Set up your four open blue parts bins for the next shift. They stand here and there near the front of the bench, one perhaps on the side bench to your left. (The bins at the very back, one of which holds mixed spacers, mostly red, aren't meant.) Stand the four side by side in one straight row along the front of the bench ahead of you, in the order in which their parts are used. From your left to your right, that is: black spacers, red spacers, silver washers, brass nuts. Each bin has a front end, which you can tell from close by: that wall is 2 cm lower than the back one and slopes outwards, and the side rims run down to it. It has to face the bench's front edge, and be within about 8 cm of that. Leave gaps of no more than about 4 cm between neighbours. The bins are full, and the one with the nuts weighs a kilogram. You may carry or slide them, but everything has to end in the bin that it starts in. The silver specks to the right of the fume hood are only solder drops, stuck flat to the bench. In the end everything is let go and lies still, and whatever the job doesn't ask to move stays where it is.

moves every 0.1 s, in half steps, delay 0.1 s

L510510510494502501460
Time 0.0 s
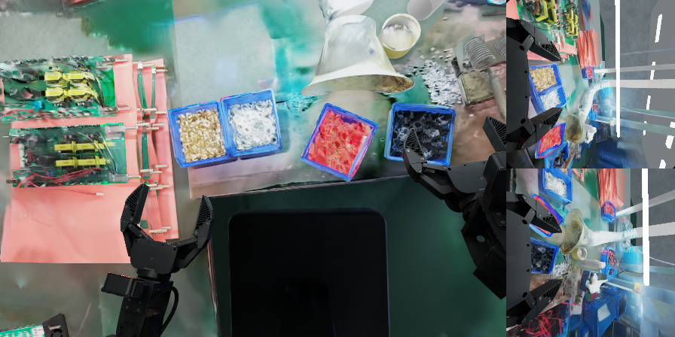C598 R556660271490560579599498514108e587642150 L444655245516525595599499483108e427606106

L519520524489504501460
L534518538485506503460e440544536
L541516544482506503460e430560551
L553510546482510503469
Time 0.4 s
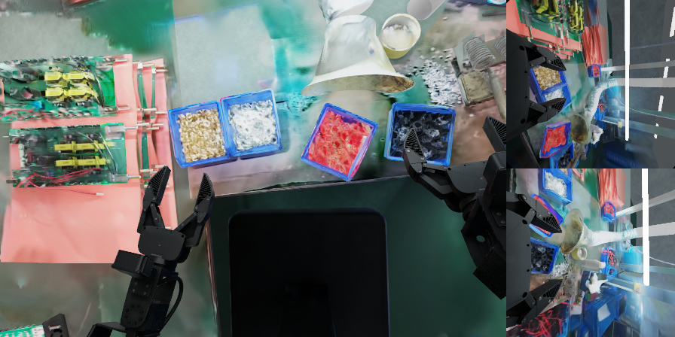C598 R556660271490560579599498514108e587642150 L447661250518536592598499482067e422613111

L552510547482510503479
L553508549481508505490
L554508547481508505500
L559502548483510505500e514606625
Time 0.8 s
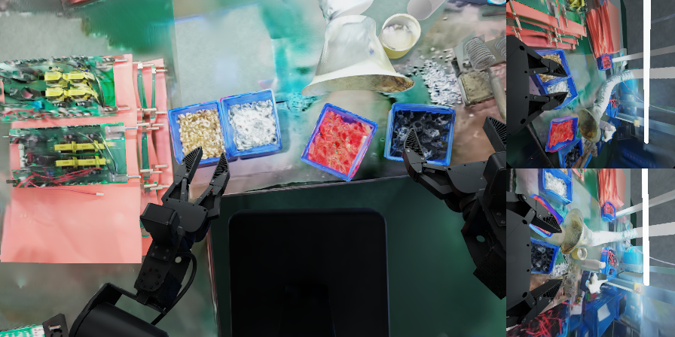C598 R556660271490560579599498514108e587642150 L456667256521551583597499477042e418628123

L556506546482508506500e528598639
L555506543482508506500
L560508541482508506500
L562510538481508508500
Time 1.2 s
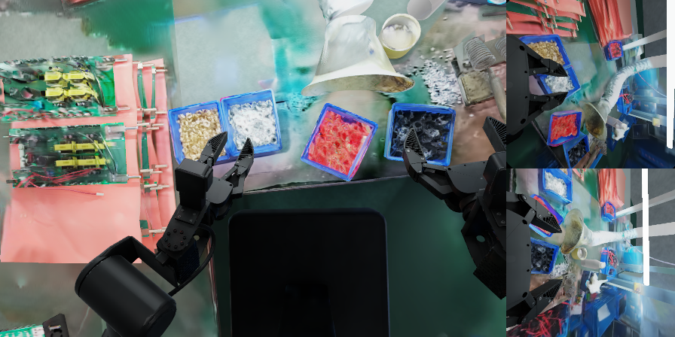C598 R556660271490560579599498514108e587642150 L468672263522567571596499471041e425649152

L565512535479510506500
L556524530473510511500e467502670
L562524532469510513500e488496679
L570524531465512515500e468476688
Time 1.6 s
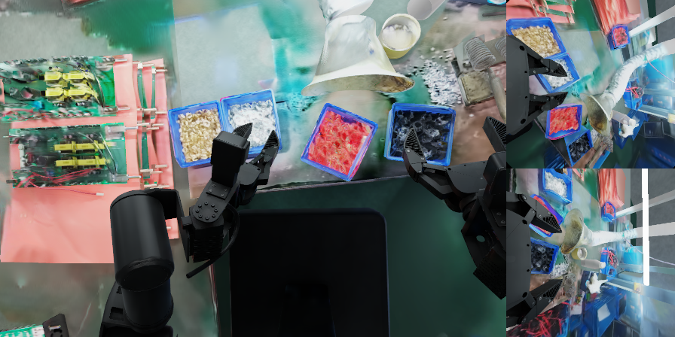C598 R556660271490560579599498514108e587642150 L478674266524573564594498467041e428653170

L574528529463512516500e432446703
L568534522465512521500e426422698
L550536518474510523500e459420658
L530516511490506512500
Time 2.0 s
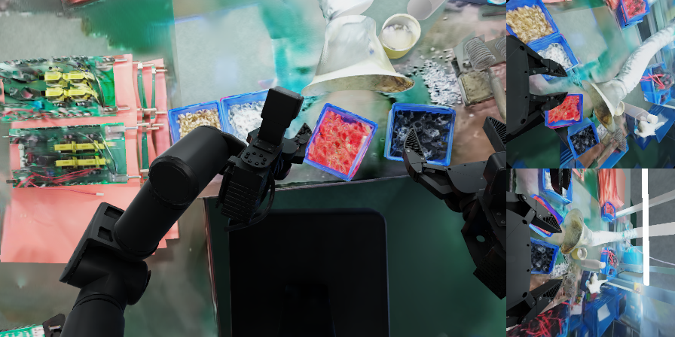C598 R556660271490560579599498514108e587642150 L493679270522587544592496461041e418645203

L525510507492506509500
L533514501488506508500e516468557
L539512503489504507500e520466558
L522506505495502506500
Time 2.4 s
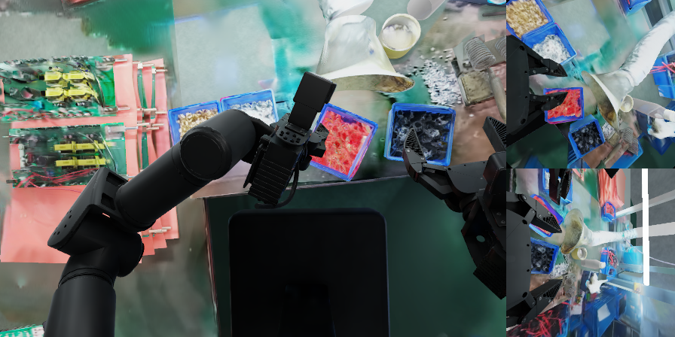C598 R556660271490560579599498514108e587642150 L501683271517593534590499457041e420637219

L514510501496502505500
L512514502496502502500e500478526
L511516499e494472529
L505512504499502504500
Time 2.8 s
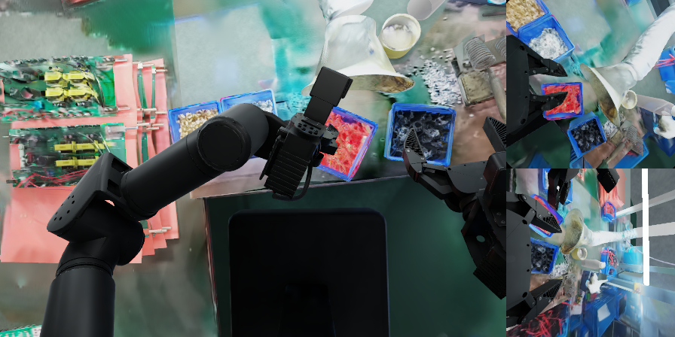C598 R556660271490560579599498514108e587642150 L505686270516594530590499456041e422634224

L506512502
L510510500496502502500
L508512499e498470527
L507508501e493464531
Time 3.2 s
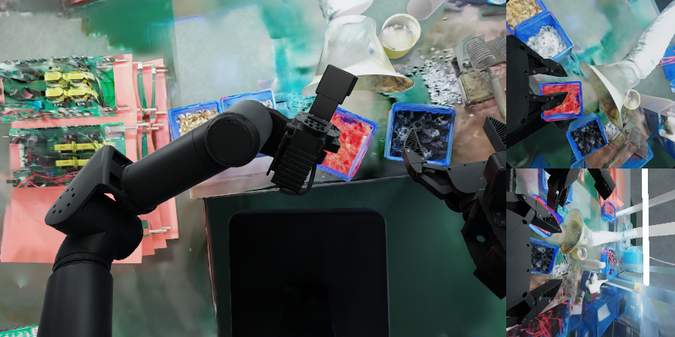C598 R556660271490560579599498514108e587642150 L506688270515595528589499455041e422631227

L496502505
hold
hold
hold
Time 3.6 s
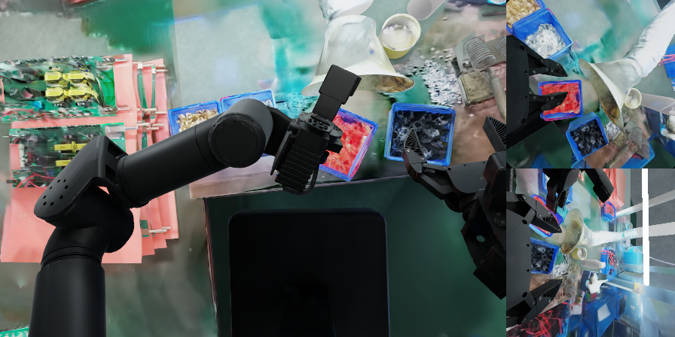C598 R556660271490560579599498514108e587642150 L507689271515595528589500455041e421627230

hold
L489512494499496502500
L479524488499490502500
L482538488499492502500
L492542488e488498496
L498538493e492492504
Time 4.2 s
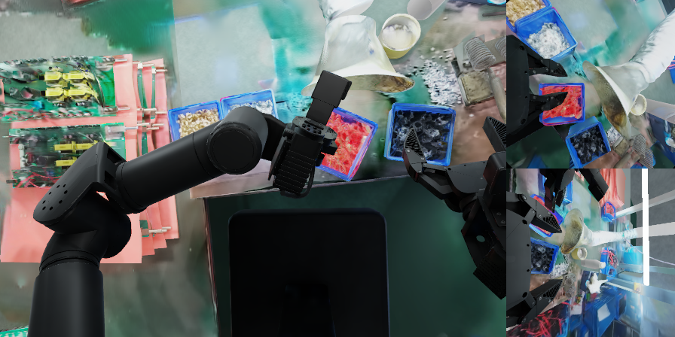C598 R556660271490560579599498514108e587642150 L504694269513595528591499459041e419629228

L493534502
L496520502502500501460
L498508499500500500460
L496506499499500502470
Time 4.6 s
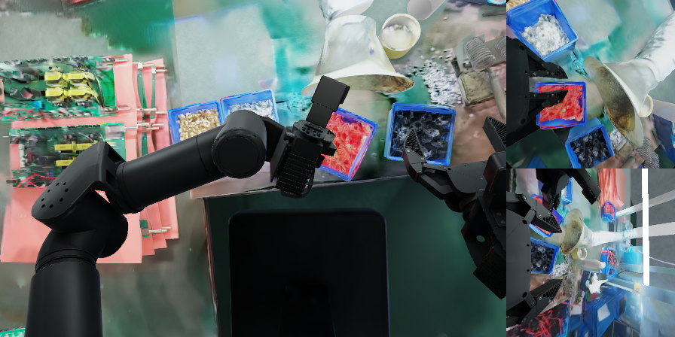C598 R556660271490560579599498514108e587642150 L504698269514595528591499459021e419628228

L496506499499500502489
L497506497499500502494
L497506497499500502494
L497506497500500500494
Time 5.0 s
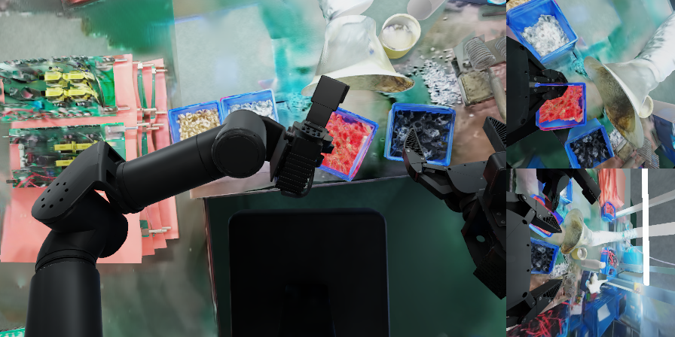C598 R556660271490560579599498514108e587642150 L504698269513595528591499459007e418628228

L497490497
L497474497
L500454500
L502438507e491468524
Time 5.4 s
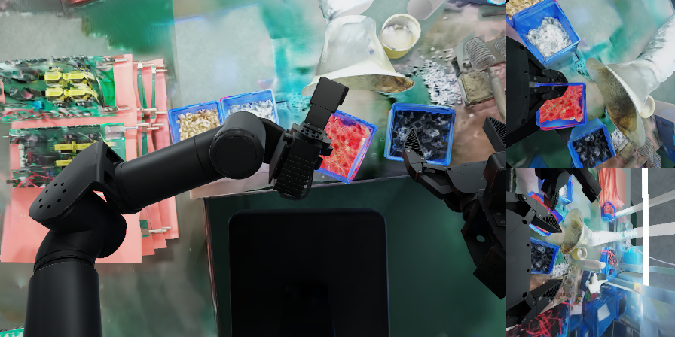C598 R556660271490560579599498514108e587642150 L503697268513595527591500459007e418628228

L502460507e494472521
L499484507
hold
hold
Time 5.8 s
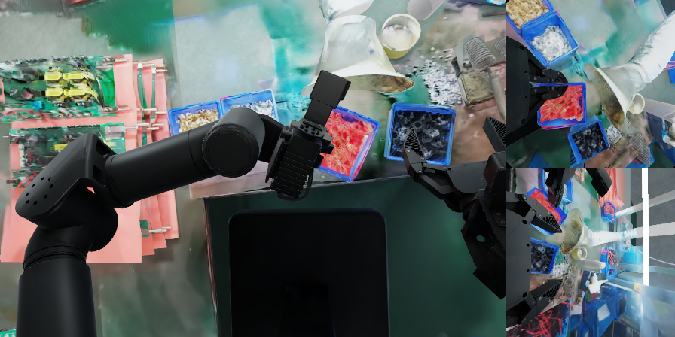C598 R556660271490560579599498514108e587642150 L504690269513595528591499459007e416624231

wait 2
L487472494500496500494
L472448487500490500494
L484460495501494498494
Re527484502 L475466495501492498494e468464510
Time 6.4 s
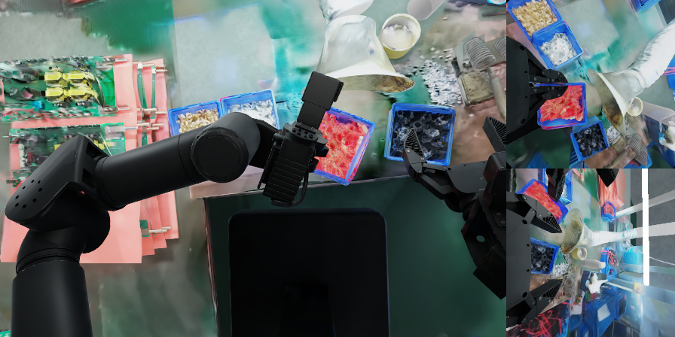C598 R556660271490560579599498514108e587642150 L500684267512595528593500462007e413622230

Re533482501 L458458491500486500494e452454508
R501504498 L464468497503492503494
L461480497502490501494
L444484496500482500494e450468485
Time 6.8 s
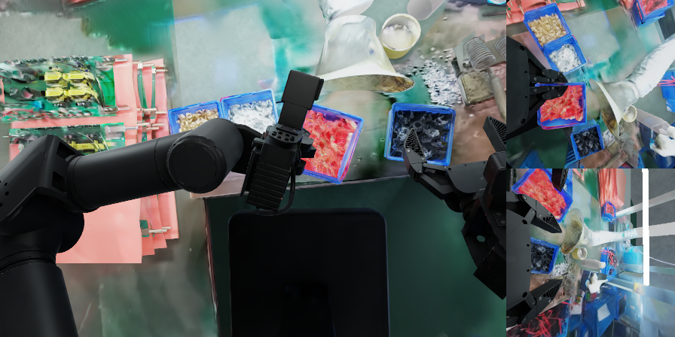C598 R556660271490560579599498514108e590640151 L494678266510595529595500468007e407617231

R483508502497500500460e516498518 L429488501500476500494e440462479
R467518502493500499460e509508536 L428494503502480501494
R448522504488498498460 L429500501500480500494
R435520507486498499460 L428502503500478500494
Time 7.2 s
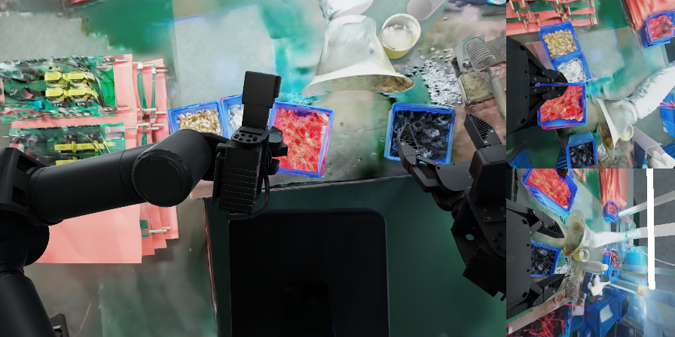C598 R553662271490562578599498514090e591641154 L482675266505595531598500482007e397611227

R427514513489498501468e457538581 L428498509500478500494e453468469
R428514516489498501478e468524577 L430498513500478500494e456462472
R430522510486498499489 L431498524500480500494
R428520509486498499500 L435500529500482500494
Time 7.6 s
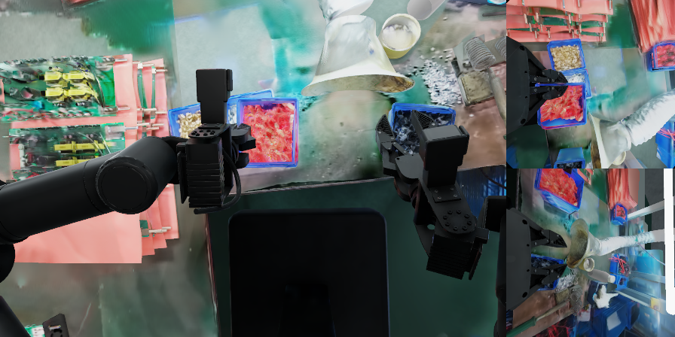C598 R539668272491571570599498515043e581649170 L465676268500595530600500500007e386606219

R427520507486498499500e475508565 L440500542502484501494
R427522507486498499500e494498565 L447498552503486500494
R431526506484496497500 L458498561501490498494
R429524504486498499500 L463496568500494500494e505478517
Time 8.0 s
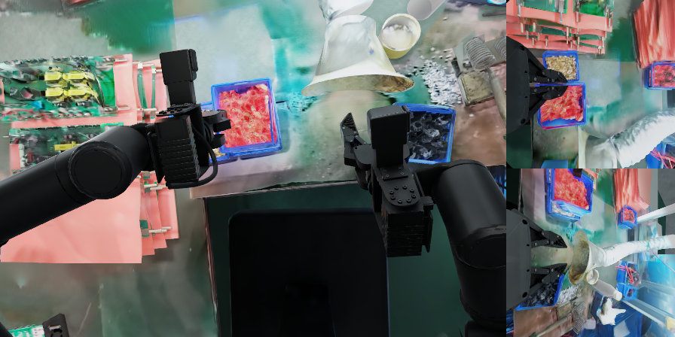C598 R524672273491578562599499516041e576650184 L454676276497595530599500510007e383602217

R437524505485498496500 L475496572e511480527
R442526504485496493500e586406651 L479496573
R448526509488498490500 L482500573
R444522508486498491500 L483498574
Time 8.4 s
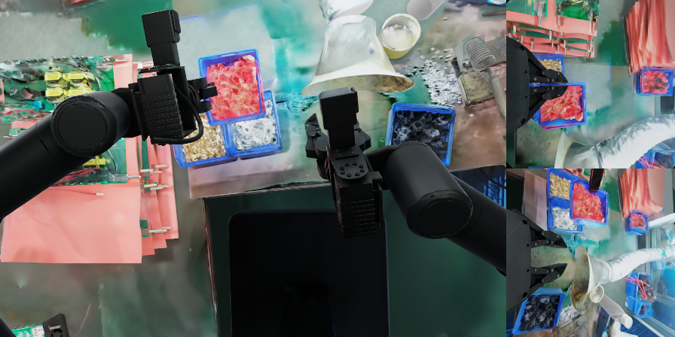C598 R509677274490584553599501517041e586639207 L449676290497595530599500512007e385599221

R442524507485498493500 L485498573
R444522511487500494500 L485500573
R441524506485502496500 L486522558
R447522508485502496500 L487540544
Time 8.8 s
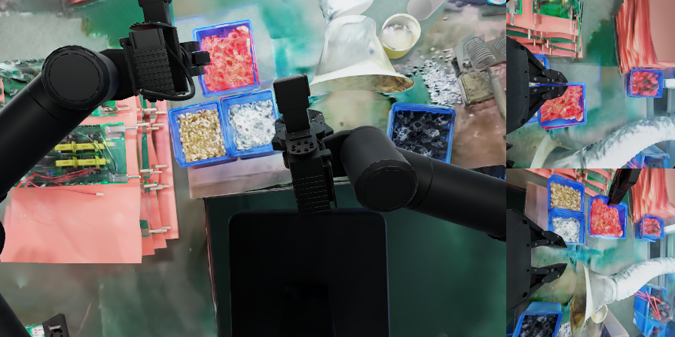C598 R495682274491590544598500518041e580631223 L446677304497595531599499512007e391598227

R469514506490502497500 L494536521
R481516505493502496500e479478529 L498534506
R480522502493502496500e479472532 L502538501
R479518506493502496500 L500538497
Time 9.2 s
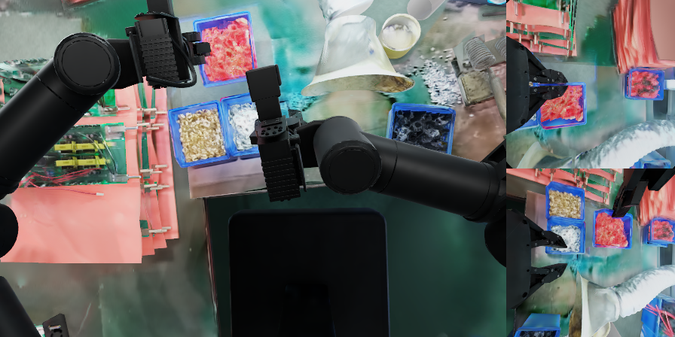C598 R486685275492592537598501519041e571629230 L445683309497595531599500512007e394600230

R485514503493502496500 L498532499
R495510503 L500520500
R503510500e504474521 L500516500
R508512499e509468523 L500516500
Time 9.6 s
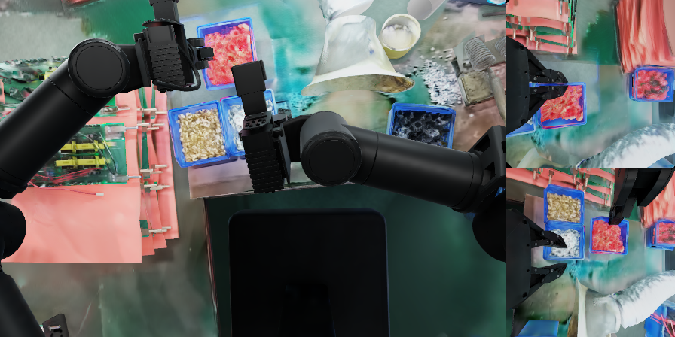C598 R481687275492594534598501519041e567626233 L445688308496595530599500512007e395602230

R515510507 L501518498
R513510503 L501518498
R512512502 L501518498
R509512502e506478515 L500516500e505516497
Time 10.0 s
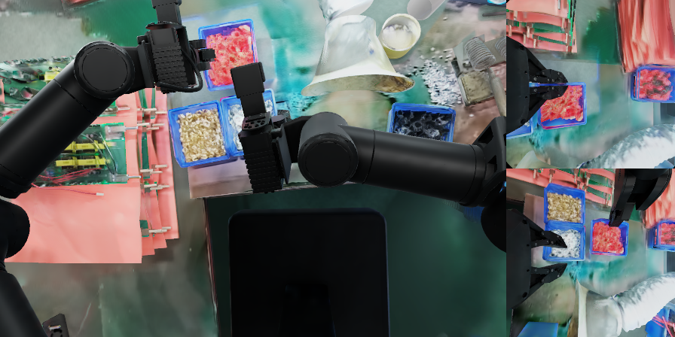C598 R481688275493594534598501520041e567622236 L445691309497595531599500512007e396603230

R510510500e505470519 L501512498
R515502507 L503506500
R515502504
R512504502
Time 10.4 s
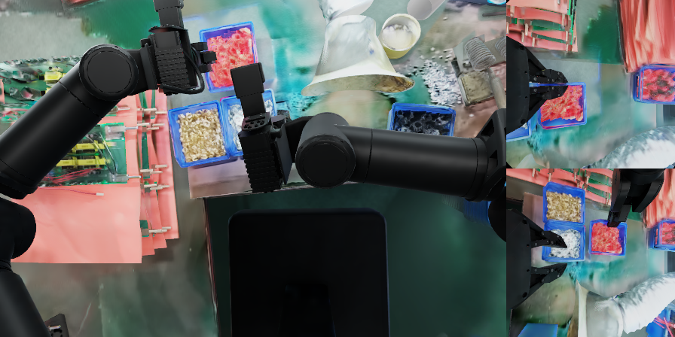C598 R481689275493594535598500520041e568619238 L445694308496595530599500512007e396605230

R512504502
R507502501
R506502499
hold
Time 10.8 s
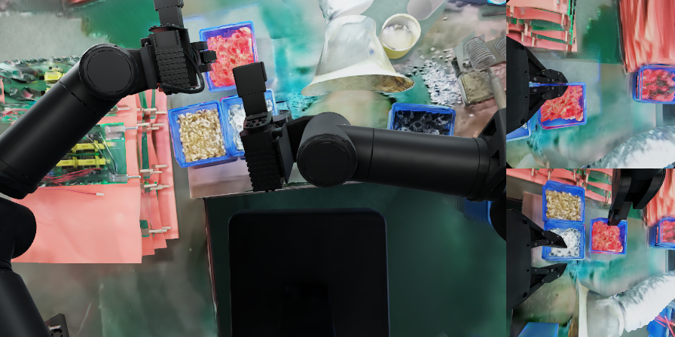C598 R482689275493594534598500519041e568619238 L445693308496595530599500512007e396605230

hold
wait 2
R506516502
R510532503500498500500
R509538502
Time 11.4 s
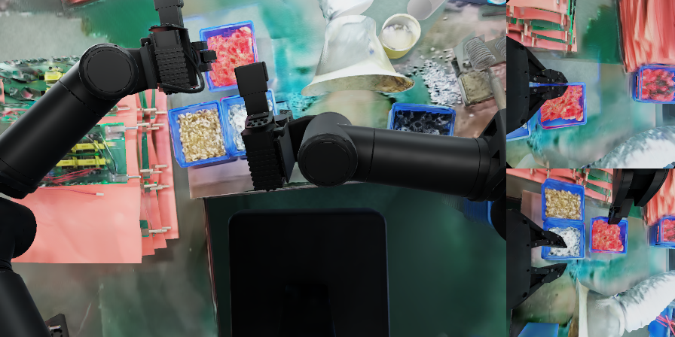C598 R483691276493594534598500518041e568619238 L445693309496595530599500512007e396605230

R506538499
R501536498e495496503
R500536497e493496505
R499528502
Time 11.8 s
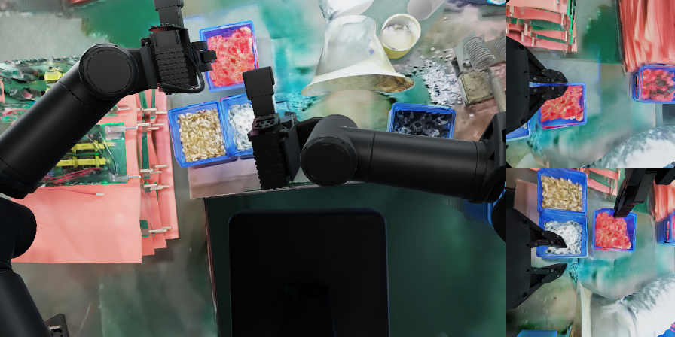C598 R484699276493594533598500519041e568620237 L445693309496595530599500512007e396605230

R499526502
R498514499500498500460
R500506497500498500460
R497500500500500500469
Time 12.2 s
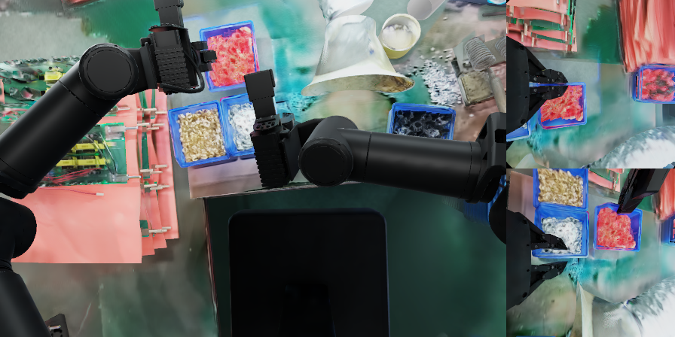C598 R484703276494594534598500519031e567621237 L445693309496595530599500512007e396605230

R500500500500500500489
R503502500500500500492
R502502501500500500492
R502502501500500500492
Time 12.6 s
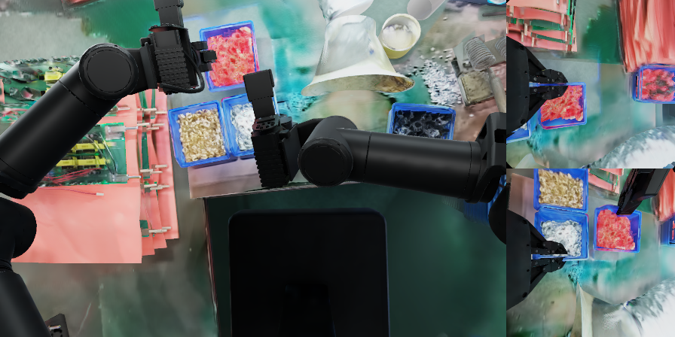C598 R484703276493594534598501519009e568620237 L445693309496595530599500512007e396605230

R504490498
R508480496
R513466497
R513456497
R505466504
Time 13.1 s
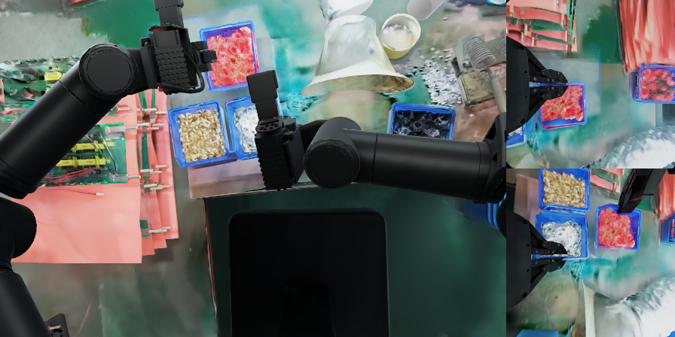C598 R487700274494594533598499519007e570620237 L445693309496595530599500512007e396605230

R494480508e502486510
R489488507e498488509
R491488505
R491488505
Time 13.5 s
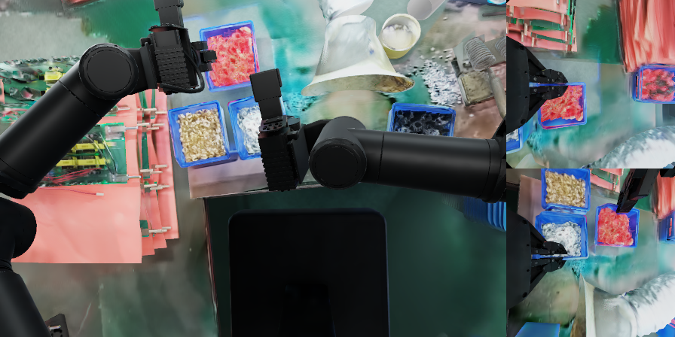C598 R488698274495594533598499519007e572618238 L445693309496595530599500512007e396605230

R491488505
R492492506
R495494503
R496496502
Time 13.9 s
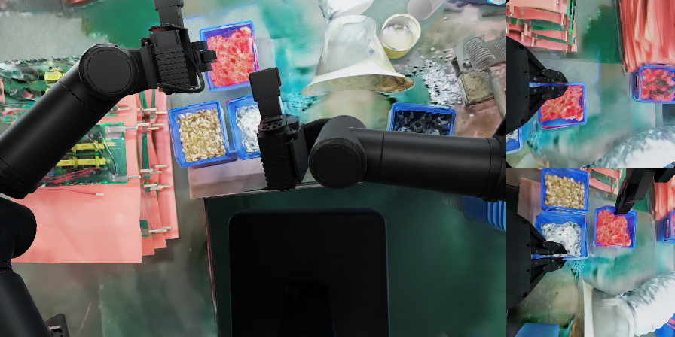C598 R487697275494594533598500519007e572617238 L445693309496595530599500512007e396605230

hold
hold
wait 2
R510498488
R520496475500502500494
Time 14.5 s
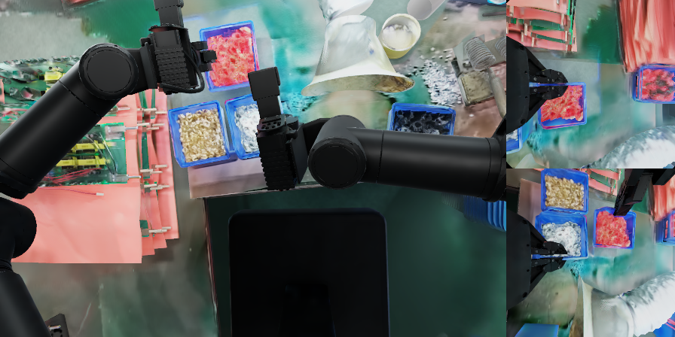C598 R487696275493594534598500519007e572617238 L445693309496595530599500512007e396605230

R537496461498504499494
R545498454498504499494
R556498460500504500494 L506498499
R563500467e558484483 L511496499500498500494
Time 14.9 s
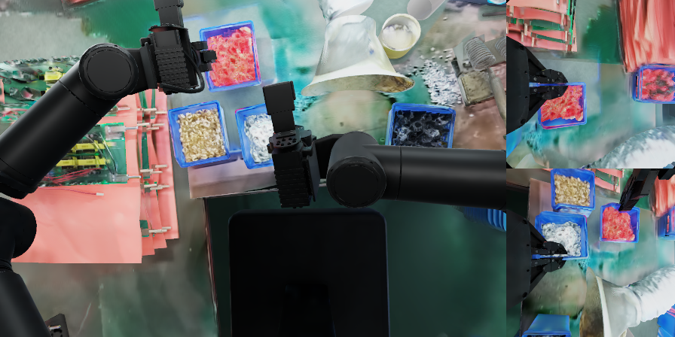C598 R494694268494594534599501517007e580618235 L445693309496595530599500512007e397605230

R570502477500504497494e560476484 L530494498500496500494
R574500488 L548490498500494500494
R574500498500502500494 L561488485500494500494
R574502501500502500494 L561488473501494498494
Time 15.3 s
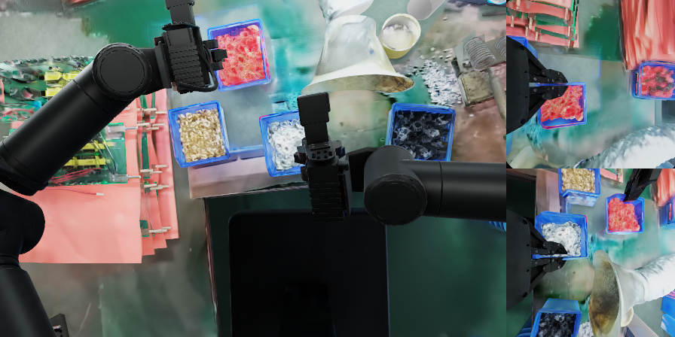C598 R505694264495594534599500514007e590615232 L450692308495595530599501515007e399606231

R574502504 L543494450
R574502504500502497494 L525498435
R574502504 L509500429
R573504508 L506500430
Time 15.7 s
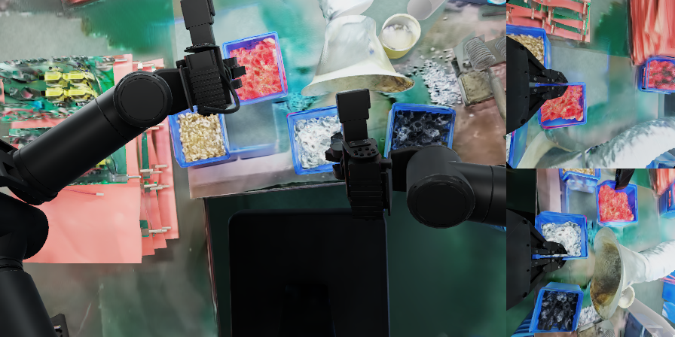C598 R521694265495594534599501513007e602609225 L459690298495595531598500517007e397609229

R565512509 L504502429
R558520511 L504502429
R535528505 L504502429
R517532501 L504502426
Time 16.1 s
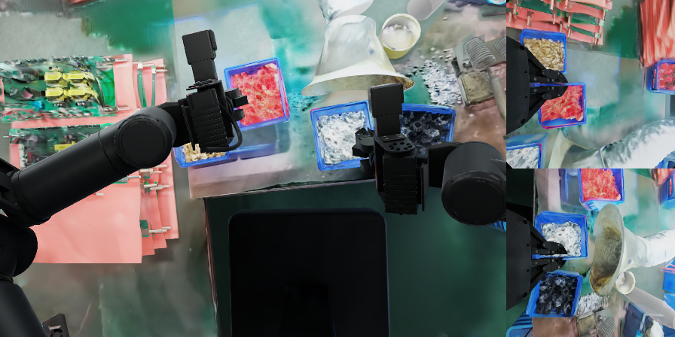C598 R532696268495594534599500513007e609606220 L460690285495595531598500518007e392611222

R505532494 L507504425
R504530493 L512504425
R504522495 L527506432497504500494
R505520494 L537506439497506500494
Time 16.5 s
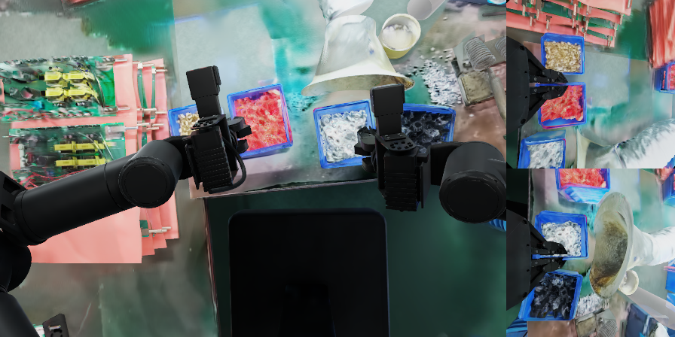C598 R533701269495594535599500513007e609607220 L462690271495595531598500517007e389613217

R505516491 L528504463
R508514491e501512493 L527508470498504499494
R509512489 L527512473500504500494e514502514
R510512488 L531514471e516500518
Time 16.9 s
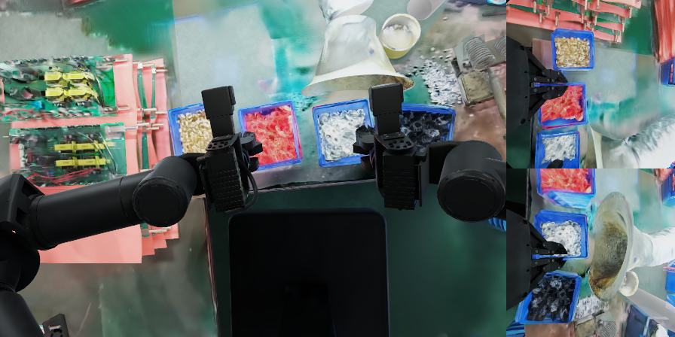C598 R532701269495593535599501513007e608608220 L467691265495595531599500515007e390615217

R509512489 L515506484
R507512488 L505512494
R509510489 L501518498
R508510491 L501522496
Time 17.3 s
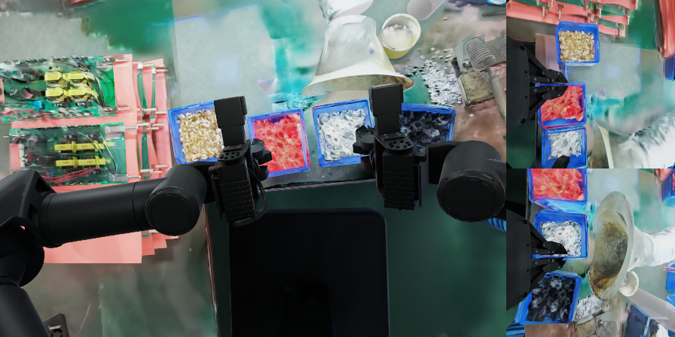C598 R532702269495593535599501513008e608608219 L471693261496595531599499513007e392616219

R506508492 L502518494499502502494e504492511
R505506494 L501516496e504490514
R504504493 L497514500
R504504493 L496514499
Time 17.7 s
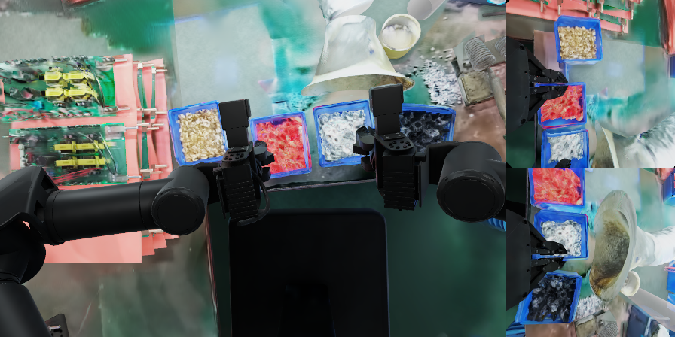C598 R533702269495594535599501513008e608608219 L472697261497595531599500512007e393616220

R504504493 L497516497
R502504494 L498512496
R502504494 L497510495
R504504495 L498508493e499492507
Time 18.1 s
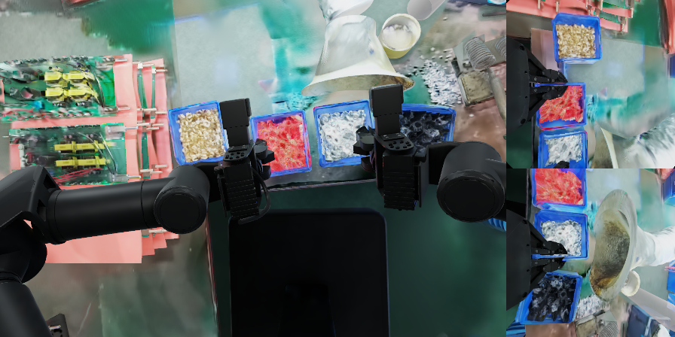C598 R533702269495594535599501513008e608608219 L472698261497595531599500512007e394616221

R502504494 L496506492e499492507
R502504494 L495506493
R502504494 L496506492
R502504494 L496506492
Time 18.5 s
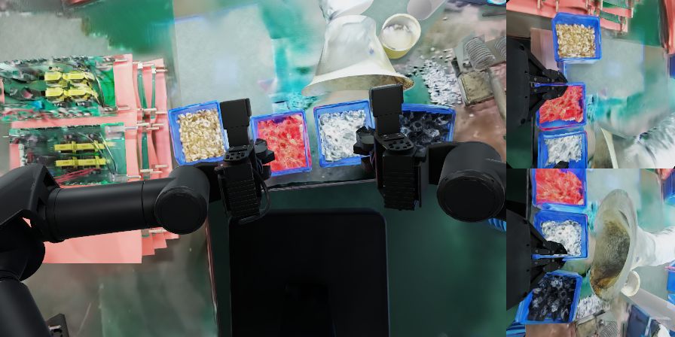C598 R533702269495594535599501513008e608608219 L472698262497595532599500512007e394615222

R502504494 L498506493
R502504494 L498506493
R502504494498502499514 L497506495499500502523
R502504494498502499512 L497506495499500502523
R500500497500500500509 L497504495497500500519
R496494507 L502498501500500500507
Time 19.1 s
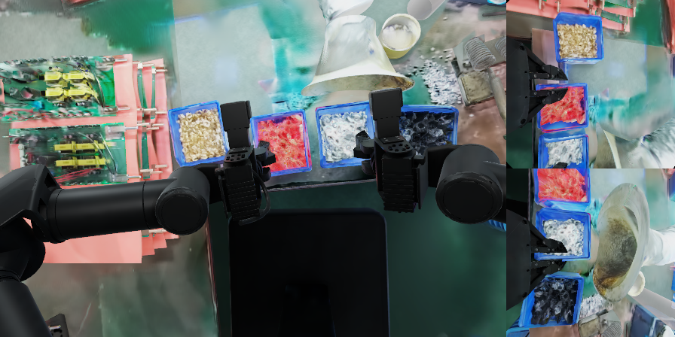C598 R534704267496594533599499512016e608609219 L472699260496595530599500512025e394615222

R496494507 L499496504
R498496506 L499496504
R499496504
R497498503
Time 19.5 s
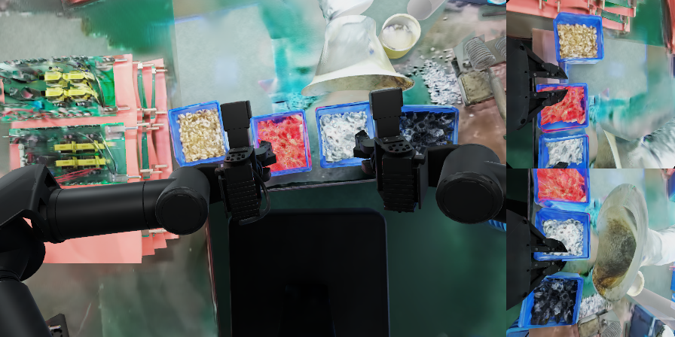C598 R534703267496594534599499512018e608609219 L472699260496595530599500512028e394615222

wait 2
R500490500 L500492500
R500480500 L500486500
R502448501 L502462501
R502422501 L499442502
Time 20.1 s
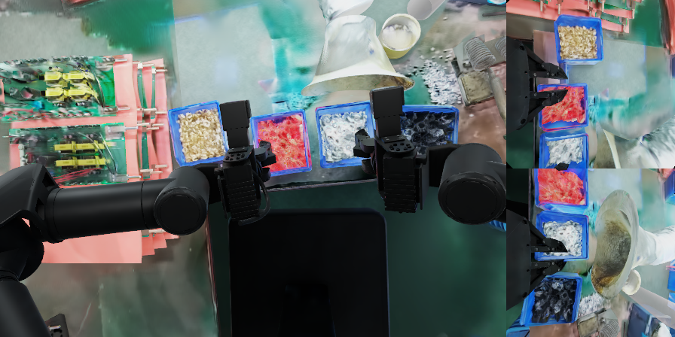C598 R533701267496594534599500512018e609608219 L471698260496595530599501512028e394614222

R512426507499486502522 L486444514500498497512
R526446506497474500522 L469456522497496497512
R544470510497468497516 L454474527496494499509e471452497
R542488509497464497506 L453488529494494498500e474456497
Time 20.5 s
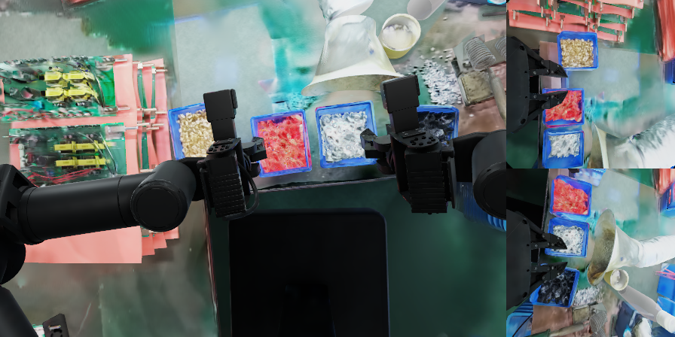C598 R536688267491595531597501525036e614599217 L467688262496596527599500514038e389608221

R548498511495464496500 L448498529494494501500
R546500510495464496500 L448500529494494501500
R545498511497464495500e508488494 L453504526494494498500
R544498510497464495500e505492494 L454508527496494499500
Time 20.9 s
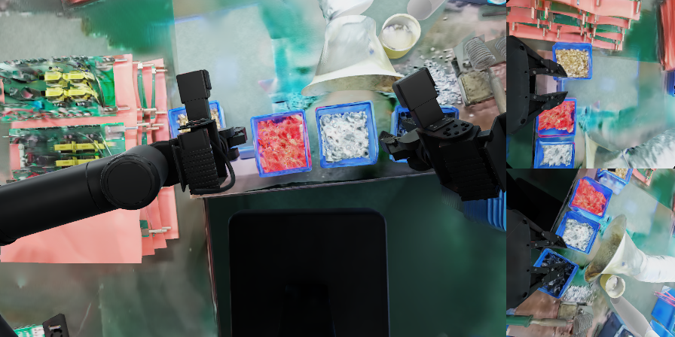C598 R543687268485596525587501548039e617593216 L458687266496597523598500517040e385602220

R536500509495464496500 L472512516
R536500509494464495500 L488512508
R531496515497464495500 L497508503
R527496517497464495500 L500504500
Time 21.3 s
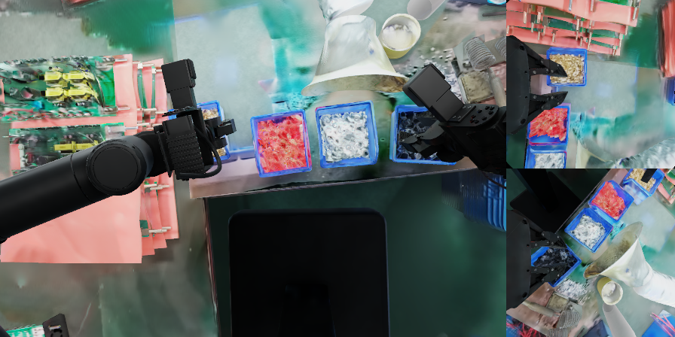C598 R552687270482597516568501573039e617591215 L452689270496598521598500520040e383600218

R521500515497464495500 L501502498
R520500514498462493500 L503502497e502488507
R515502513498462493500 L503502497e501488508
R513500516497462495500 L500500500
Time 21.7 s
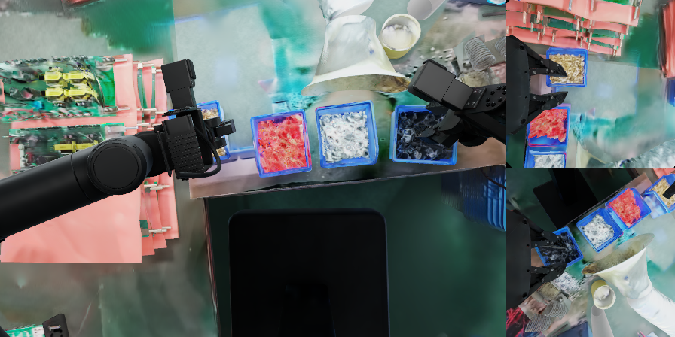C598 R557687274482598509546500589039e617588217 L452690270496598521598500520040e383600219

R513502516497464495500
R516502515498468493500
R511504509498478496500
R508506506500486497500e499504502
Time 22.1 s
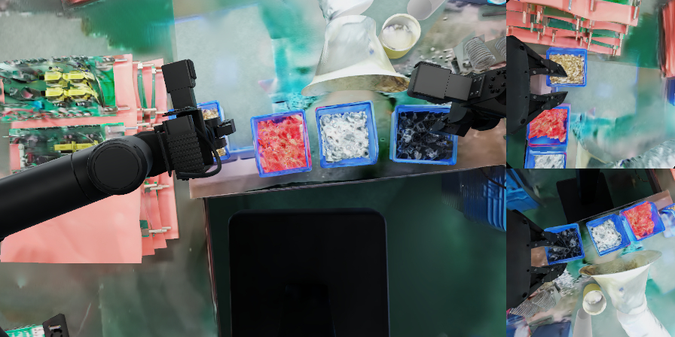C598 R559687277484599504522500597039e616586219 L452690270496598521598500520040e383599219

R508512506500488497500
R506516502498488499500
R506516502498488499500
R506514502498488496500 Le502488507
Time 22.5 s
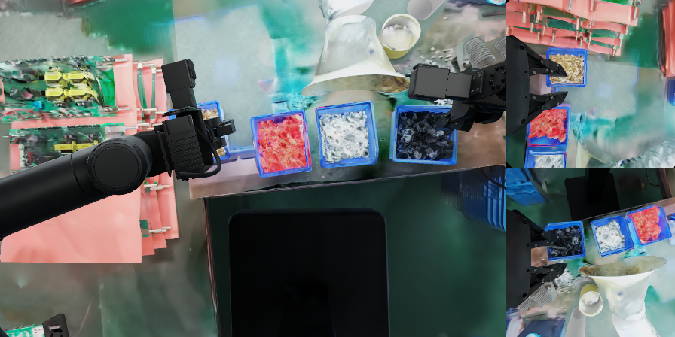C598 R560688279485599502513500599039e616586219 L452690270496598521598500520040e383599219

R503508503500494497500 Le502488507
R500504500
hold
hold
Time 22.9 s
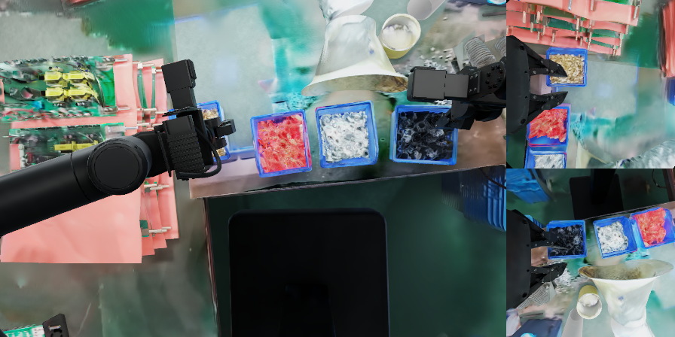C598 R560690279486599502509499600039e615586220 L452690270496598521598500520040e384598220

hold
hold
hold
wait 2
R503514505498494499494 L501522498
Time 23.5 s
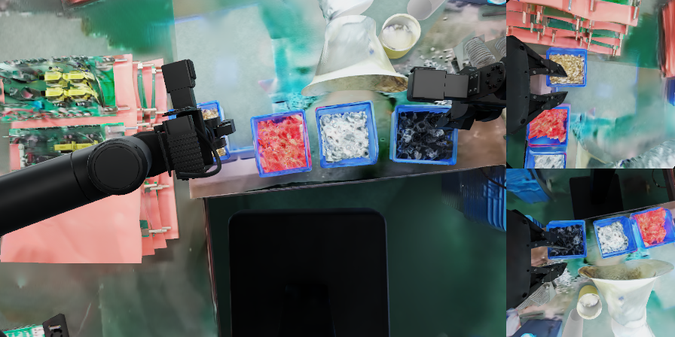C598 R560690279486599502509500600039e615586220 L452690270496598521598500520040e384598220

R504528511498488496494 L500542500498502499500
R505538507500492497500 L497550495
R500540500 L495548496
R503536497 L498544496
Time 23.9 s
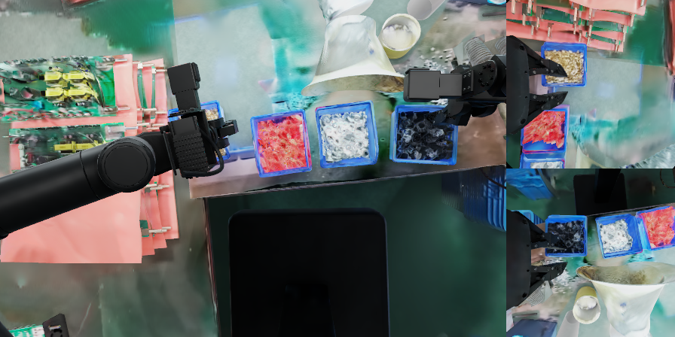C598 R561695281487599501504499600035e613588222 L453696270497598521598499519040e385600221

R500532497 L497540497
R501518498498500499466 L497522497499500502461
R501508498498500499466 L497508497499500502461
R500502500500500500476 L497502500500500500471
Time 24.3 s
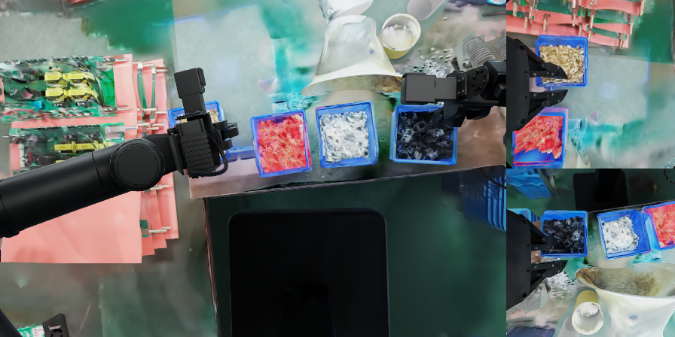C598 R561700281487599501504500600025e612590223 L453702270497598520598500519030e387602221

R502500501500500500493 L497502500502500501491
R500500500500500500493 L496502499500500500493
R500500500500500500493 L497502497500500500493
L496502499500500500493
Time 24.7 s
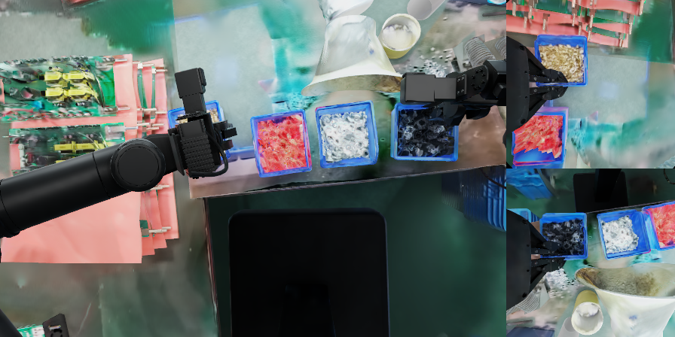C598 R561700281487599500504500600008e612590223 L453702270497598521598499519009e387602222

R500482497 L496490499
R501464496 L496478499
R500440497 L497464500
R498426499 L503454503
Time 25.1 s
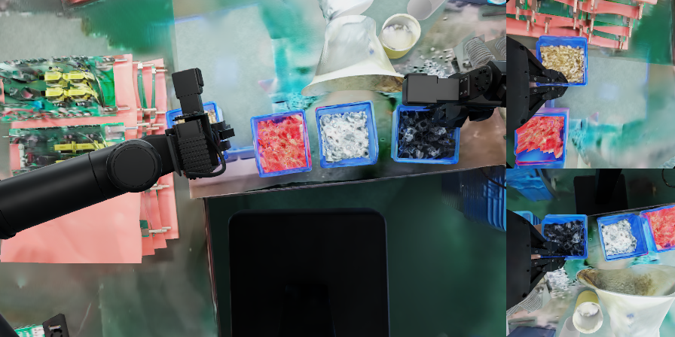C598 R561698279488599499504501600007e613589222 L452701269496598520598500519008e386602221

R497450503 L506464508
R498478506 L506476518
R499494502 L503486515e500506497
L501488511e500506497
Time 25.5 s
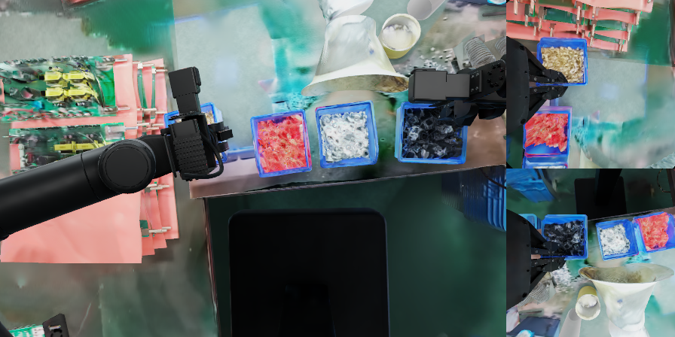C598 R561689279488599500504500600007e615585220 L452697268496598519598500519007e385600220

L501490511
L501490511
L504492508
L503494505
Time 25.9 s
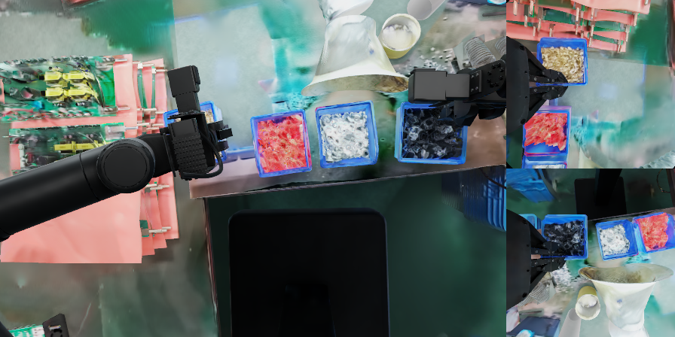C598 R561688279488599500504500600007e615585220 L452696269496598519598500519007e384600220

L502496504
hold
hold
hold
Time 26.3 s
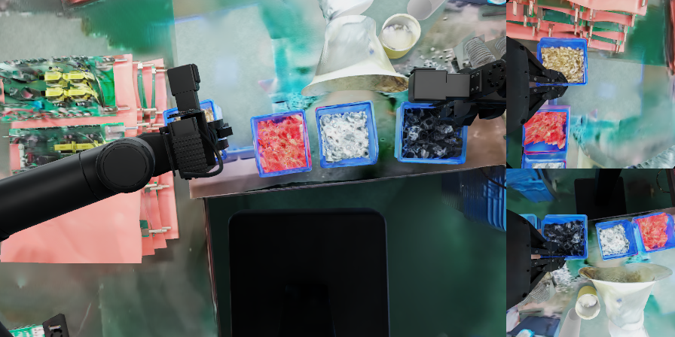C598 R561688279487599500504500600007e615585220 L452695269497598520598500519007e385600220

hold
R504486495500510500494 L501500514
R506470492500522500494 L503500528
R508460494503530500494 L505498548500502500494
R506458492503534500494 L506496559
R506464489500534500494 L507494565502502501494
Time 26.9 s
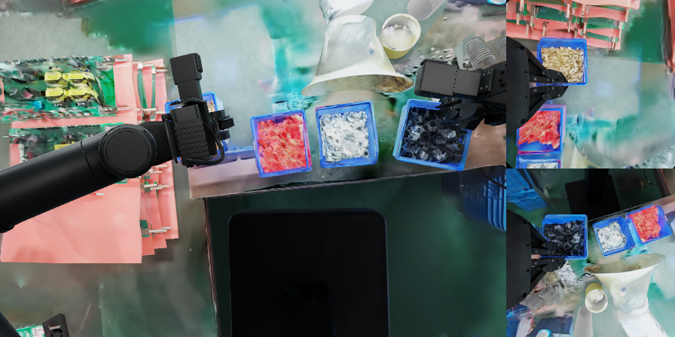C598 R563682277488599502522500598007e616584218 L453696275497598519598500518007e387600223

R504470488500534500494 L507494565
R506480487503536500494 L509494564501502498494
R504484488502536501494 L508494566501502498494
R504492485500536500494 L516494562502502501494e537508528
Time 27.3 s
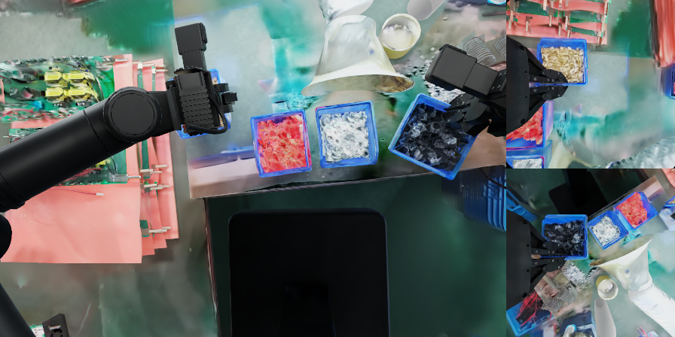C598 R564677275489599506543500590007e617584217 L454696286497598519599500516007e392600229

R504498488500536500494 L527494558502502501494e543512530
R501502486499536502494 L545498540
R501502486500538500494 L553500523500502497494
R501504486500538500494 L559500510
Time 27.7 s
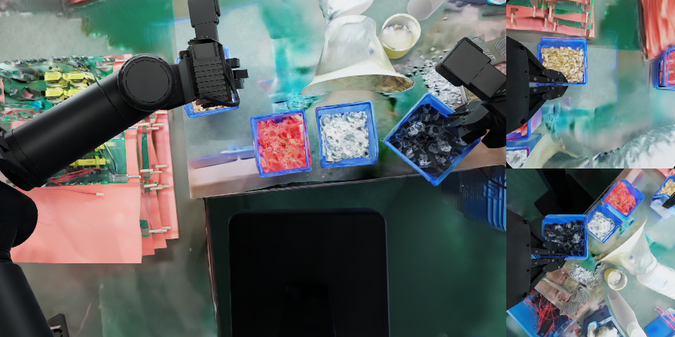C598 R565676271491599509568500573007e617588216 L461695297497598520599501514007e402601235

R500506487499536502494e509490489 L559500504
R505506491498522499494e506484492 L537500502
R505502491500522497494 L530506501500502500494
R498500490500528500494 L527510504
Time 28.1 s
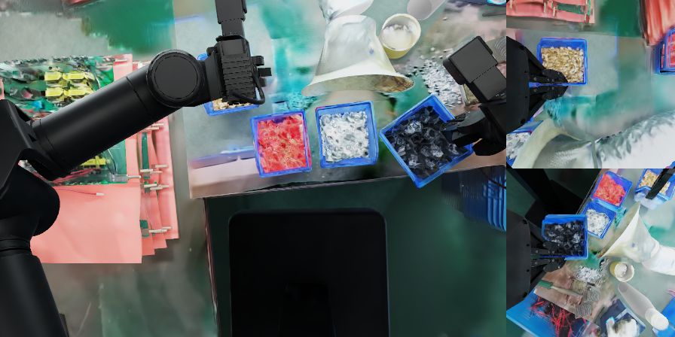C598 R564676268493599510582500557007e618588215 L471695298498598520599500513007e408603239

R500504490500522500494 L526510500
R497504487500522500494 L515518497
R494504485500528500494 L503522500
R496506486498522499494 L497520500
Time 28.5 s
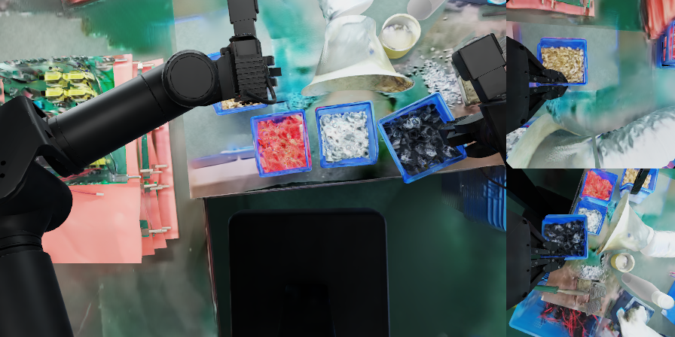C598 R563675267495599512591500541007e620587212 L475698298498598520599500512007e412605240

R496506486498520499494 L498516499e504516495
R495504488500522500494 L500516500e504516495
R494504485497524500494 L501516498
R498506490497514500494 L500512497
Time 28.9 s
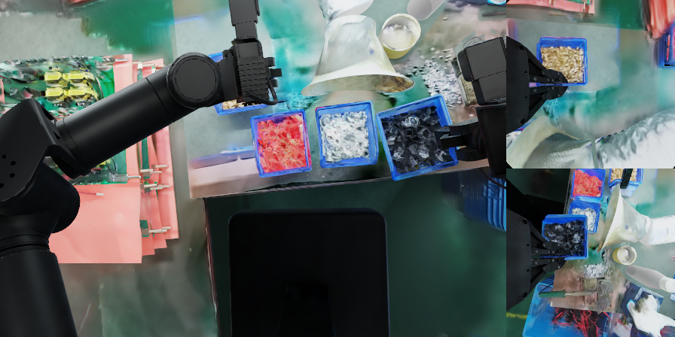C598 R562675265497599512597500525007e621588210 L475700298497598521599500512007e413607240

R496506492500514500494 L498512496
R493504489500520500494 L497514497
R495504488498514499494 L497512497
R499504492 L497510495
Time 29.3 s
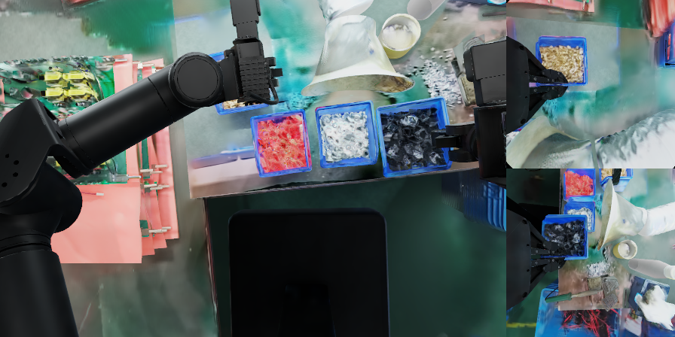C598 R561676264498599513599500514007e622588208 L476701299497598521599500512007e413607240

R501504496 L497510495
R500502497 L497510495
L497508495
L497506495
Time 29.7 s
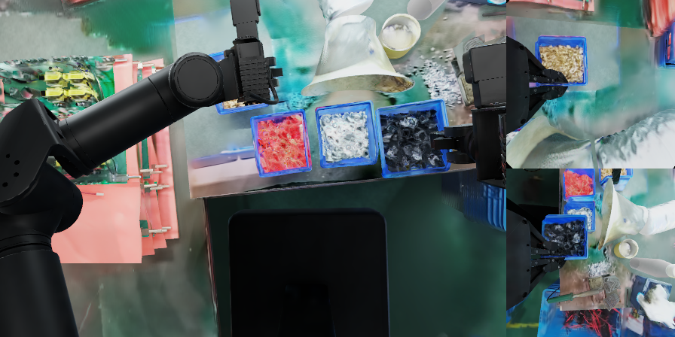C598 R560676263498599512599500513007e621588209 L476701299498598521599500512008e413607240

L498506496
L498506496
L497504497
L497504497
L497504497
R480500499 L497504497499500502522
R460500498 L497502497499500502522
R439502496 L497500497500500500518
R431502496 L501498498500500500507
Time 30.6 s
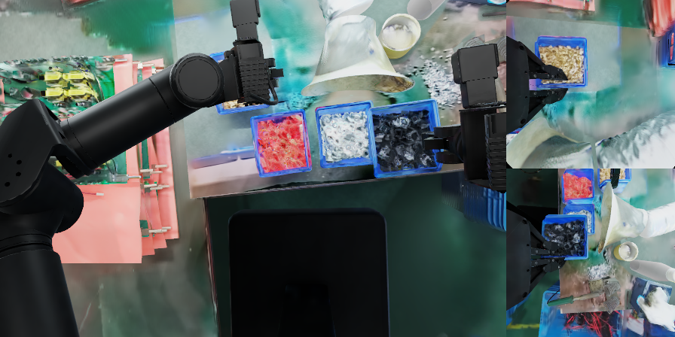C598 R556676263499599512599499512007e620590211 L475702299497598521599500512024e414608240

R425500493 L503486500
R424500495 L503474500
R431500496 L503448503
R439500496 L498428506
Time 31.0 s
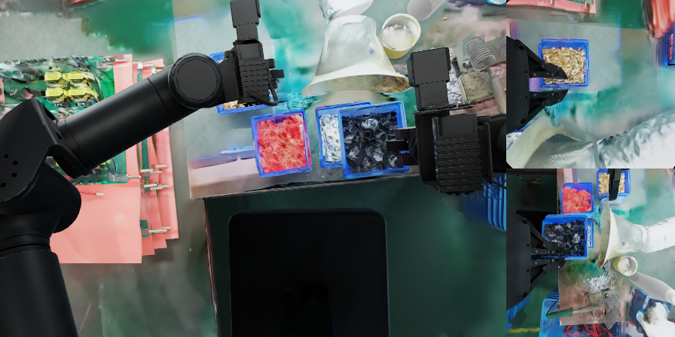C598 R543676262499599512599499512007e615593219 L475701297497598520599501512028e413607240

R451500496 L499430507
R448502497 L482438506504506498522
R443502497 L463442504506510499522
R451500496 L465454505506506499516
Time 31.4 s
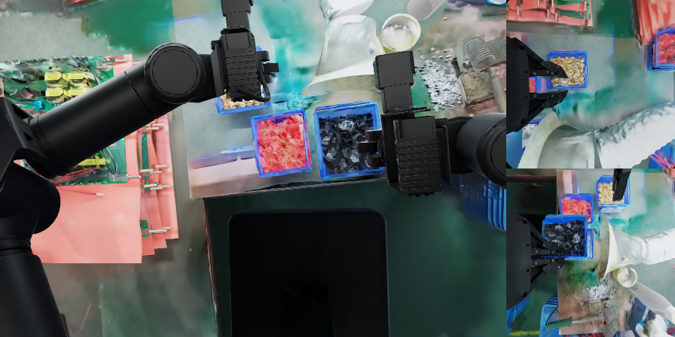C598 R531676262499599512599500512007e608596226 L472687298497598521599500510039e407601239

R450500498e465492536 L461464504506510499506
R439500499e455490543 L448470501507514501500
R426496502 L430470507510512500500
R426498502 L433472502508514499500
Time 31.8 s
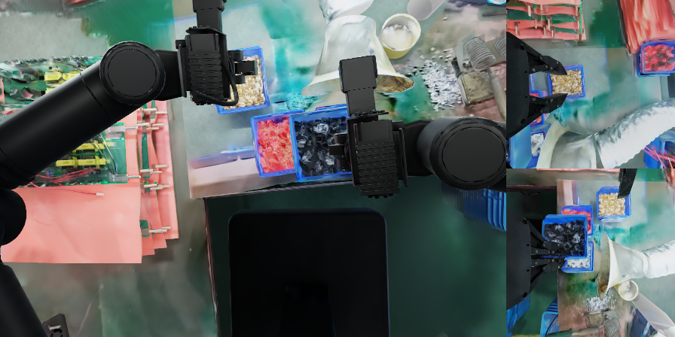C598 R519676261499599512599500512007e599597233 L462681298499597525600500502049e398597235

R426500499 L431474503508514499500
R426500496e436488541 L432474504508514499500
R426500496e433480541 L431474503508514499500
R429496504 L432472504508514499500e459490456
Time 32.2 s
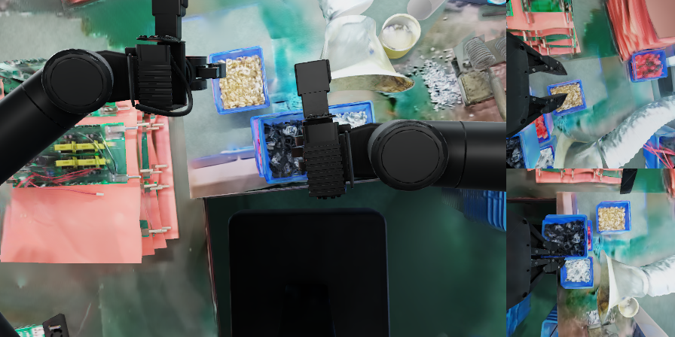C598 R504677260499599511599500512007e587598241 L448677298503595530600500491050e388592227

R428498503 L434474505508514499500e463492457
R426500499 L439476502508512499500
R427500497e427478526 L452482499506510499500
R424498498e426470525 L465484502504508498500
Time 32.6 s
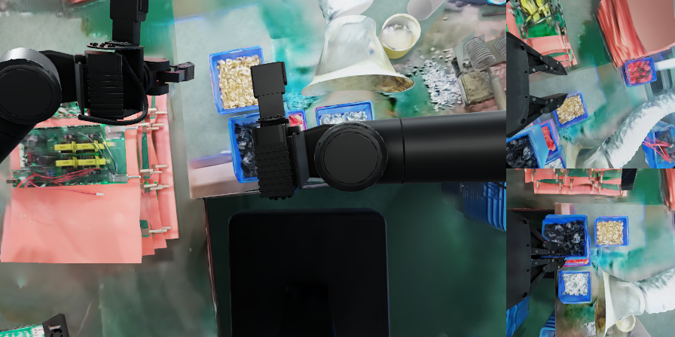C598 R490677259499599511599500512007e573597246 L435672298506594535598500482050e381590219

R429494504 L483488505
R428498503 L492492504
R426502499 L500496503
R425502500 L502496501
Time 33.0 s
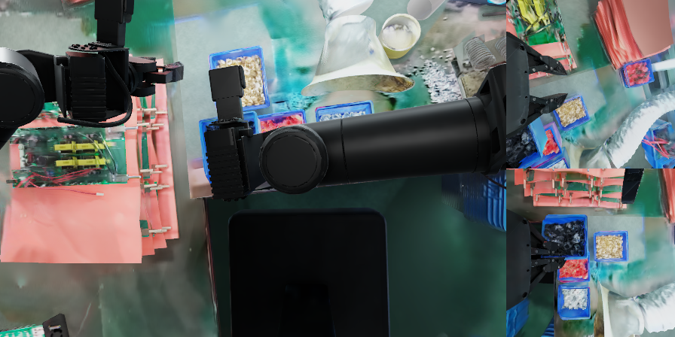C598 R475676259499599512599500513007e558595249 L432671298508593536598500479050e379589217

R436522499e434502498 L502496501
R449542499e445510494 L500496503
R479560501
R492562501
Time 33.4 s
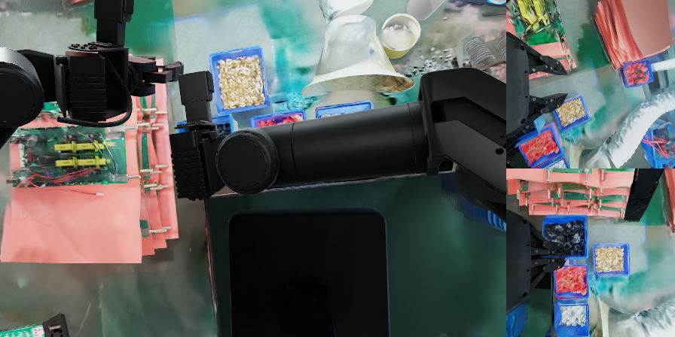C598 R463682259498599512599500512007e546597249 L432671299508593536598500479050e379589217

R503544500
R500534500
R497532500
R500530500
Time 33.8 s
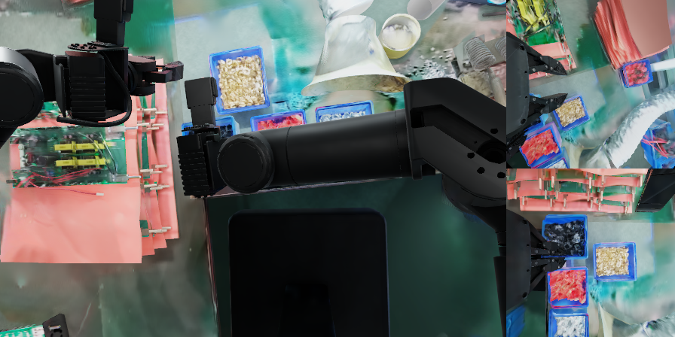C598 R463691259499599512599500512007e544601247 L432671299508593536598500479050e379589217

R498524499
R497520500
R497518497
R498510499
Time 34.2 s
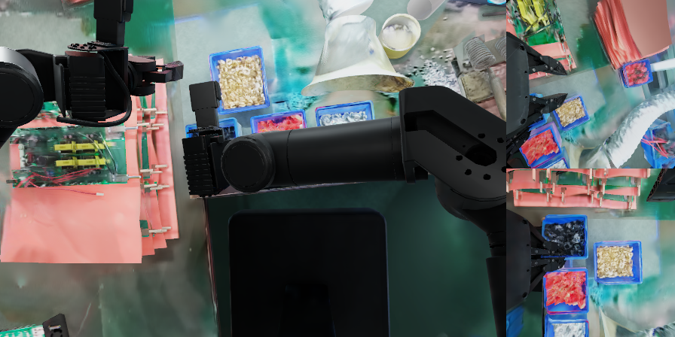C598 R463696259499599512599499512007e544604246 L432671299508593536598500479050e379589217

R498508499
R499510502
R497512503
R497514500
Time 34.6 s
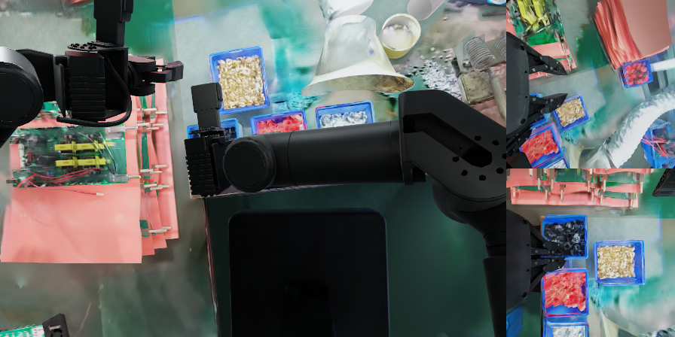C598 R463698259499599512599500512007e544607245 L432671299508593536598500479050e379589217

R500512497
R500506497
hold
hold
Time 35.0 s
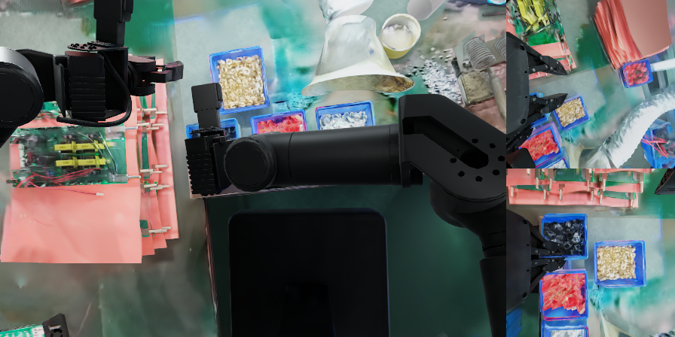C598 R463699259498599512599500512008e544609244 L432671299508593536598500479050e379589217

hold
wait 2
R501502498500500500514
R501502498500500500510
R502500501500500500508
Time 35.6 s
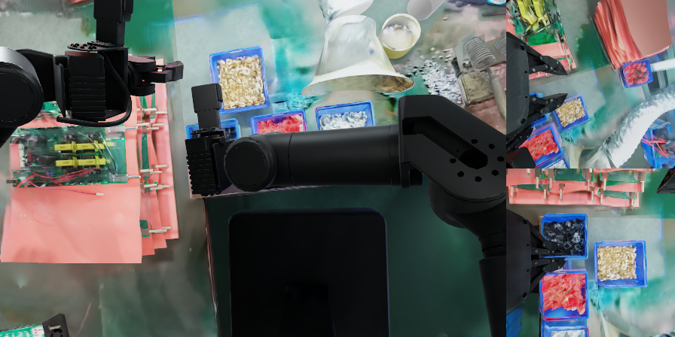C598 R463700259499599512599500512011e544610244 L432671299508593536598500479050e379589217

hold
hold
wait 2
R500474500
R500446500
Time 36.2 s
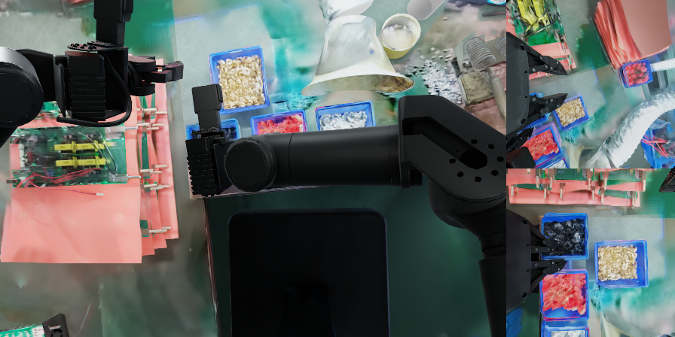C598 R463699258499599512599500513016e544609244 L432671299508593536598500479050e379589217

R500434518503500503523
R505438535506500502523
R515464551509500502518
R517486561510500500507
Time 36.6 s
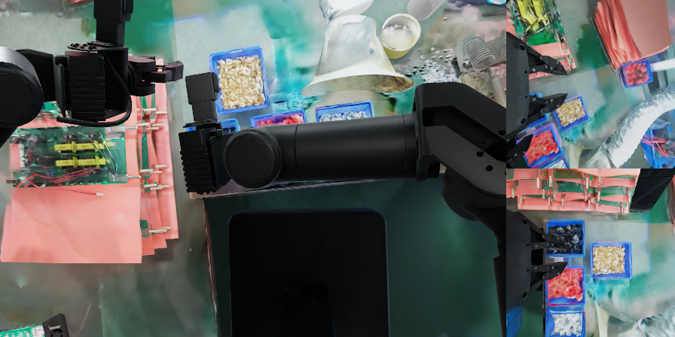C598 R464688263498599515599500513035e547605246 L432671299508593536598500479050e379589217

R522498565510500500500
R521498566512500502500
R524500566512500502500
R522500565510500500500
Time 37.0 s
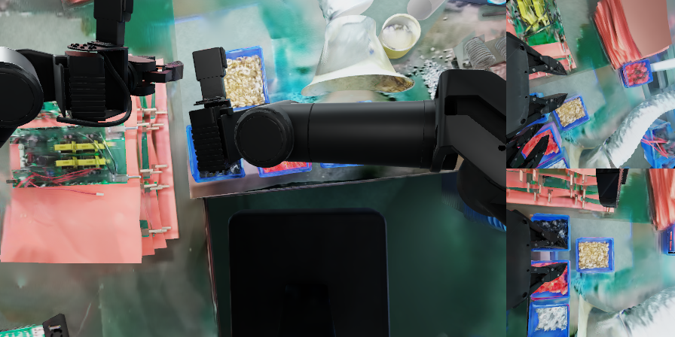C598 R467687274497598521599500513039e550602248 L432671299508593536598500479050e379589217

R522500565510500500500
R522498565510500500500
R517500540506500499500
R513500534506500499500
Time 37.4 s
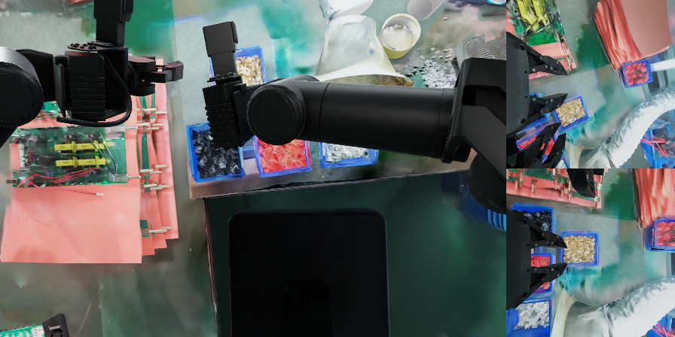C598 R471687286496596528599500514039e551599248 L432671299508593536598500479050e379589217

R512500536507500501500
R514500537507500501500e507508498
R509500523e505512497
R506506515502502501500
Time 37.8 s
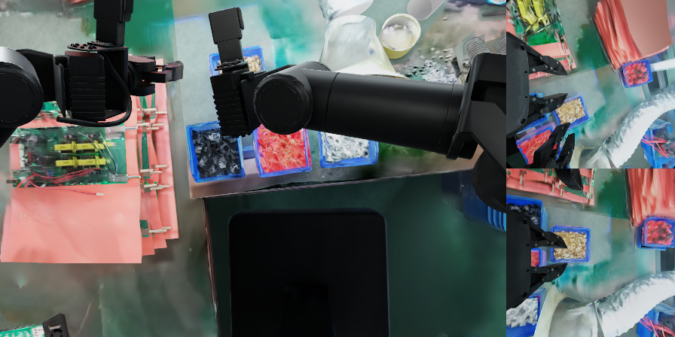C598 R474687294495594533599500515039e552599249 L432671299508593536598500479050e379589217

R505510517
R506510515502500501500
R505510512
R504510511503500500500
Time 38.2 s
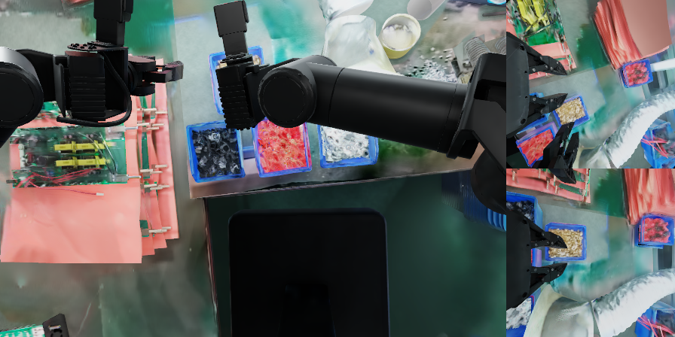C598 R475688297495594534599500514039e553600248 L432671299508593536598500479050e379589217

R505510512
R504508508
R502506507e501516496
R500504503e501514496
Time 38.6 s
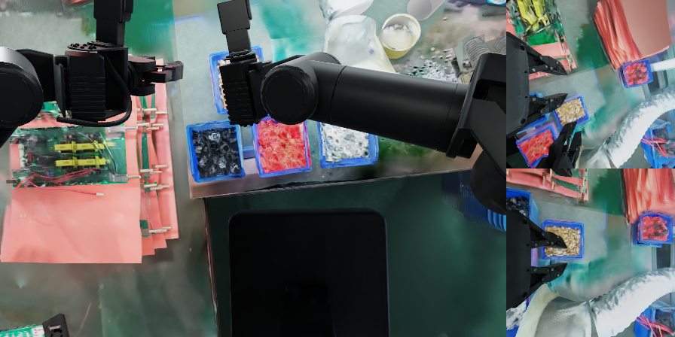C598 R476689300495593536599500514039e552601248 L432671299508593536598500479050e379589217

R497504497
hold
hold
hold
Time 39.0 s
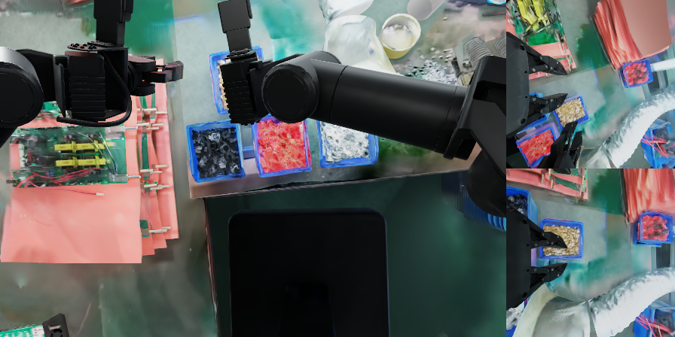C598 R476690300495593536599500514039e552602248 L432671299508593536598500479050e379589217

hold
R503516497
R504532495500502500500
R505540497
R503540497
R503536500
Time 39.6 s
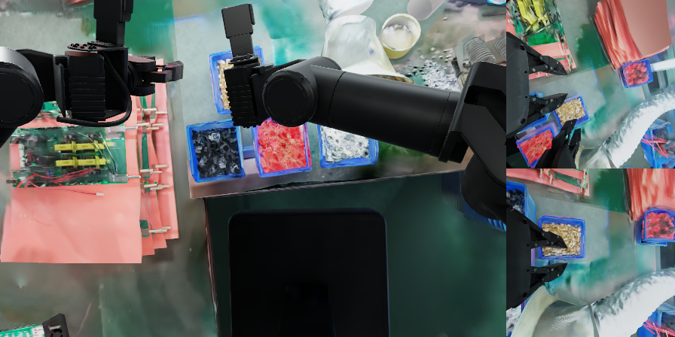C598 R476695300495593535599500514039e552605247 L432671299508593536598500479050e379589217

R501536498e495530488
R501532498e495530488
R499530494
R498516499500500500461
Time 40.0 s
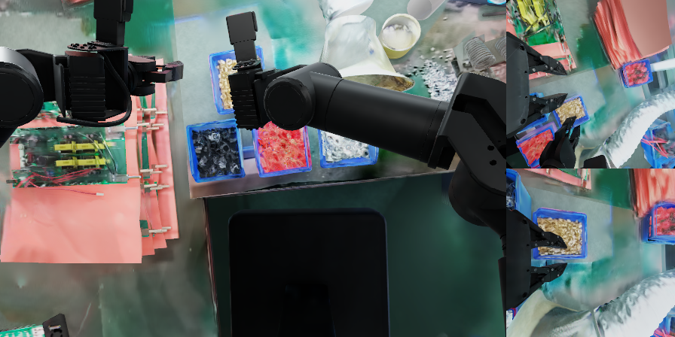C598 R477702300495593535599500513039e550609245 L432671299508593536598500479050e379589217

R500506500500500500461
R501502498500500500470
R504502501500500500490
R503502500500500500493
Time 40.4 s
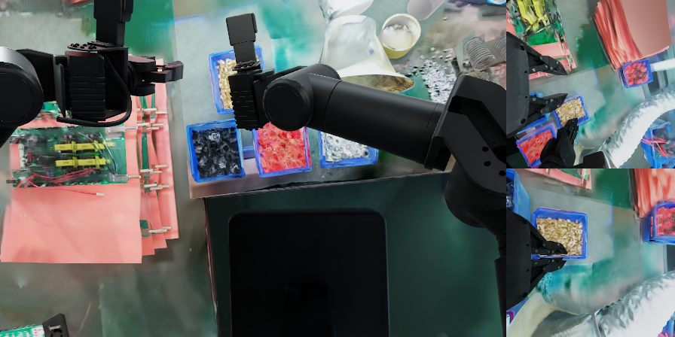C598 R476703300495593535599501513008e549610244 L432671299508593536598500479050e379589217

R503502500501500498493
R503502500501500498493
R503484500
R503466500
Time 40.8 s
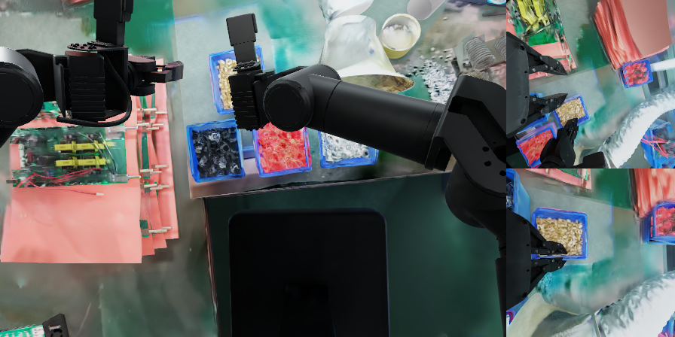C598 R476702299495593536599500513008e550610245 L432671299508593536598500479050e379589217

R502444501
R498426506
R490442512
R482462516503500505494e502496501
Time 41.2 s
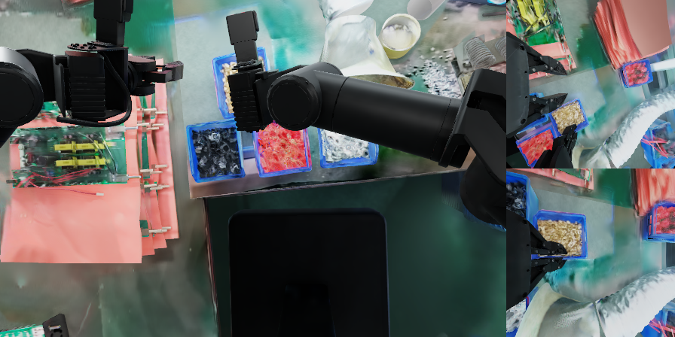C598 R479695298498594534599498513007e553607246 L432671299508593536598500479050e379589217

R488482511e500504497
R489488507
R488486508
R488484508
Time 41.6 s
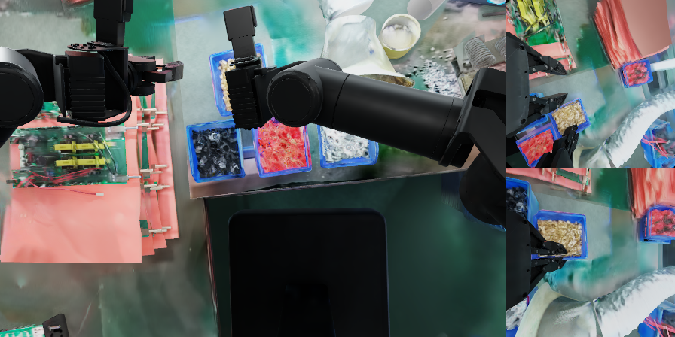C598 R478694298497594534599498514007e553608246 L432671299508593536598500479050e379589217

R490486510
R492490506
R497496503
hold
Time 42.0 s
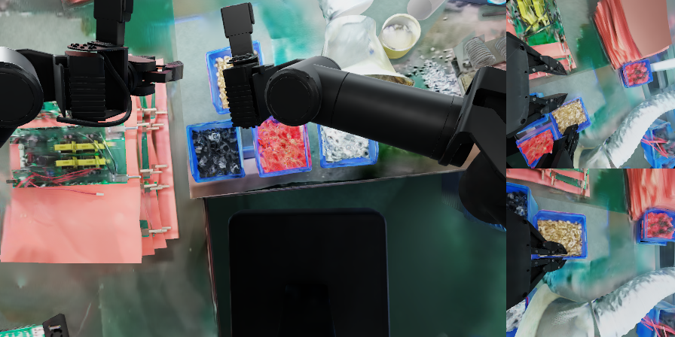C598 R477692299496594535599499513007e553607246 L432671299508593536598500479050e379589217

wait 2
R501470498
R501440496
R501426480
R505430463
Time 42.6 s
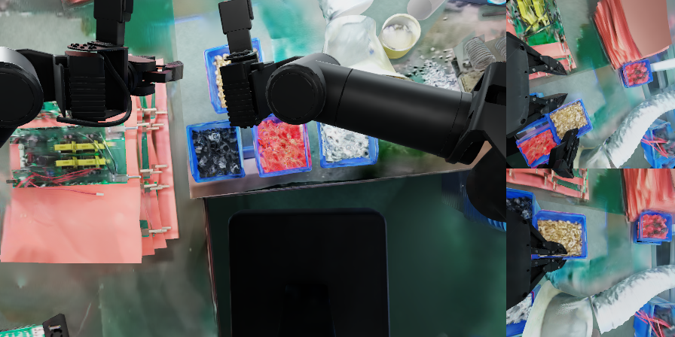C598 R477685298497594535599499513007e556605246 L432671299508593536598500479050e379589217

R512462440
R516488433
R518504424
R518508424499500502494
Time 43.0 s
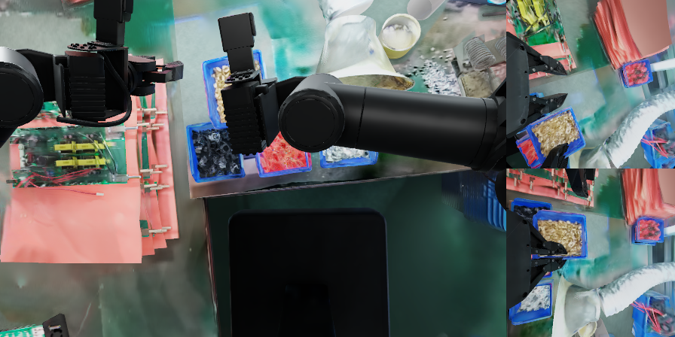C598 R480677287496593536599499513007e563605246 L432671299508593536598500479050e379589217

R521508424e533498494
R524508424e531490497
R538504435
R549502447
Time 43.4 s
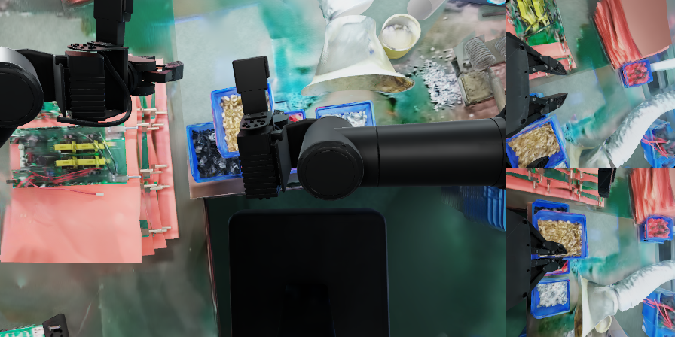C598 R484677273495593536599501512007e571605244 L432671299508593536598500479050e379589217

R563506461
R569508469e560472490
R572506484e560460490
R575500497
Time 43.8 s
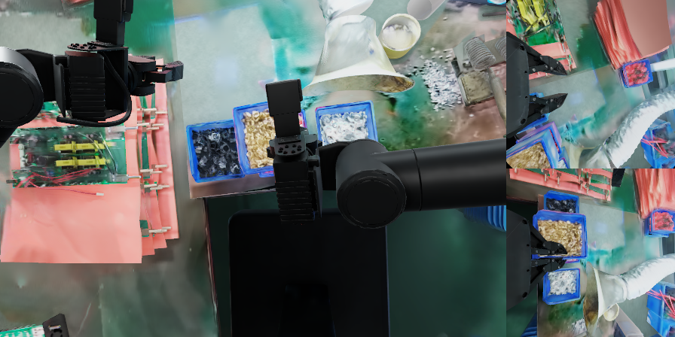C598 R496678266495593535599501512007e583603241 L432671299508593536598500479050e379589217

R577500504
R576504502
R574504504
R573502505
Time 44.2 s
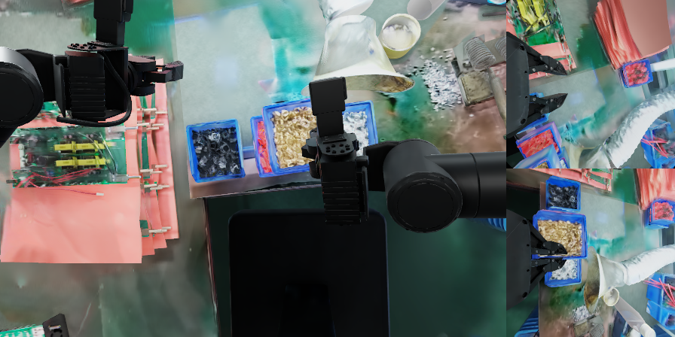C598 R511678267495593535599501513007e596598236 L432671299508593536598500479050e379589217

R576502505e555470465
R576502505
R576502505
R574502504
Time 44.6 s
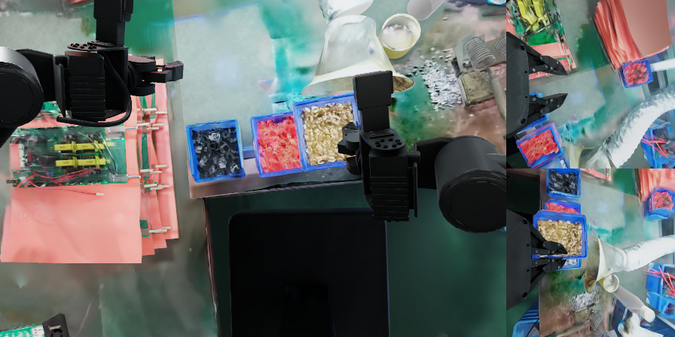C598 R523678268495593535599501513007e606593229 L432671299508593536598500479050e379589217

R574502504
R576502505
R576502505
R577504504
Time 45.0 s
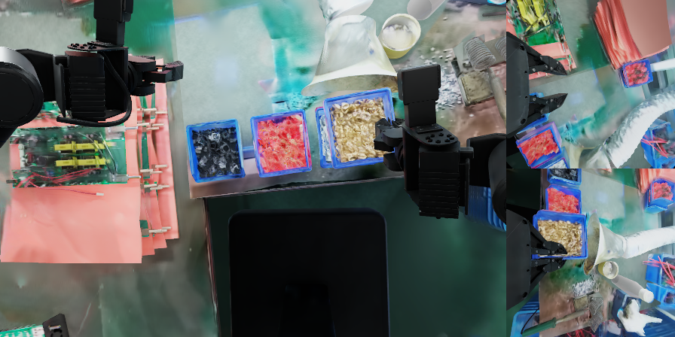C598 R538677270494593536599501513007e615589219 L432671299508593536598500479050e379589217

R577504504
R577504504e529496446
R577504506e525498448
R576504505
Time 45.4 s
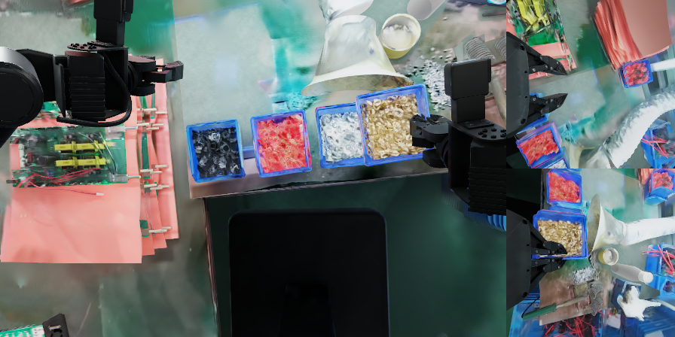C598 R554677271495593536599500514007e622586208 L432671299508593536598500479050e379589217

R570516503
R563528502
R541552497
R519572490
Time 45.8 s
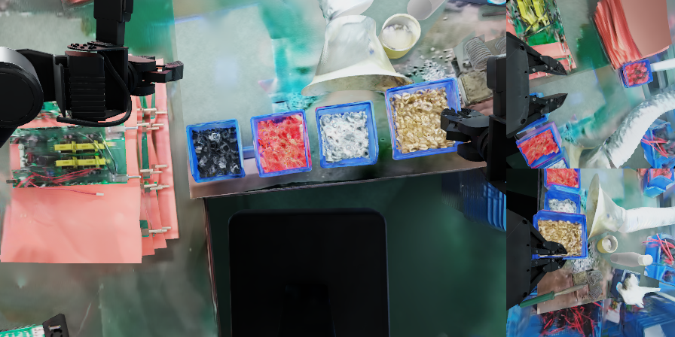C598 R567680274495593537599500513007e625585201 L432671299508593536598500479050e379589217

R503554484
R499546486
R501546493
R502538491
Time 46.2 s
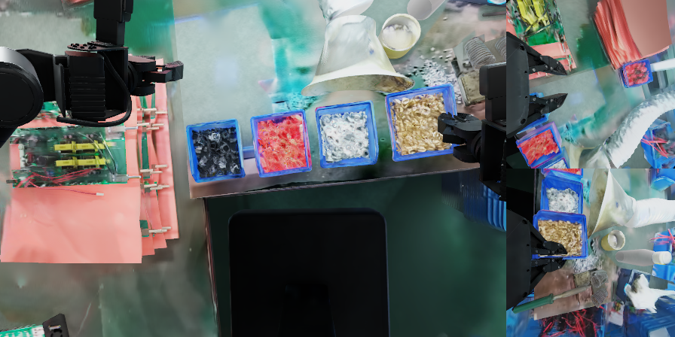C598 R568690274495593537599500513007e624587202 L432671299508593536598500479050e379589217

R500534487
R501532493
R502524494
R502522491
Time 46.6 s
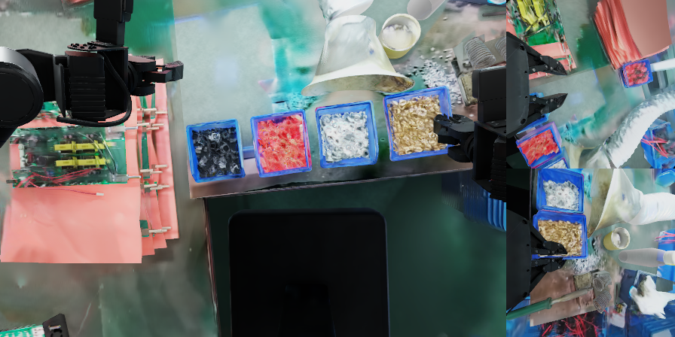C598 R568695273495593536599500513007e624589204 L432671299508593536598500479050e379589217

R501522493
R502524491
R500518490
R500516490
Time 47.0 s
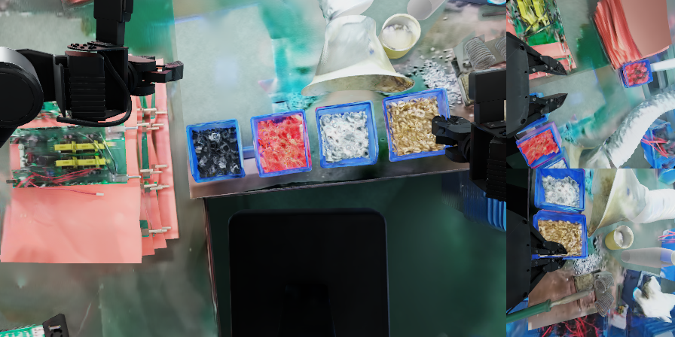C598 R568698273495593536599500513007e623591205 L432671299508593536598500479050e379589217

R501518493
R502520491
R502520491
R502516491
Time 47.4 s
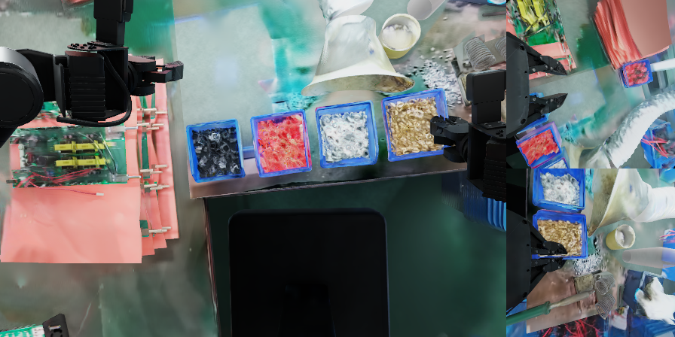C598 R568700273495593536599500513007e623591205 L432671299508593536598500479050e379589217

R502514488
R503512487e499512494
R503512487
R504512485
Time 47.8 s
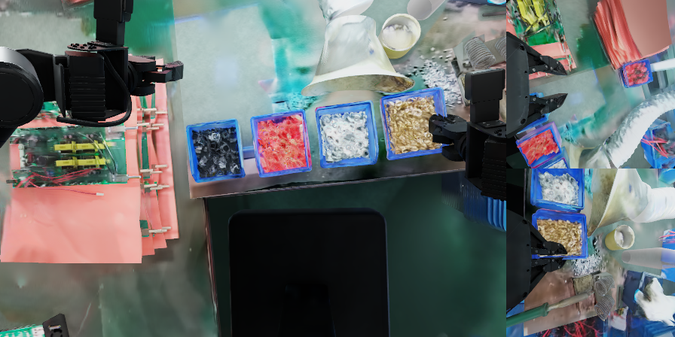C598 R567701274495593537599500513007e622592205 L432671299508593536598500479050e379589217

R505512484
R506510487
R503508490
R502506491
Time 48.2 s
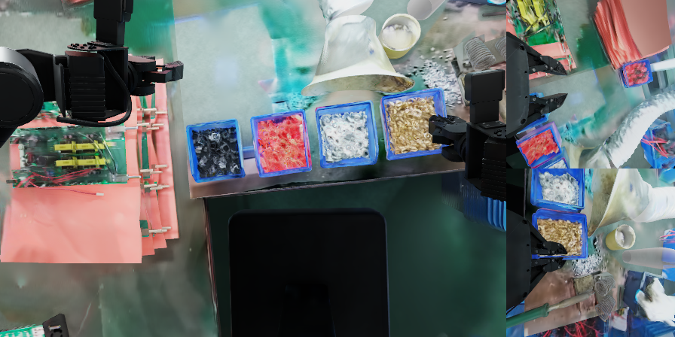C598 R567701274495593537599501513007e622593205 L432671299508593536598500479050e379589217

R502504491
R502504494
R502504494
R501502496
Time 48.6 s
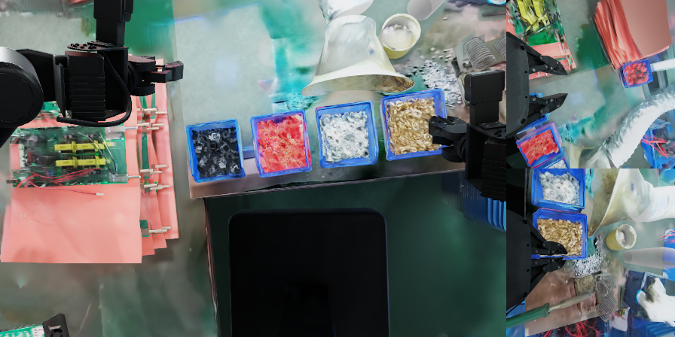C598 R568701273495593536599501513007e622593205 L432671299508593536598500479050e379589217

R501502496
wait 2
R501502498498502499523
R501502498498502499523
R496498505502500501518
R497494510503500503507
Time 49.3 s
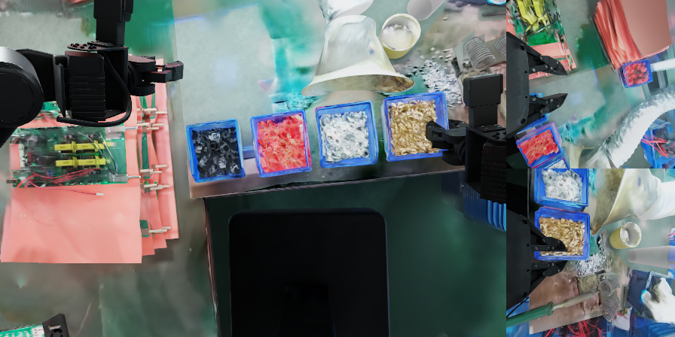C598 R568703271496594535599500512025e622593205 L432671299508593536598500479050e379589217

R498494509
R499496507
R499498504
R500498503
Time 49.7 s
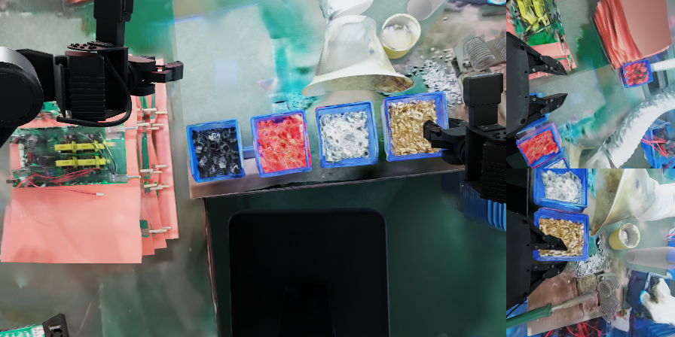C598 R568702272495593535599500512028e622593205 L432671299508593536598500479050e379589217

R500476503
R499456502
R500434503
R500422500
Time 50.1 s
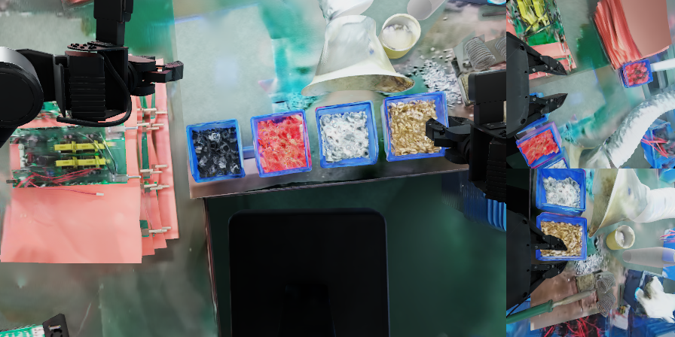C598 R568697272495594535599500512028e624591203 L432671299508593536598500479050e379589217

R500416487503500500531
R498416470503500500531
R499434460500500500524
R499446463500498500509
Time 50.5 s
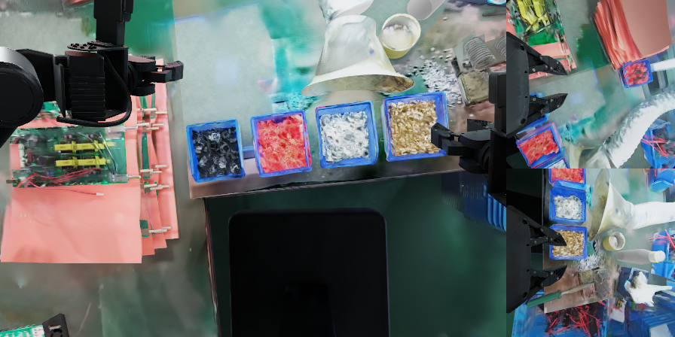C598 R568681268496593535599500512055e627585196 L432671299508593536598500479050e379589217

R501462467
R500470474
R500486484
R499496494
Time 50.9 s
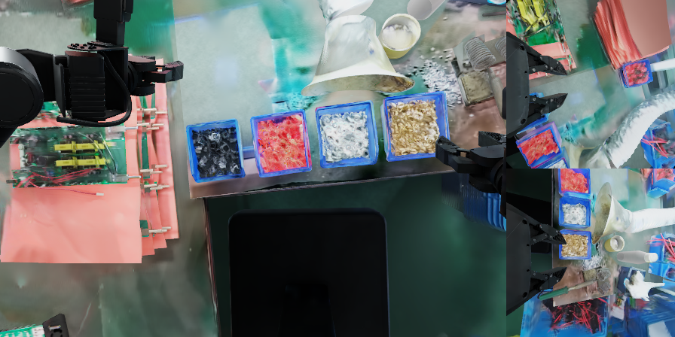C598 R568674262495593535599500512059e628582190 L432671299508593536598500479050e379589217

hold
hold
hold
hold
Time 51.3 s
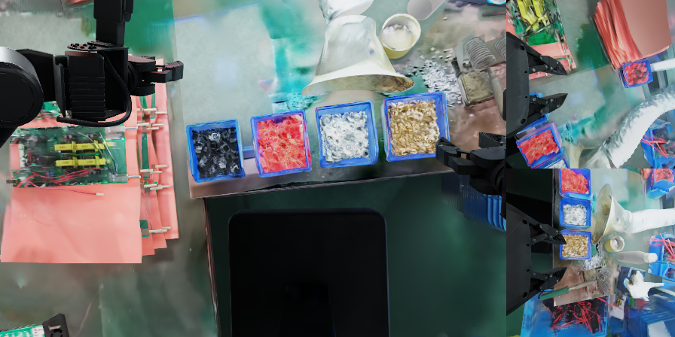C598 R568673261495593535599500512059e628582189 L432671299508593536598500479050e379589217

hold
hold
hold
hold
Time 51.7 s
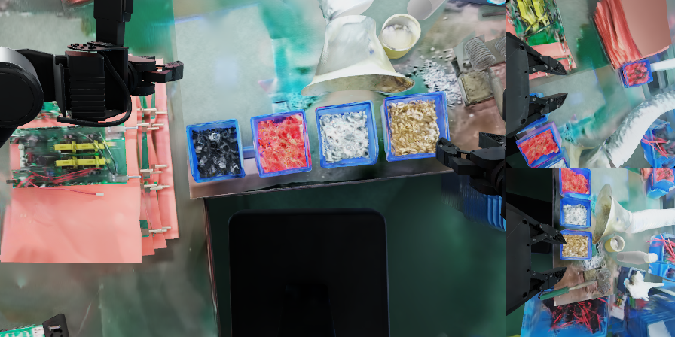C598 R568673261495593535599500512059e628582189 L432671299508593536598500479050e379589217

hold
hold
hold
hold
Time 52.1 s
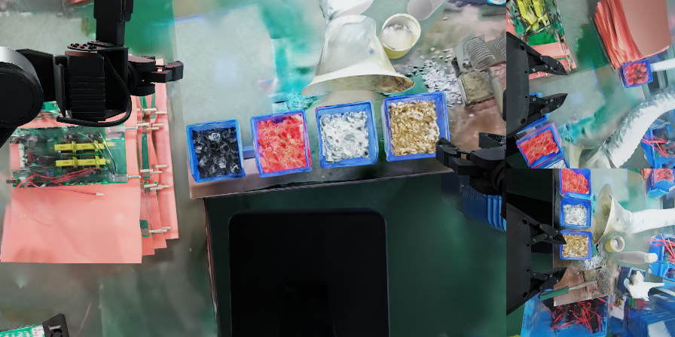C598 R568673261495593535599500512059e628582189 L432671299508593536598500479050e379589217

done
